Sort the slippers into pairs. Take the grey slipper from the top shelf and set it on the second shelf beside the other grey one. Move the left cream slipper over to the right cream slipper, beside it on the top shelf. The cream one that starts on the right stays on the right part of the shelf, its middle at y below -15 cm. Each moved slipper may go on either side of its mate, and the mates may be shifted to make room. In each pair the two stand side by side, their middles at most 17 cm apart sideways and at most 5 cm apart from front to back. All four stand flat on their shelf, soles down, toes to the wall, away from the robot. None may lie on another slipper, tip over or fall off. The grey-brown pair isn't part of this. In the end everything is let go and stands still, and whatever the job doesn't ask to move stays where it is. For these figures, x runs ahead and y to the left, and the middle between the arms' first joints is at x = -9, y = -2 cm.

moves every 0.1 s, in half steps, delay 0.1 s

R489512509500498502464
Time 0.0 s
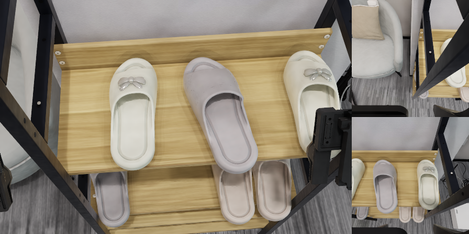C564 R559635305494565576600500508074 L435637294494567574599498510074

R476522519501496506464
R459540532501492510479
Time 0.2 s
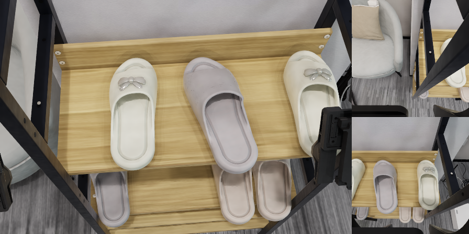C564 R559635306493564576600500509049 L435637294494567574599498510074

R446564542497490514500
R448578538494490515507
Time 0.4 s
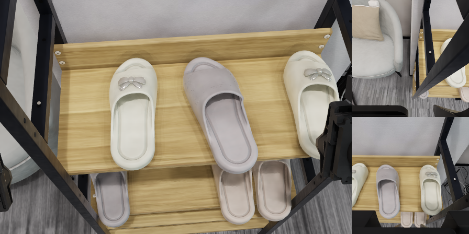C564 R556634309491561579599501511037 L435637294494567574599498510074

R442586538492490515500
R440580541496490517500
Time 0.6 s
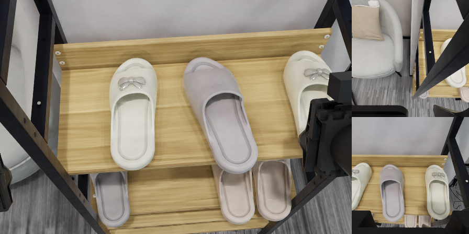C564 R552639312487562578599504513038 L435637294494567574599498510074

R438572543498488518500
R436578543496488519500
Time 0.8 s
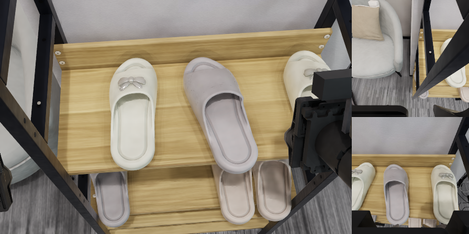C564 R548643315483561577598507516038 L435637294494567574599498510074

R436578543496488519500
R436576539496488519500
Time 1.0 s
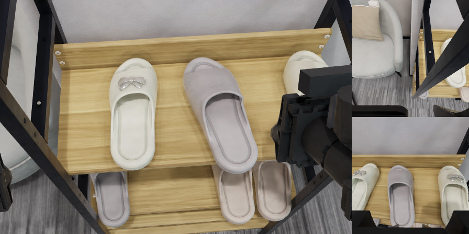C564 R544647319479560577598511519038 L435637294494567574599498510074

R436580537496488519500
R436580537496488521500
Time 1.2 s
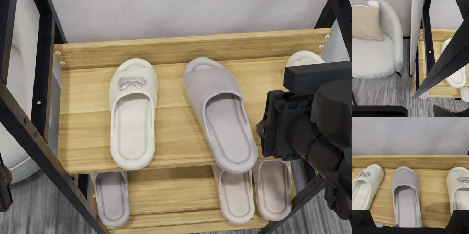C564 R539651322474559576597514521038 L435637294494567574599498510074

R441576534496488519500
R447572528496490517500
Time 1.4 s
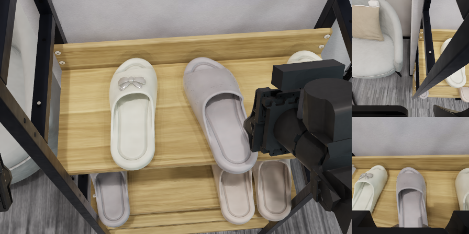C564 R535656326470558576595518524038 L435637294494567574599498510074

R454564521496490515500
R459558514495492513500
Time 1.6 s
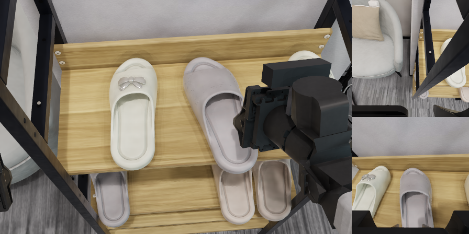C564 R532659329466556576594521526038 L435637294494567574599498510074

R465556508495492511500
R474550501493494509500
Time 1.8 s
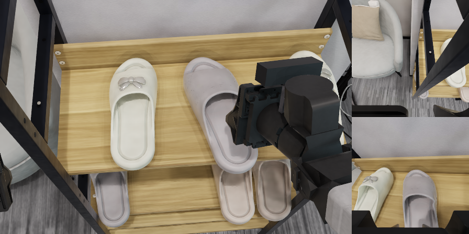C564 R529661331464554576593523528038 L435637294494567574599498510074

R478548498493494507500
R481550496490496505500
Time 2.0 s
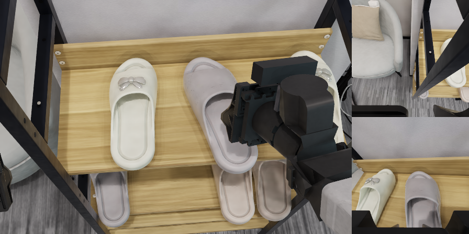C564 R527661332462553576592524530038 L435637294494567574599498510074

R481554494488496505500
R481556494488496505500
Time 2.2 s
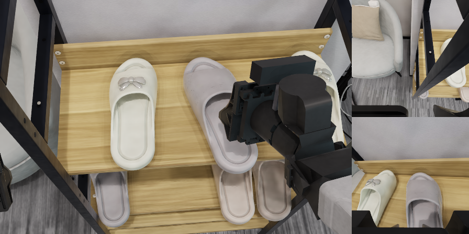C564 R526662333461552576592525530038 L435637295494567574599498510074

R481554494488496505500
R481550496490496505500
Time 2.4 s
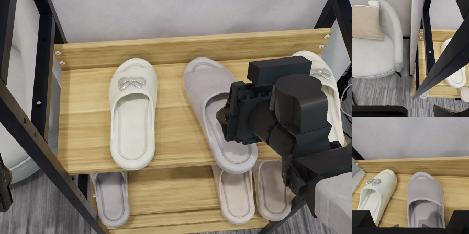C564 R525663334460552576592526531038 L435637295494567574599498510074

R485546492490496503500
R489542489490496503500
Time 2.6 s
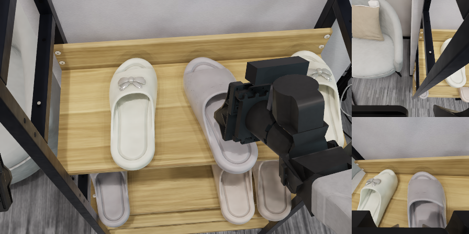C564 R524664334459551575591527531038 L435637295494567574599498510074

R491538489490496501500
R493540487490498501500
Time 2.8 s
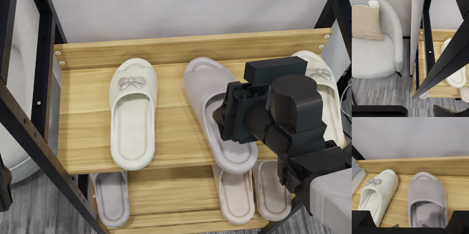C564 R524665335459551575591527532038 L435637295494567574599498510074

R495540486488498501500
R495540486488498501500
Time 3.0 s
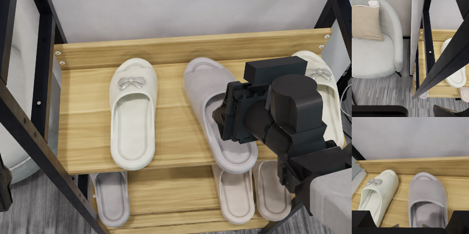C564 R524665335458551575591527532038 L435637295494567574599498510074

R497538486490498501500
R499530488492498501500
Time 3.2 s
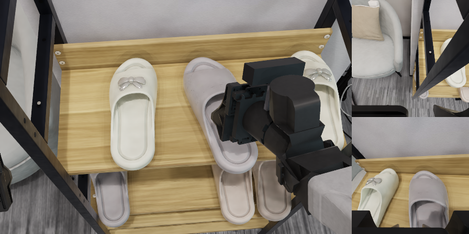C564 R523666334458552574591528532038 L435637295494567574599498510074

R499518490
R500506496
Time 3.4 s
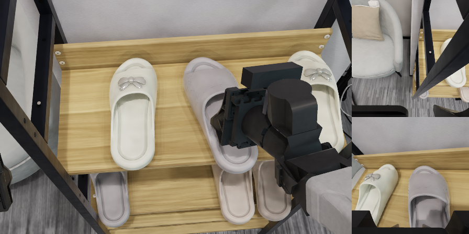C564 R523669333458554573590529531038 L435637295494567574599498510074

R500498500
hold
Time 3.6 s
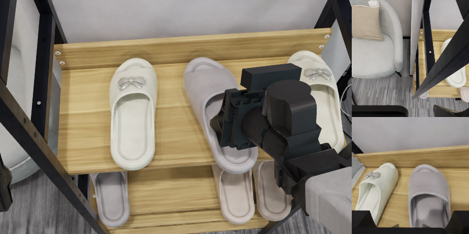C564 R523670333457554572590529531038 L435637295494567574599498510074

hold
R493504509
R488512517
R479520528
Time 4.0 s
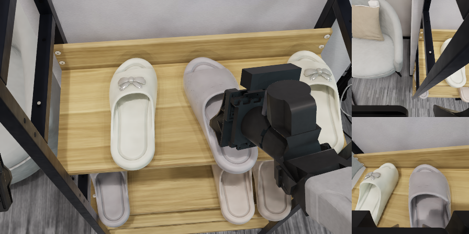C564 R523670333457554572590530532038 L435637295494567574599498510074

R476520539
R475508549
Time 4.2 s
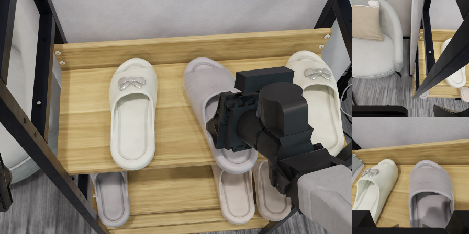C564 R521675333456557570590530532038 L435637295494567574599498510074

R474492559510504501500
R478484561512506501500
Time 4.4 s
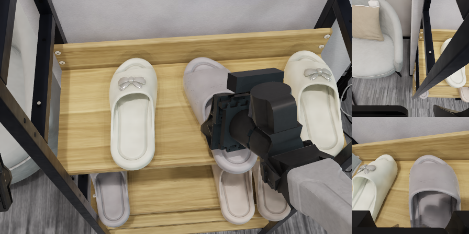C564 R519679335456558569590531532038 L435637295494567574599498510074

R480486558512506501500
R487488552510506499500
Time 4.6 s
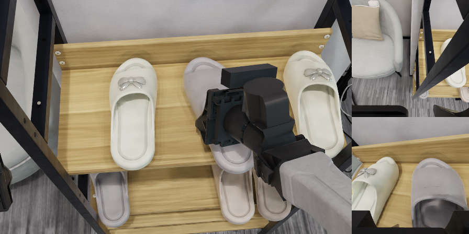C564 R517679338455557569589531533038 L435637295494567574599498510074

R491490547508506499500
R496486541508506499500
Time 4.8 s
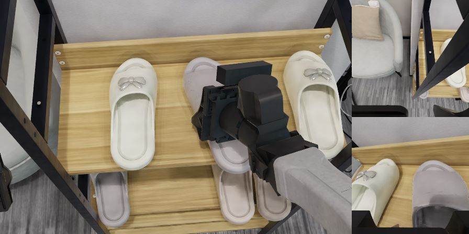C564 R515680340455556569589531533038 L435637295494567574599498510074

R498484536508506499500
R499480532508506499500
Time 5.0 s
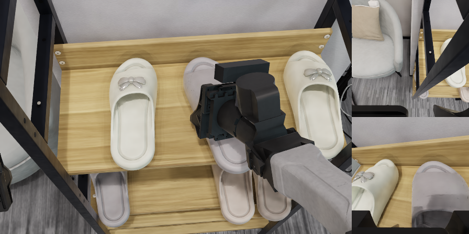C564 R515681341455557569589531533038 L435637295494567574599498510074

R499480530508506497500
R499478528508506497486
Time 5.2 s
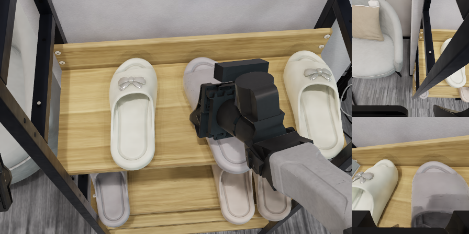C564 R514682342455556569589531533038 L435637295494567574599498510074

R501478526508506497486
R503480524508506497494
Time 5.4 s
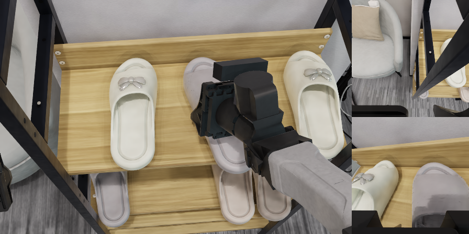C564 R514681342455556569589531533023 L435637295494567574599498510074

R503482524508506499507
R505482524508506499500
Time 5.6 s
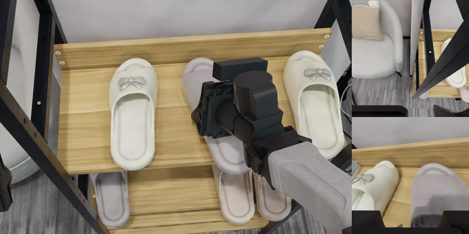C564 R514681342455556570589531533024 L435637295494567574599498510074

R502484520506504499500
R501488514
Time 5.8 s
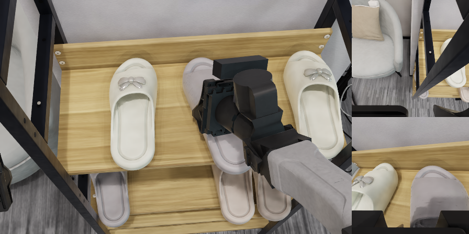C564 R514680344456555571590530532023 L435637295494567574599498510074

R503494508
hold
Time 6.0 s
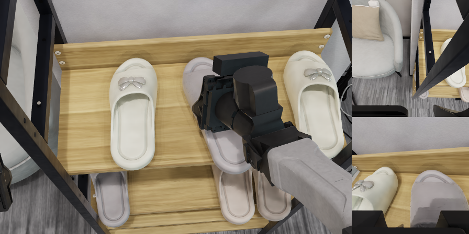C564 R514679345457554572590530532023 L435637295494567574599498510074

R502502500500500500476
R502502500500500500476
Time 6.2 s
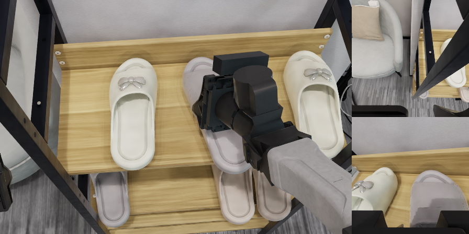C564 R514679345457554572590529532017 L435637295494567574599498510074

R500500500500500500489
R500500500500500498495
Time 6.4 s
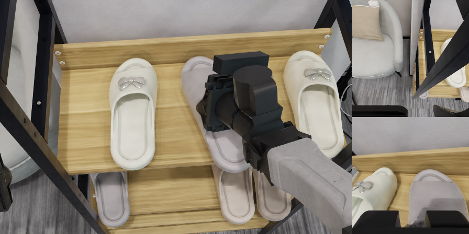C564 R514679345457554572590530531005 L435637295494567574599498510074

R500500500500500498495
R502500500500500498495
R502488498
R504476496
R506460485
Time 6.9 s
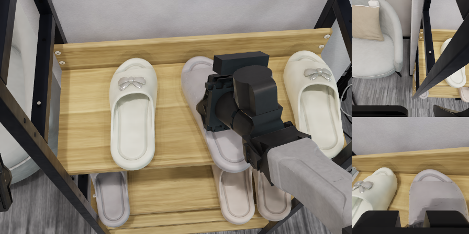C564 R514679345457554572590530531005 L435637295494567574599498510074

R509444475
R514436464
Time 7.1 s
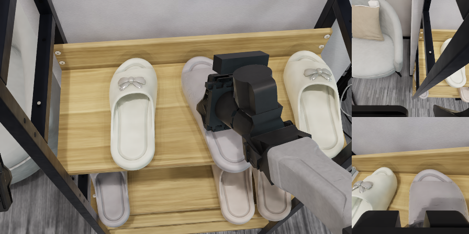C564 R514679345457555572590530531005 L435637295494567574599498510074

R516426458
R513436466
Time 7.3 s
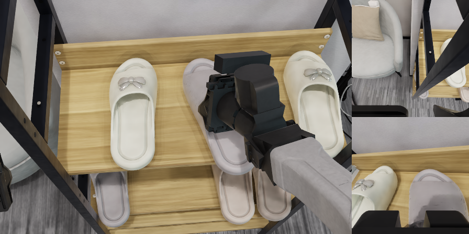C564 R515676343458556571591530530005 L435637295494567574599498510074

R511456473
R508480477
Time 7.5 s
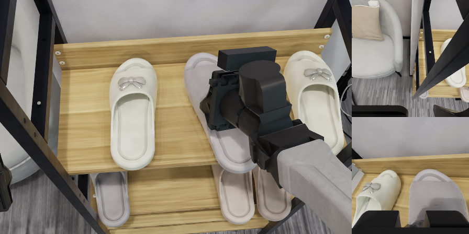C564 R515671342457554573590530531005 L435637295494567574599498510074

R507492475
R508490477
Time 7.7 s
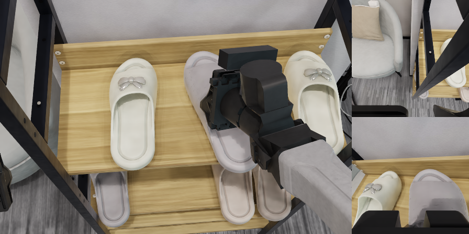C564 R515671342457554572590530531005 L435637295494567574599498510074

R508488479
R504482485
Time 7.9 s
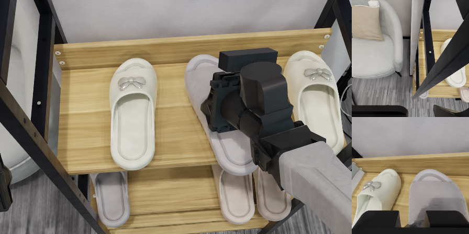C564 R516672341458556572590530531005 L435637295494567574599498510074

R501478494
R500482500
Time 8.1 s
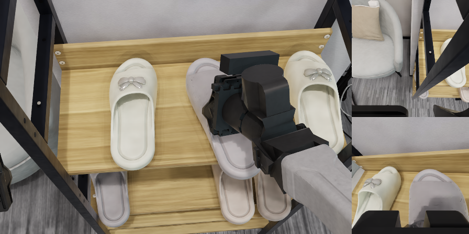C564 R516671339458556571591530531005 L435637295494567574599498510074

R500494500
hold
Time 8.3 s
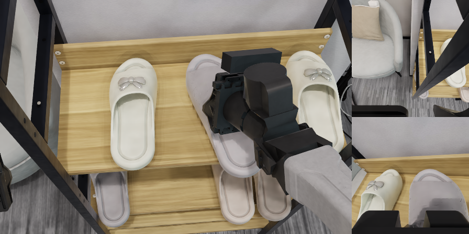C564 R516669339457554572590530531005 L435637295494567574599498510074

R500506500
R500504502
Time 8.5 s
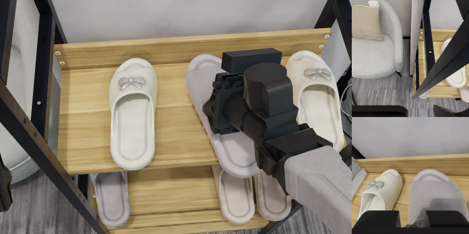C564 R516669339457555572590530531005 L435637295494567574599498510074

hold
hold
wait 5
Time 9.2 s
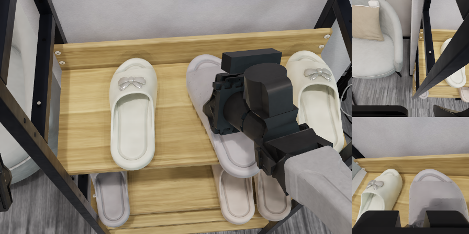C564 R516669339457555572590529531005 L435637295494567574599498510074

R504500483
R513498466
R522494439
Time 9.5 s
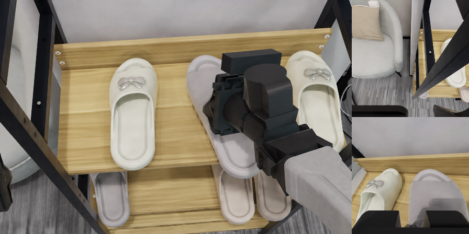C564 R517670338458556572591529531005 L435637295494567574599498510074

R526478427
R524464437508500503495
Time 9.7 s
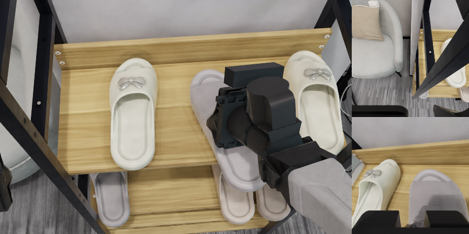C564 R519673332458558570591529530005 L435637295494567574599498510074

R522460439509500505495
R522468437506502503495
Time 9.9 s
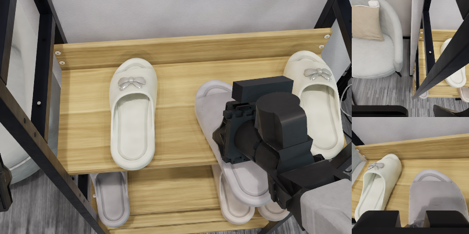C564 R521671325458558570591529530005 L435637295494567574599498510074

R523478431
R522484425500504502495
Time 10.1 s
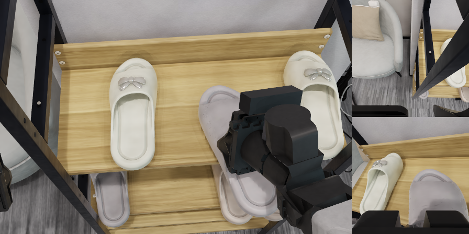C564 R523669320458557571591529531005 L435637295494567574599498510074

R520490419496504502495
R517496418492506501495
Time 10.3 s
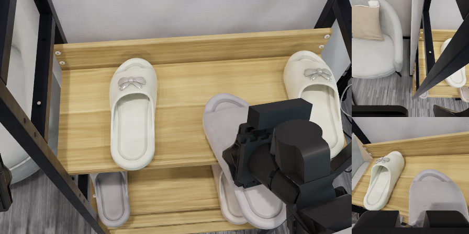C564 R525667314458555572591529531005 L435637295494567574599498510074

R517504412488508499495
R514510406484510500495
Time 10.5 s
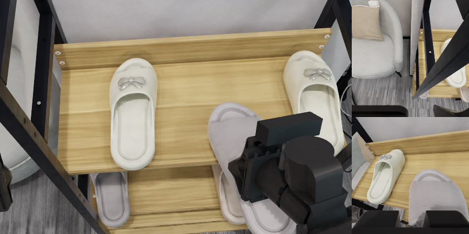C564 R526665308458555572591528531005 L435637295494567574599498510074

R514516408482510500495
R512532408480512500495
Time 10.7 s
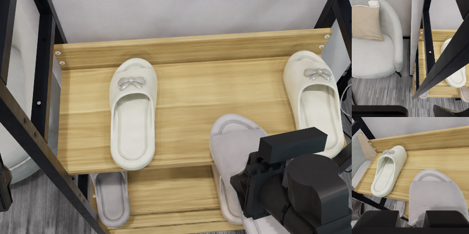C564 R527665301458556572591529531005 L435637295494567574599498510074

R509546411478514498495
R507556415478514498495
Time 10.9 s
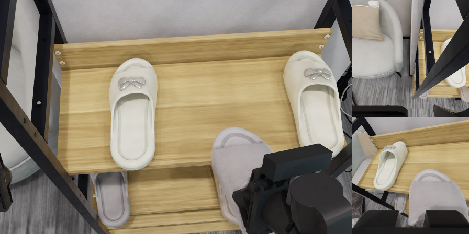C564 R527665295459557571591529529005 L435637295494567574599498510074

R499570430478514498495
R494580446480514498495
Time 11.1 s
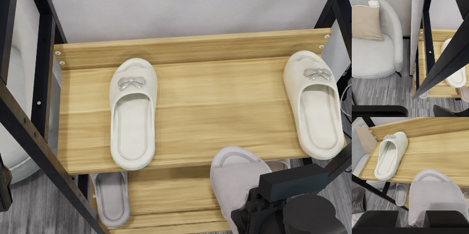C564 R526669288460560569591529528005 L435637295494567574599498510074

R488580461482514498495
R480580480488514499495
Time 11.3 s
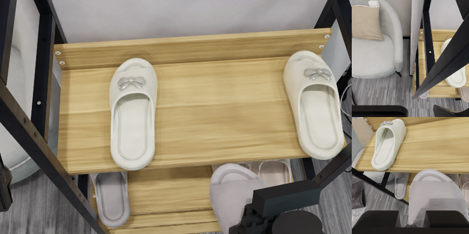C564 R526676283462565566592529526005 L435637295494567574599498510074

R474576499492514503495
R471570509496512504495
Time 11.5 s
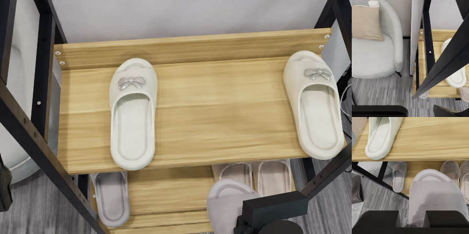C564 R524683280464569562593528524005 L435637295494567574599498510074

R467568514499512506495
R460566518501512508495
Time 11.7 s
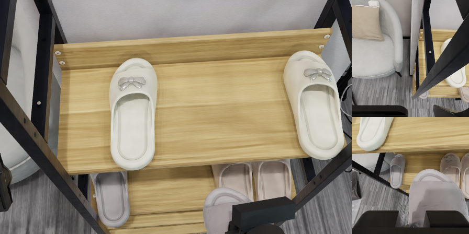C564 R523691279465572560594527522005 L435637295494567574599498510074

R458562519503510508495
R458562521503510510495
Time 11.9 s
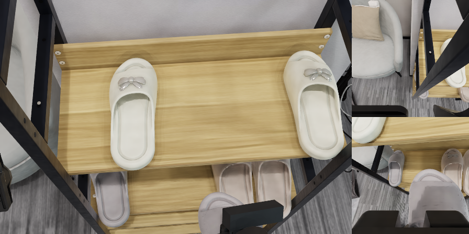C564 R521697278466574559594526521005 L435637295494567574599498510074

R456562523505512510495
R456560523505512510495
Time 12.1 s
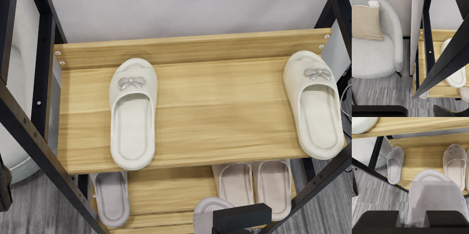C564 R518704278467575558594526521005 L435637295494567574599498510074

R454562525507512511495
R449558534509512513495
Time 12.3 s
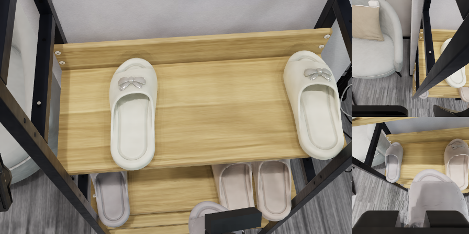C564 R516711278468576557595525520005 L435637295494567574599498510074

R446552540511512513495
R437548549514512515495
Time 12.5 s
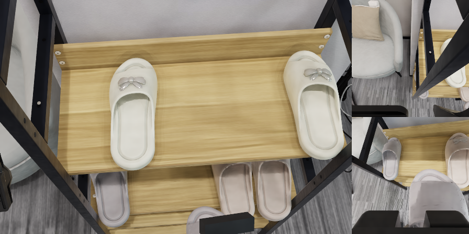C564 R515718277470577556595524519005 L435637295494567574599498510074

R429546554516512516495
R433548551516514516495
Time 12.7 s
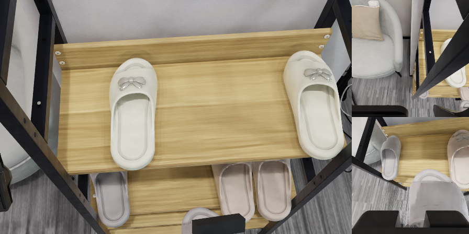C564 R511724279470576557595524519005 L435637295494567574599498510074

R439552547516514514495
R445556546516514514495
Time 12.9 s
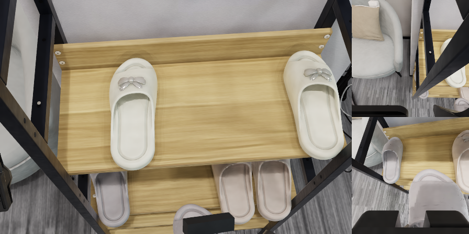C564 R507729281469574559595525519005 L435637295494567574599498510074

R447556546513514513495
R449558548513514513495
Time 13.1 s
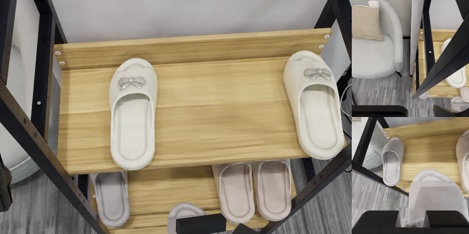C564 R504735283469573561595525518005 L435637295494567574599498510074

R447558550513514513495
R451556549513514511495
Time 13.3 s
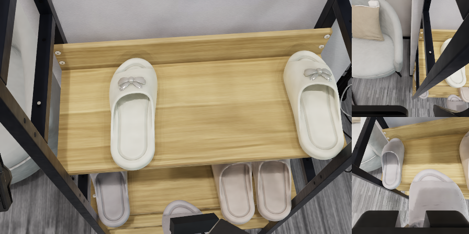C564 R500740286469571563595526517005 L435637295494567574599498510074

R455556553513514509495
R460556559511514509495
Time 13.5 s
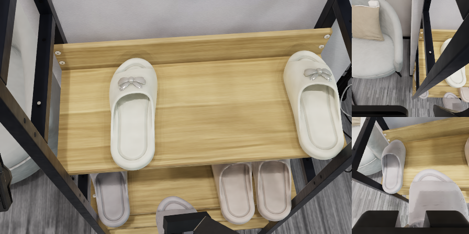C564 R496745290469569566595527517005 L435637295494567574599498510074

R462554560511514509495
R467552564509514507495
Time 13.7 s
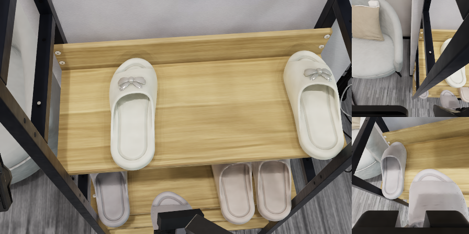C564 R492749294469566568595528516005 L435637295494567574599498510074

R471550567509514505495
R477548571509514505495
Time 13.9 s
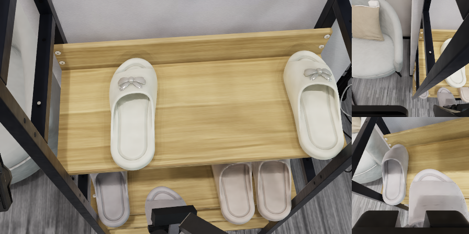C564 R488753298468563571594529516005 L435637295494567574599498510074

R490548575506514501495
R502552578504516498495
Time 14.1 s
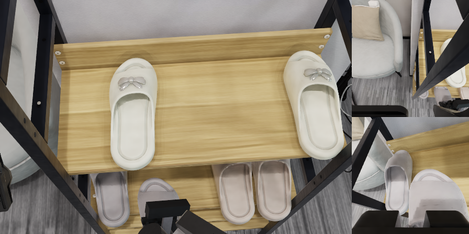C564 R484755304467559574593532516005 L435637295494567574599498510074

R506552574501514494495
R508548574501512492495
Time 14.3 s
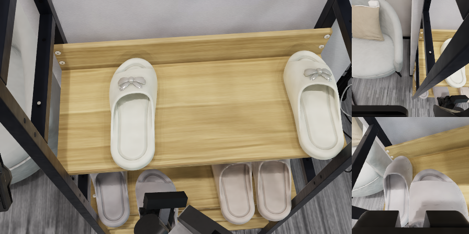C564 R482757311468557576593534513005 L435637295494567574599498510074

R508546574501510492495
R511544565499510492495
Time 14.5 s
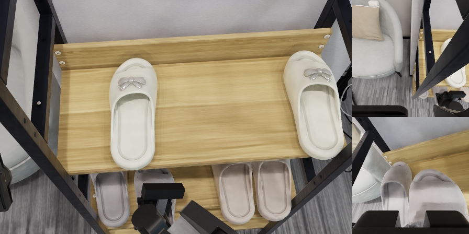C564 R480758318470555578593534512005 L435637295494567574599498510074

R513546567499510490495
R515546565497508490495
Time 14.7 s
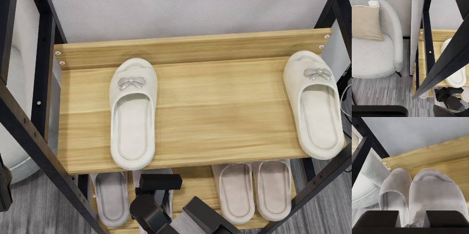C564 R479759325471553580593535511005 L435637295494567574599498510074

R517544542497506490495
R519546532495506490495
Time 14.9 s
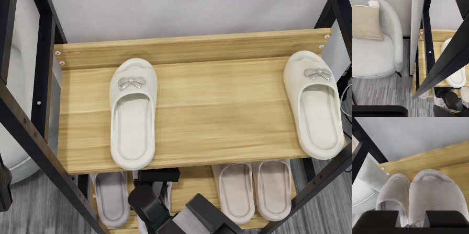C564 R478760331472551581593534510005 L435637295494567574599498510074

R517552526493506491495
R514550519493504491495
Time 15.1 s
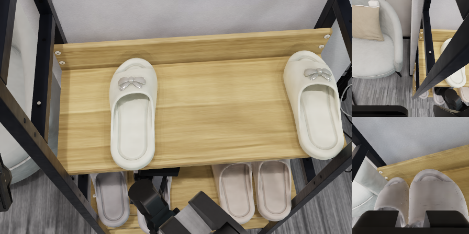C564 R478761334473551582594534510005 L435637295494567574599498510074

R514550517493504493495
R516550516493504493495
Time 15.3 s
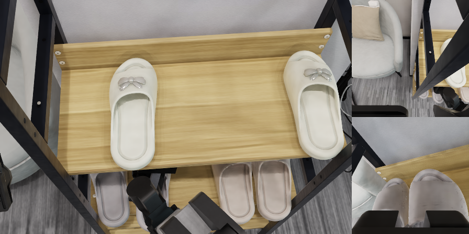C564 R477763336474551582594533509005 L435637295494567574599498510074

R514550519495504492495
R517544510493504493495
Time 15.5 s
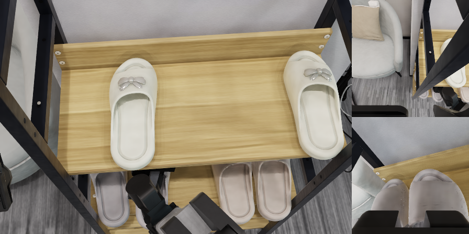C564 R476764338474551582594533509005 L435637295494567574599498510074

R519542506493504493495
R517542504493502495495
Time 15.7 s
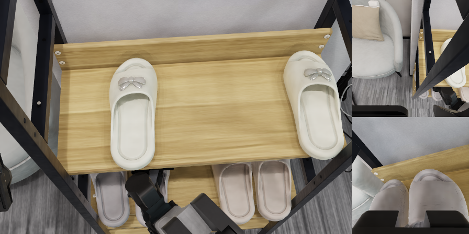C564 R476766339475552582594533509005 L435637295494567574599498510074

R515542508495502494495
R515544506495502494495
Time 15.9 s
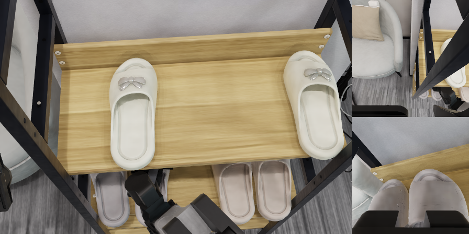C564 R476767340475552582594533509005 L435637295494567574599498510074

R515544506493502495495
R515540504493502495495
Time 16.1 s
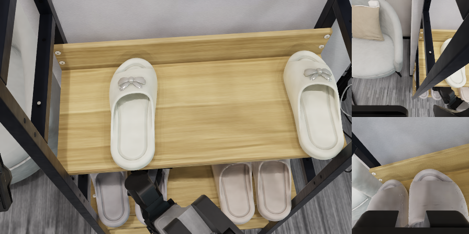C564 R476768341475551582594532509005 L435637295494567574599498510074

R516534500493502495495
R518530498493502495495
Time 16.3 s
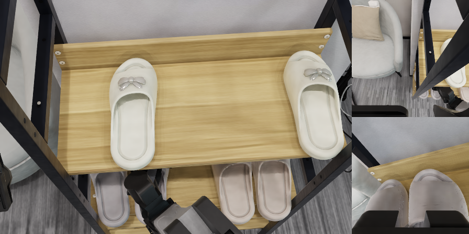C564 R475769341475552582594532508005 L435637295494567574599498510074

R518528496496502496495
R516526496496502496495
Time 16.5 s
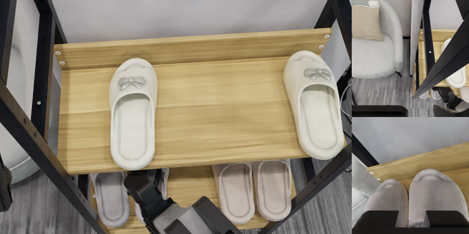C564 R475769341475552582594532508005 L435637295494567574599498510074

R516526498
R516522496
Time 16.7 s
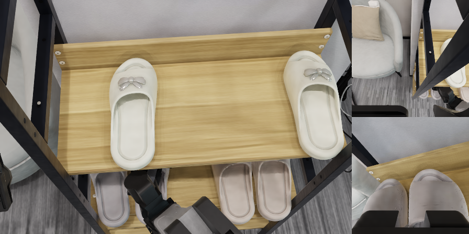C564 R476770341476552582595532508005 L435637295494567574599498510074

R512516497
R506508497
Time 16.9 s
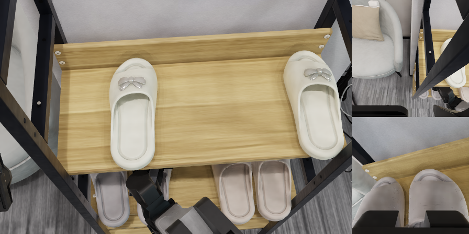C564 R477772341477554581595531507005 L435637295494567574599498510074

hold
hold
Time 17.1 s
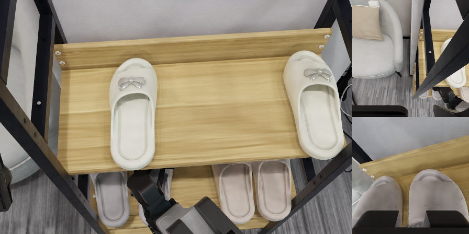C564 R478773341477554581595530507005 L435637295494567574599498510074

hold
R498500500500500500535
R498500500500500500535
R498500498500500500530
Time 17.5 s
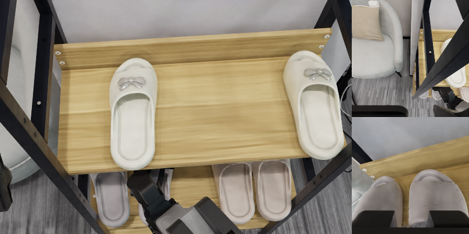C564 R478772341477554581595531507021 L435637295494567574599498510074

R502504496498500500508
R503506494
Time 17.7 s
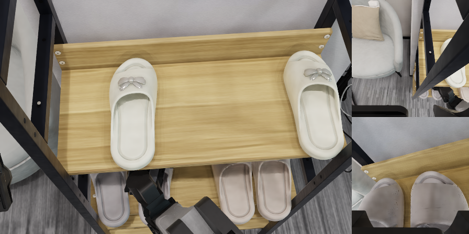C564 R477772342477553581595531507041 L435637295494567574599498510074

R503506494
R503506494
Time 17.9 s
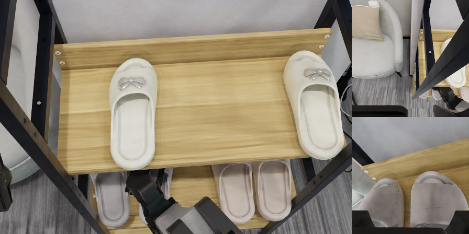C564 R477772342477553581595531507040 L435637295494567574599498510074

R503506494
R503496494
R501484494
R501478490498500498500
R492458499500500500500
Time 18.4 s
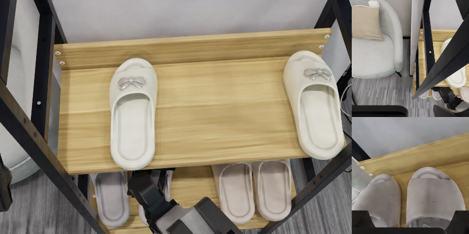C564 R479775339478556580596529506040 L435637295494567574599498510074

R479432508502500502500
R473416511
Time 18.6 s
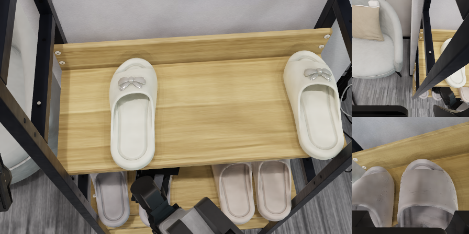C564 R482776337479559578596527505040 L435637295494567574599498510074

R476414503502500502500
R481418494500502502500
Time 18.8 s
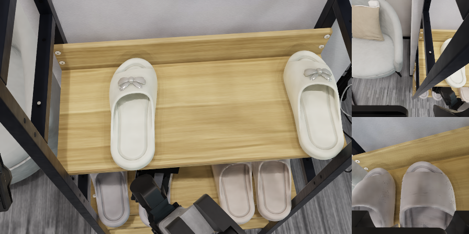C564 R482773336480559578596526505040 L435637295494567574599498510074

R488416477
R492414463504502504500
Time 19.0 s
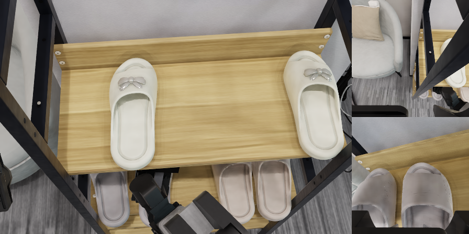C564 R483770334480561577597525505040 L435637295494567574599498510074

R493410452507502507500
R487406453511504511500
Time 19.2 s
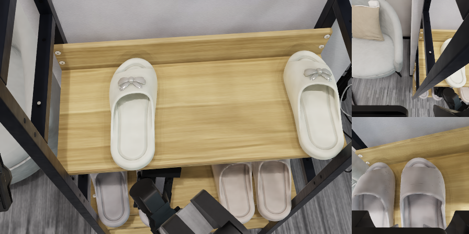C564 R485768328482564574598522505040 L435637295494567574599498510074

R477408476516504514500
R469408477518506518500
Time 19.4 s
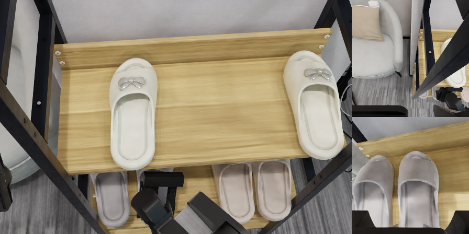C564 R488766320483566573598520506040 L435637295494567574599498510074

R469410471518506518500
R472414463516506518500
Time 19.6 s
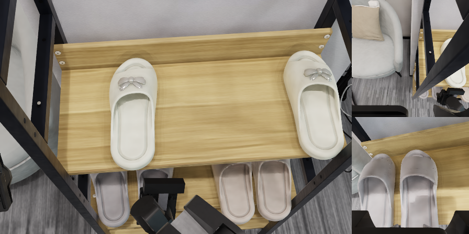C564 R488763316482565574598520506040 L435637295494567574599498510074

R470404449516506518500
R470390441516508520500
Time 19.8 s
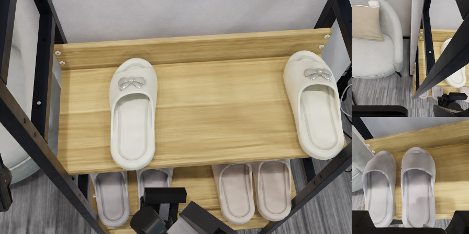C564 R489760310482565574598519507040 L435637295494567574599498510074

R468366447516510522500
R462346460519512526500
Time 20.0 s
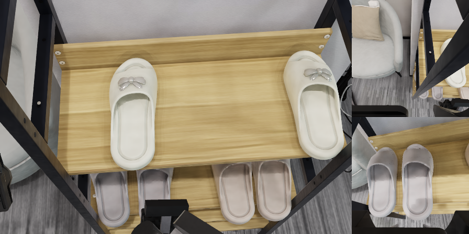C564 R490756302482565574598519507040 L435637295494567574599498510074

R458332486519512528500
R462326504519514530500
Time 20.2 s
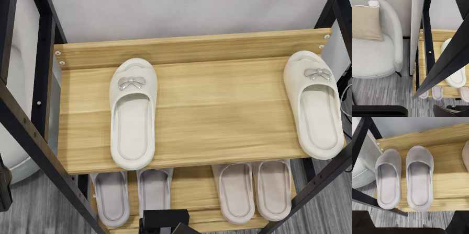C564 R489747296481563575598521507040 L435637295494567574599498510074

R467330514517514526500
R477340510512512521500
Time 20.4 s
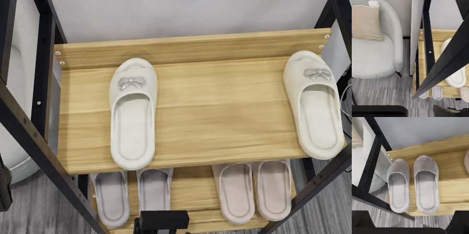C564 R485734296478558578596527507040 L435637295494567574599498510074

R488352505508512515500
R498360500503512512500
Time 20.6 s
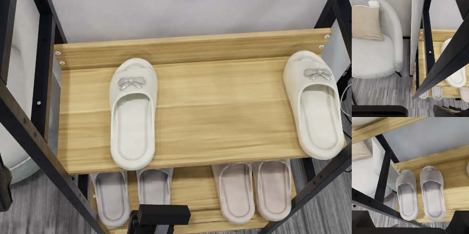C564 R483722298476554581594532506040 L435637295494567574599498510074

R501364494501510510500
R503368490501508510500
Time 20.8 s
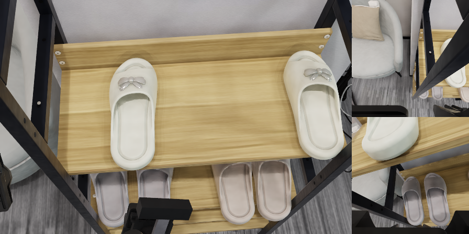C564 R482710299476551582593536505040 L435637295494567574599498510074

R505372491501508508500
R505376493501508506500
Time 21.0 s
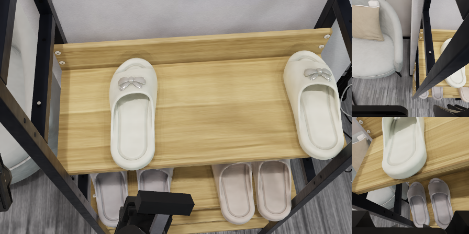C564 R481699300475549583592539504040 L435637295494567574599498510074

R503380510501508506500
R495376529501508508500
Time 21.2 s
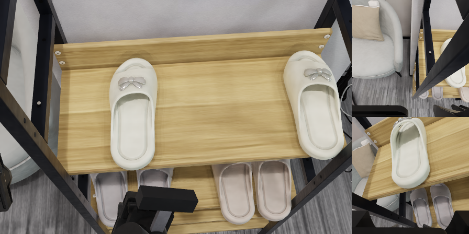C564 R481691299475549584591540504040 L435637295494567574599498510074

R485382564503508510500
R485394588501508510500
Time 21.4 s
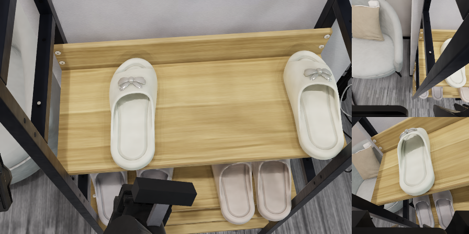C564 R479683301475548584591541503040 L435637295494567574599498510074

R490428598501506508500
R491462589
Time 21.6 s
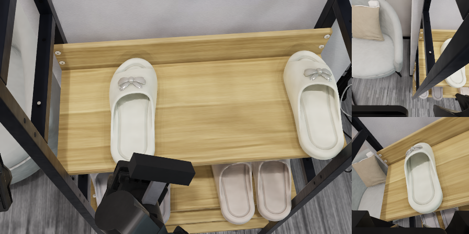C564 R478673310477544587589546501040 L435637295494567574599498510074

R489500568494494497500
R489520549491492493500
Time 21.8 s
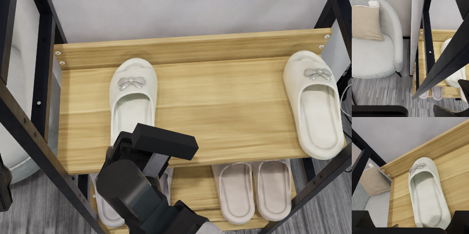C564 R478669319478542588588548499040 L435637295494567574599498510074

R488514541493492495500
R486500540498492498500
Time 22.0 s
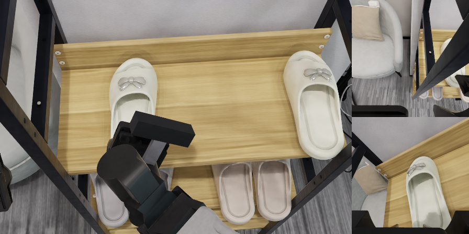C564 R477672323478545587589546498040 L435637295494567574599498510074

R486492538498494500500
R489490525
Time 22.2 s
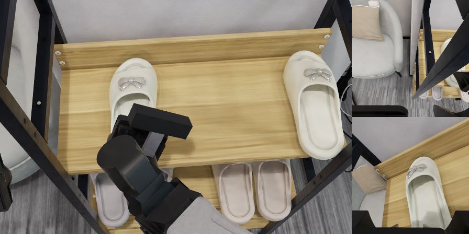C564 R477673326478546586589546499040 L435637295494567574599498510074

R490492521
R492494517
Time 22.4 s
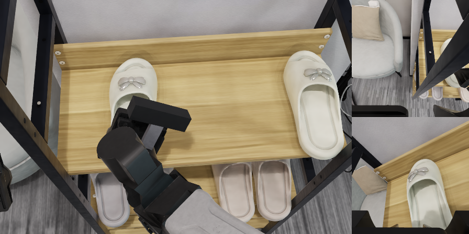C564 R476672328478546586589546499040 L435637295494567574599498510074

R490496519
R492496521
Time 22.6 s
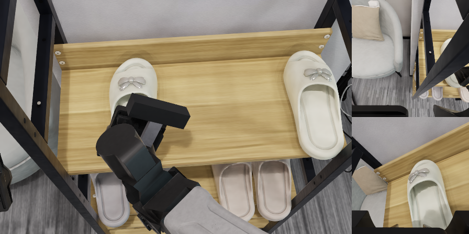C564 R476672329477546586589546499040 L435637295494567574599498510074

R494496521
R494494521
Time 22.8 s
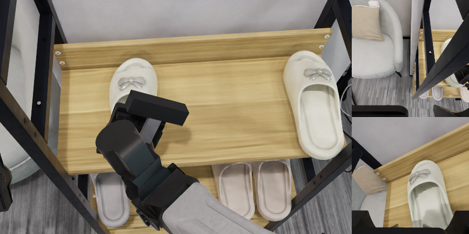C564 R476673331477546586589546499040 L435637295494567574599498510074

R494494517
R495492511
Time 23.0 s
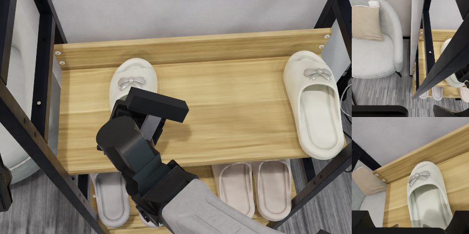C564 R476673332478546586589546498040 L435637295494567574599498510074

R494494505
R494492505
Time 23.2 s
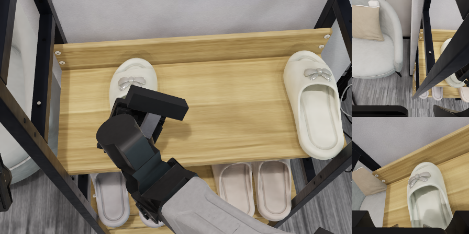C564 R476673333478546586589546498040 L435637295494567574599498510074

R494492505
R494492505
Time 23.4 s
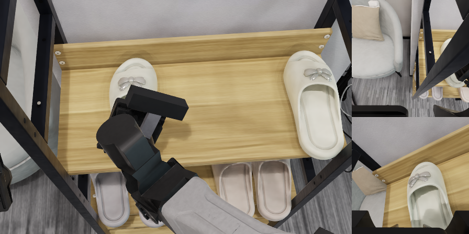C564 R476673333478546586589546499040 L435637295494567574599498510074

R496492504
R498496502
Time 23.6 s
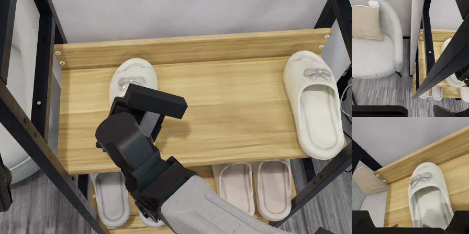C564 R475672333477546586589546499040 L435637295494567574599498510074

hold
hold
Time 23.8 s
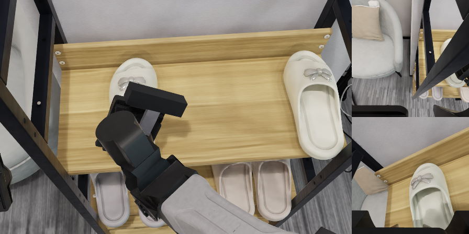C564 R475672333476546585589546500040 L435637295494567574599498510074

hold
hold
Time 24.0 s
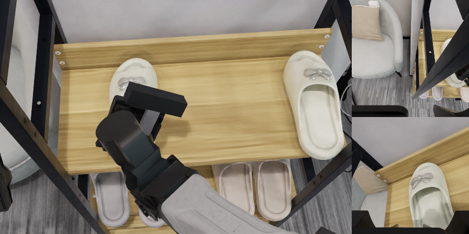C564 R475672333476547585589546500040 L435637295494567574599498510074

hold
R497506510
R494512523
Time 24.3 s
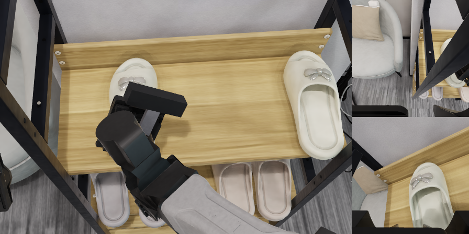C564 R475672333476547585589546500040 L435637295494567574599498510074

R490518535
R490522541
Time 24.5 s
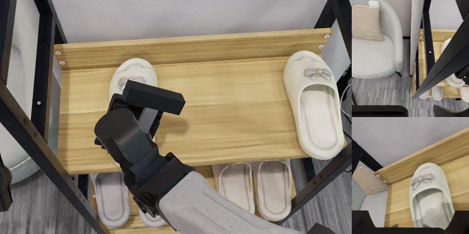C564 R474673335476547585589546500040 L435637295494567574599498510074

R490520541
R488520539
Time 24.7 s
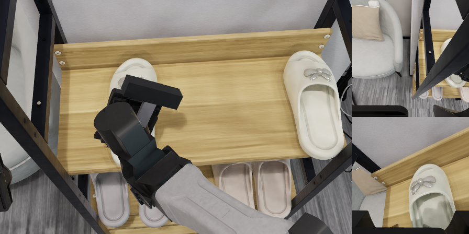C564 R473675339477547585589546499040 L435637295494567574599498510074

R488518535
R487518532
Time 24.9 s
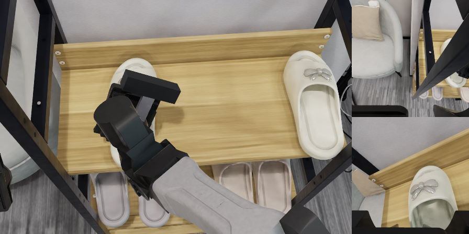C564 R472677342477546585589546499040 L435637295494567574599498510074

R493516525
R494514521
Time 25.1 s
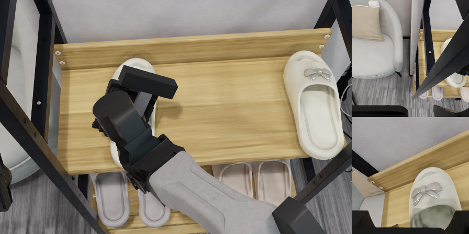C564 R471678345477546586589546499040 L435637295494567574599498510074

R498510516
R497508512
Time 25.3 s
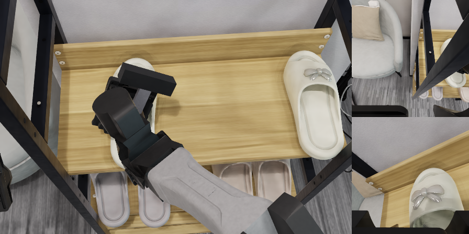C564 R471679347477546585589546499040 L435637295494567574599498510074

R499506506
R498506504
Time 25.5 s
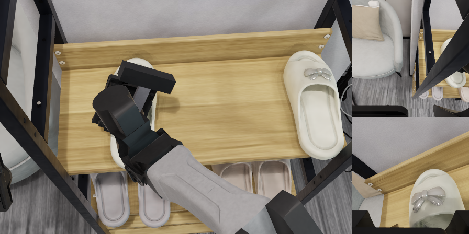C564 R471680348476546585589546500040 L435637295494567574599498510074

R498504500500498498484
R498504500500498498484
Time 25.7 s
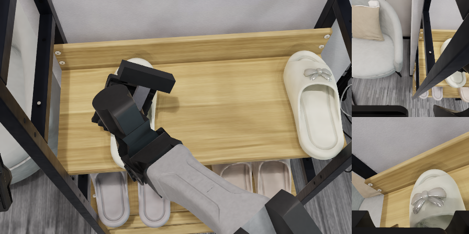C564 R470680348476546585589546500034 L435637295494567574599498510074

R500504500500500500495
R500504500500500500507
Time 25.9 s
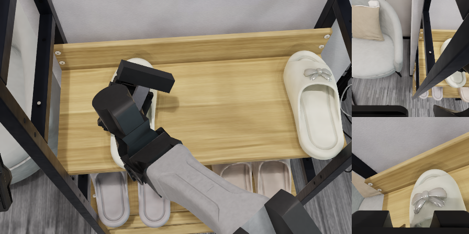C564 R470680348476546585589546500021 L435637295494567574599498510074

hold
hold
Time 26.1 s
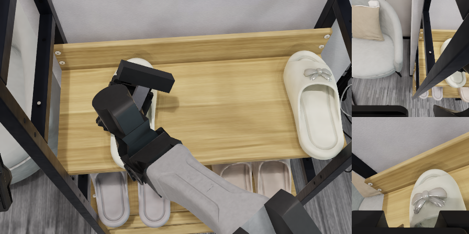C564 R470680348476546585589546500022 L435637295494567574599498510074

hold
hold
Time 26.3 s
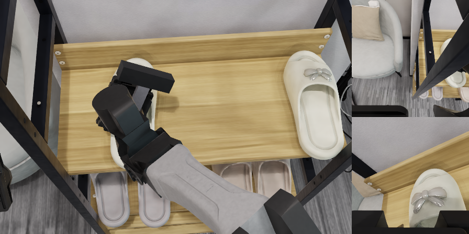C564 R470680348476547585589545500022 L435637295494567574599498510074

R500500500500500500477
R500500500500500500477
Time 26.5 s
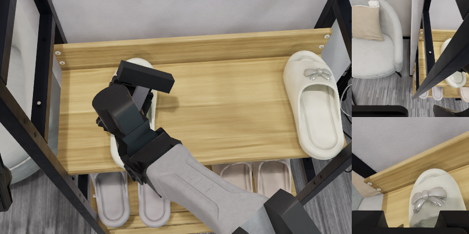C564 R470681348476547585589545500016 L435637295494567574599498510074

R500498500500500500490
R500500500500500500495
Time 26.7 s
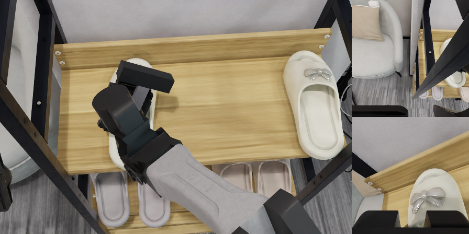C564 R470681348476547585589546500006 L435637295494567574599498510074

R500500500500500500495
R500500500500500500495
R502488498
R502476496
R504460485
R507442475
R512434465
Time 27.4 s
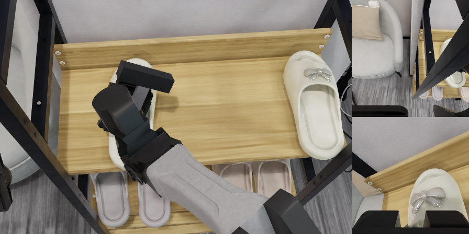C564 R470681348476547585589545500005 L435637295494567574599498510074

R515424454
R510426463
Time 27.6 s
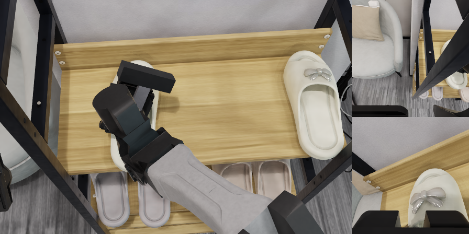C564 R472680346477549584590544499005 L435637295494567574599498510074

R504430477507502505495
R497438488509502507495
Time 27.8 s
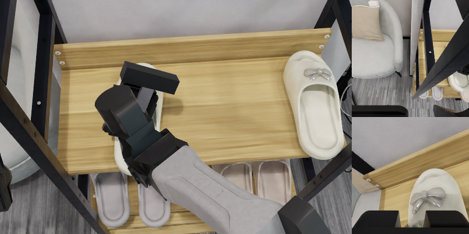C564 R473678344477550583590543499005 L435637295494567574599498510074

R497448488509502507495
R497448488509502507495
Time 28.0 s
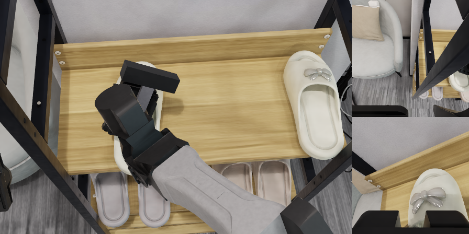C564 R473677344477550583590543499005 L435637295494567574599498510074

R497448488509502507495
R495444494509502507495
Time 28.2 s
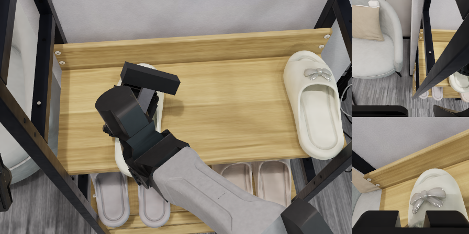C564 R474678343477551583590543499005 L435637295494567574599498510074

R496448500509502507495
R500466504507504505495
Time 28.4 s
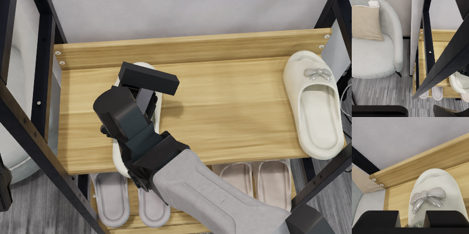C564 R473674342476549584590544500005 L435637295494567574599498510074

R503490506
R502508504
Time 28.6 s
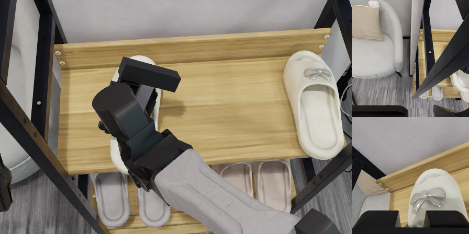C564 R473670342476546585589545501005 L435637295494567574599498510074

R500512504
R498512502
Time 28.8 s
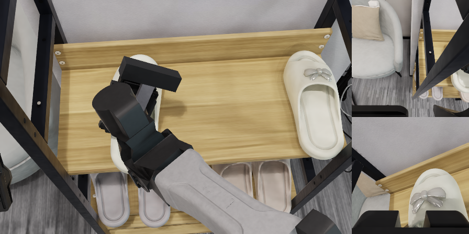C564 R473669342476546585589545500005 L435637295494567574599498510074

R498512502
R498512502
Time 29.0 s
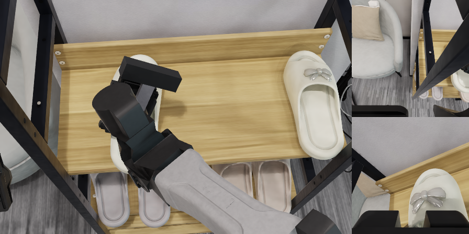C564 R473669342476546585589545500005 L435637295494567574599498510074

R498512502
R498512502
R498512502
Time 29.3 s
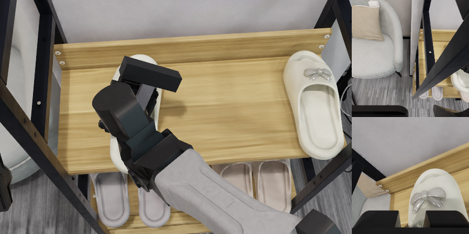C564 R473669343476546586589546500005 L435637295494567574599498510074

R498512500
R500512500
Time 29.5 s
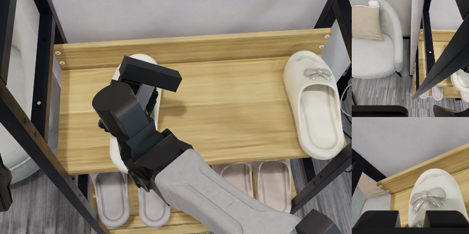C564 R473669343476546586589546500005 L435637295494567574599498510074

R500512500
R500512500
R500510500
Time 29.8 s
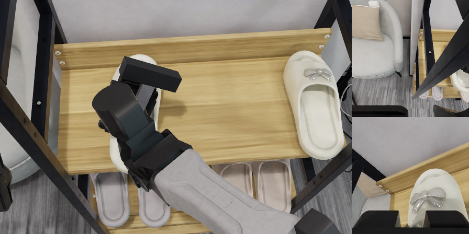C564 R473670343476546586589546500005 L435637295494567574599498510074

R500504500
hold
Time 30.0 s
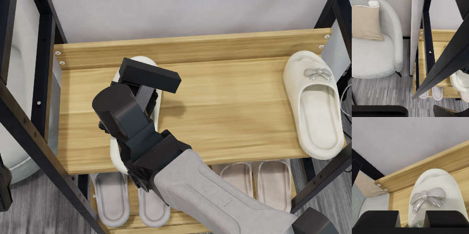C564 R473671343477547585589545500005 L435637295494567574599498510074

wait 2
R518498500
R538498502500498500495
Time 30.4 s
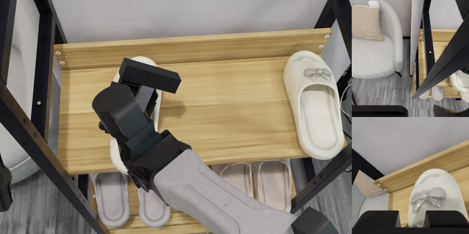C564 R473671343477546585589545500005 L435637295494567574599498510074

R564498501500494502495
R585484505500494502495
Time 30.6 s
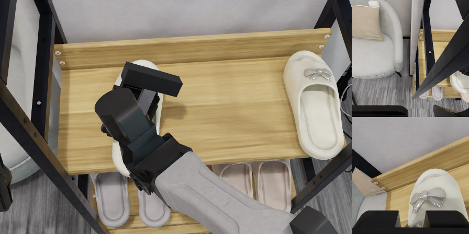C564 R475675342477548584590545499005 L435637295494567574599498510074

R588454513507492505495
R582428517513492509495
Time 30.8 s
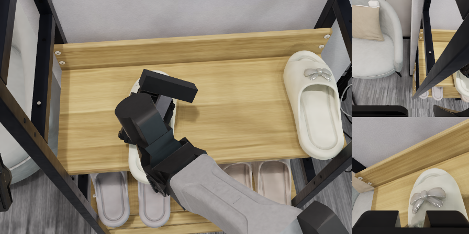C564 R483680341478552583590544497005 L435637295494567574599498510074

R580436512513488507495
R573444506511486507495
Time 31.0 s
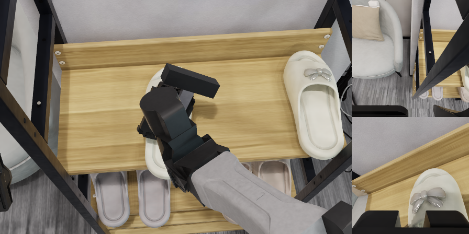C564 R491678343479551583589545496005 L435637295494567574599498510074

R571448505511484507495
R573448504511484507495
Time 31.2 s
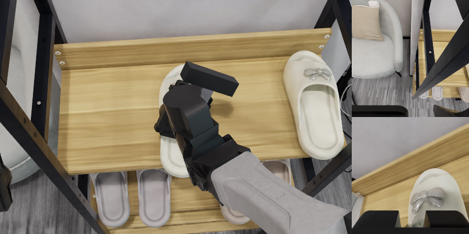C564 R498678344478551583589546496005 L435637295494567574599498510074

R573446502511484505495
R573446504513484505495
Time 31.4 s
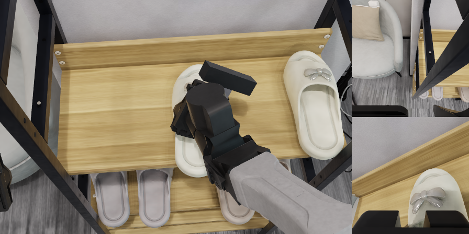C564 R505678344477551583588547496005 L435637295494567574599498510074

R573446504513482505495
R569448503513482505495
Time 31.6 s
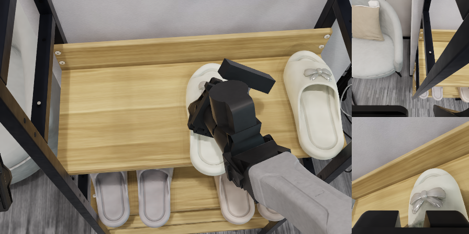C564 R512678345475551582588547497005 L435637295494567574599498510074

R571452503513482505495
R570452501512482503495
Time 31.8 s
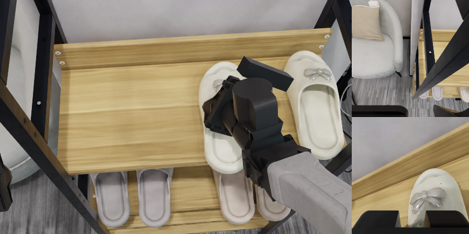C564 R519677346474551582587549498005 L435637295494567574599498510074

R544452497512482503495
R536458500512484503495
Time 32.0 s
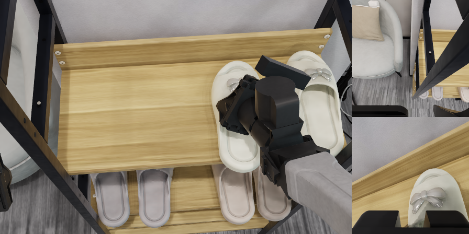C564 R526677346473551582587549498005 L435637295494567574599498510074

R528464501512484503495
R518466500512484501495
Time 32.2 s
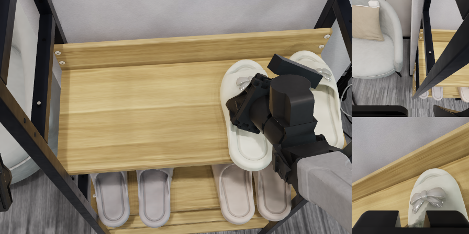C564 R529677347471550582587550500005 L435637295494567574599498510074

R519476504512488501495
R515486506510488499495
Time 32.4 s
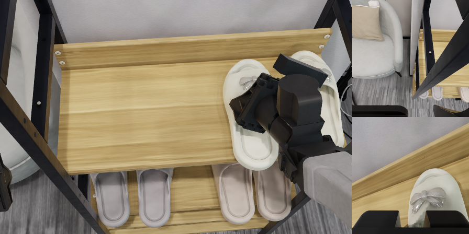C564 R531677347470549582586551501005 L435637295494567574599498510074

R511494507510488499495
R508498503508490499495
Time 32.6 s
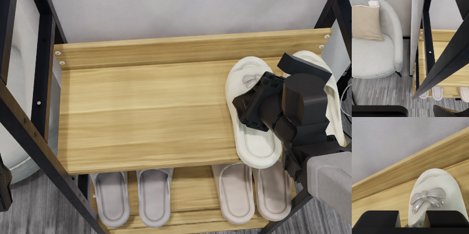C564 R532676348469548582586551503005 L435637295494567574599498510074

R504508504506492499495
R502516502502492498495
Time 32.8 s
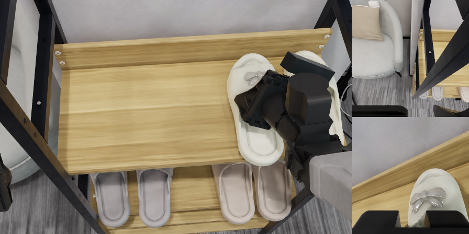C564 R533676349468546583586551504005 L435637295494567574599498510074

R500520502502492498495
R502518502502492498495
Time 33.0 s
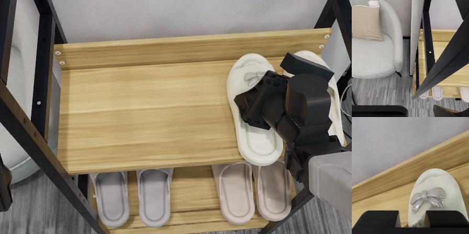C564 R533677349468546583586551504005 L435637295494567574599498510074

R502514504504492498495
R503510506504492498495
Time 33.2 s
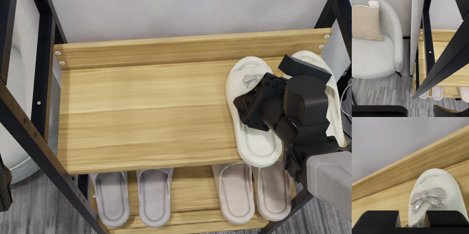C564 R533679349468546582586551505005 L435637295494567574599498510074

R504506504504494498495
R504506500502494498495
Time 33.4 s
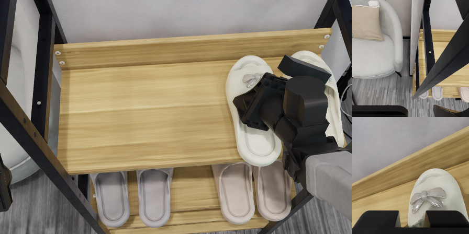C564 R533680350467545583586551506005 L435637295494567574599498510074

R504504498500494498495
R504504498500494498495
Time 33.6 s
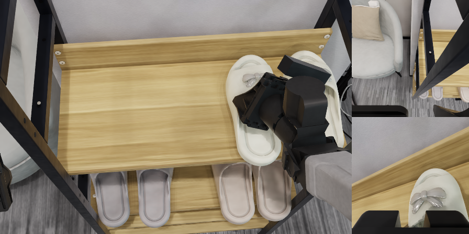C564 R533680350467545583586551506005 L435637295494567574599498510074

R504504498500494498495
R504504498500494498495
R504504498
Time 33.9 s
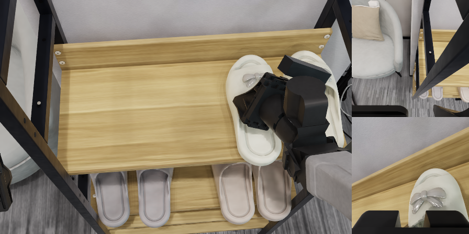C564 R533680350467545583586551507005 L435637295494567574599498510074

R502504498
hold
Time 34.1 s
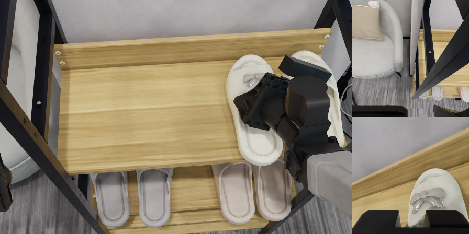C564 R533680350466545583586551508005 L435637295494567574599498510074

hold
hold
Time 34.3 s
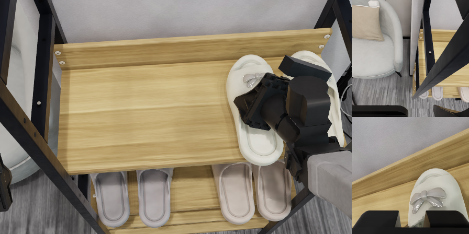C564 R534680350465545582586551508005 L435637295494567574599498510074

R500502500498500500529
R500502500498500500529
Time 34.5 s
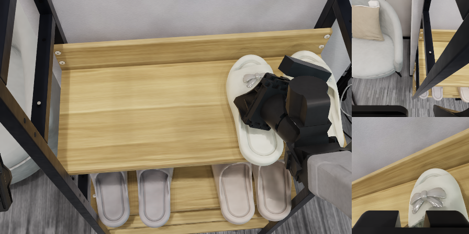C564 R534680350465545582586550508007 L435637295494567574599498510074

R500502500498500500525
hold
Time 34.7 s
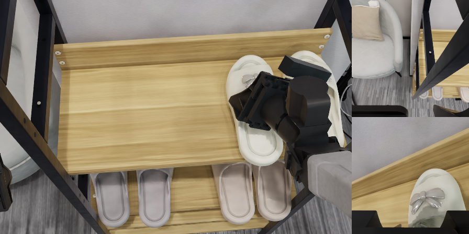C564 R534680350465545582586551509033 L435637295494567574599498510074

hold
hold
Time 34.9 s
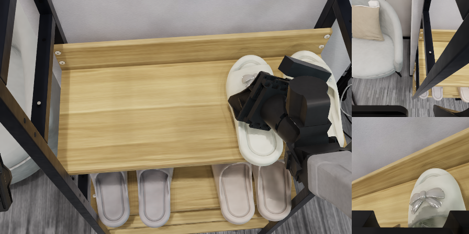C564 R534680350465545582586551509034 L435637295494567574599498510074

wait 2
R500494498
R502488496
R505484489
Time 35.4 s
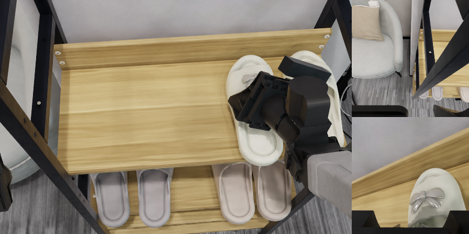C564 R534680350465545582586551508034 L435637295494567574599498510074

R506476485
R510468477
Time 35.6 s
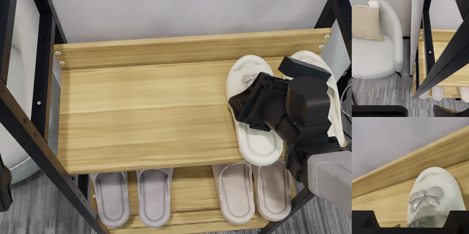C564 R534681349465546582586551508034 L435637295494567574599498510074

R511460471
R514452458
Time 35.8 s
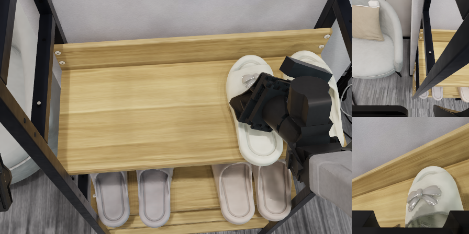C564 R535680349466547581586551507034 L435637295494567574599498510074

R515454450
R517452434
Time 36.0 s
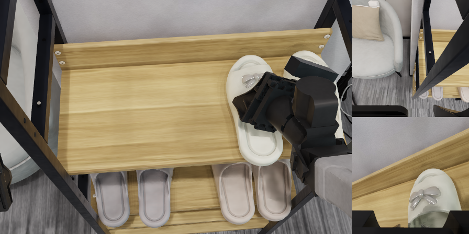C564 R536677347466546582586551508034 L435637295494567574599498510074

R518448422
R517442412500500500540
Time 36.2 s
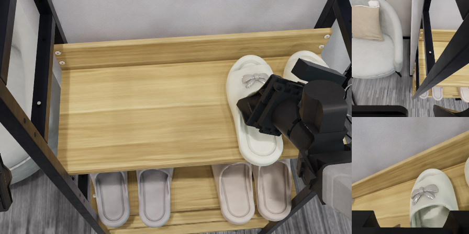C564 R537674343466545582586551508034 L435637295494567574599498510074

R517438410500498500540
R515446418498498500527
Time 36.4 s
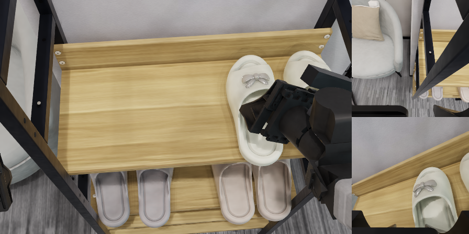C564 R538668337466544583586551508058 L435637295494567574599498510074

R514460424496498498505
R508486443494498499500
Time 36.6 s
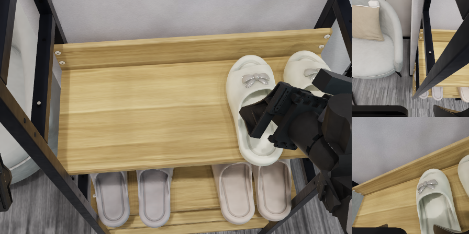C564 R540662333465542584585551509075 L435637295494567574599498510074

R504508457492498497500
R501518470492500497500
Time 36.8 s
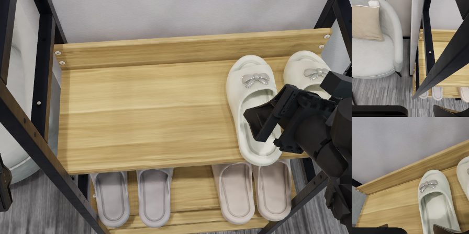C564 R540659330465542584585551509074 L435637295494567574599498510074

R501518474494500499500
R501514476
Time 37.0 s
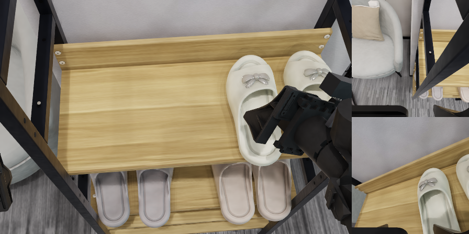C564 R540660330465543583585551509074 L435637295494567574599498510074

R502510478
R502502484
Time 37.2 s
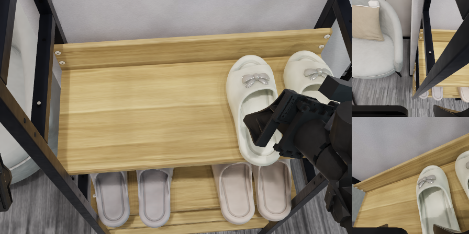C564 R540662328465545582585551508074 L435637295494567574599498510074

R501492492
R500490496
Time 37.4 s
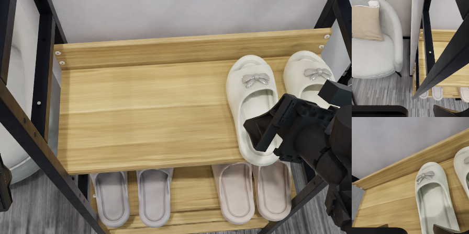C564 R541662327465546582586551508074 L435637295494567574599498510074

hold
hold
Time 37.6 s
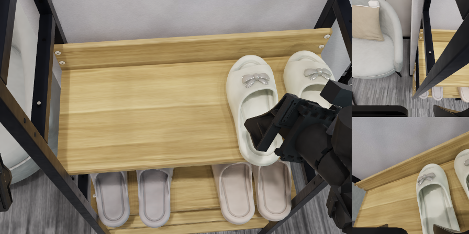C564 R541661327465545583585551508074 L435637295494567574599498510074

R500504500
hold
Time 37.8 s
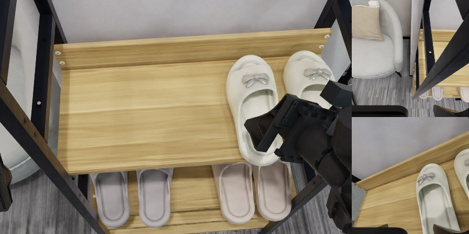C564 R541661327465545582586551508074 L435637295494567574599498510074

hold
hold
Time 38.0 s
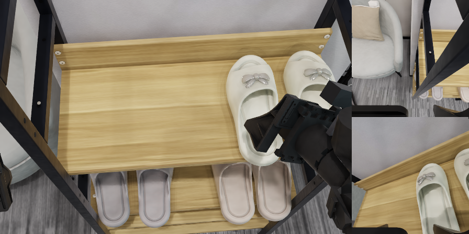C564 R541661327465545582586551508074 L435637295494567574599498510074

hold
hold
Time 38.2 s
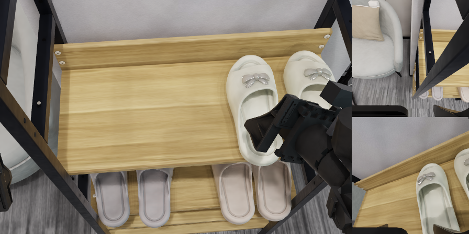C564 R541661327465545582586551508074 L435637295494567574599498510074

hold
hold
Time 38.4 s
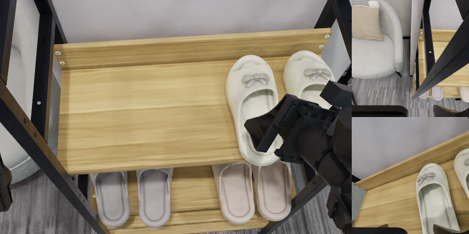C564 R541661327465545582586551508074 L435637295494567574599498510074

hold
hold
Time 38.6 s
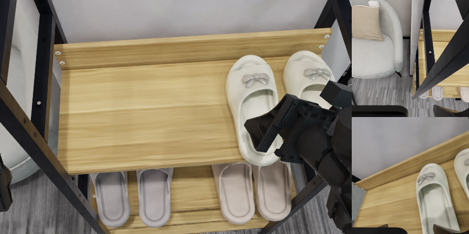C564 R541661327465545582586551508074 L435637295494567574599498510074

hold
hold
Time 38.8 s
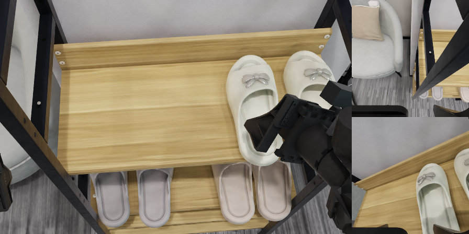C564 R541661327465545582586551508074 L435637295494567574599498510074

hold
hold
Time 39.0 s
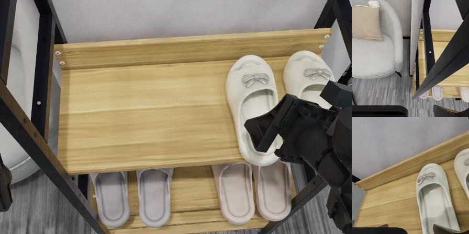C564 R541661327465545582586551508074 L435637295494567574599498510074

done
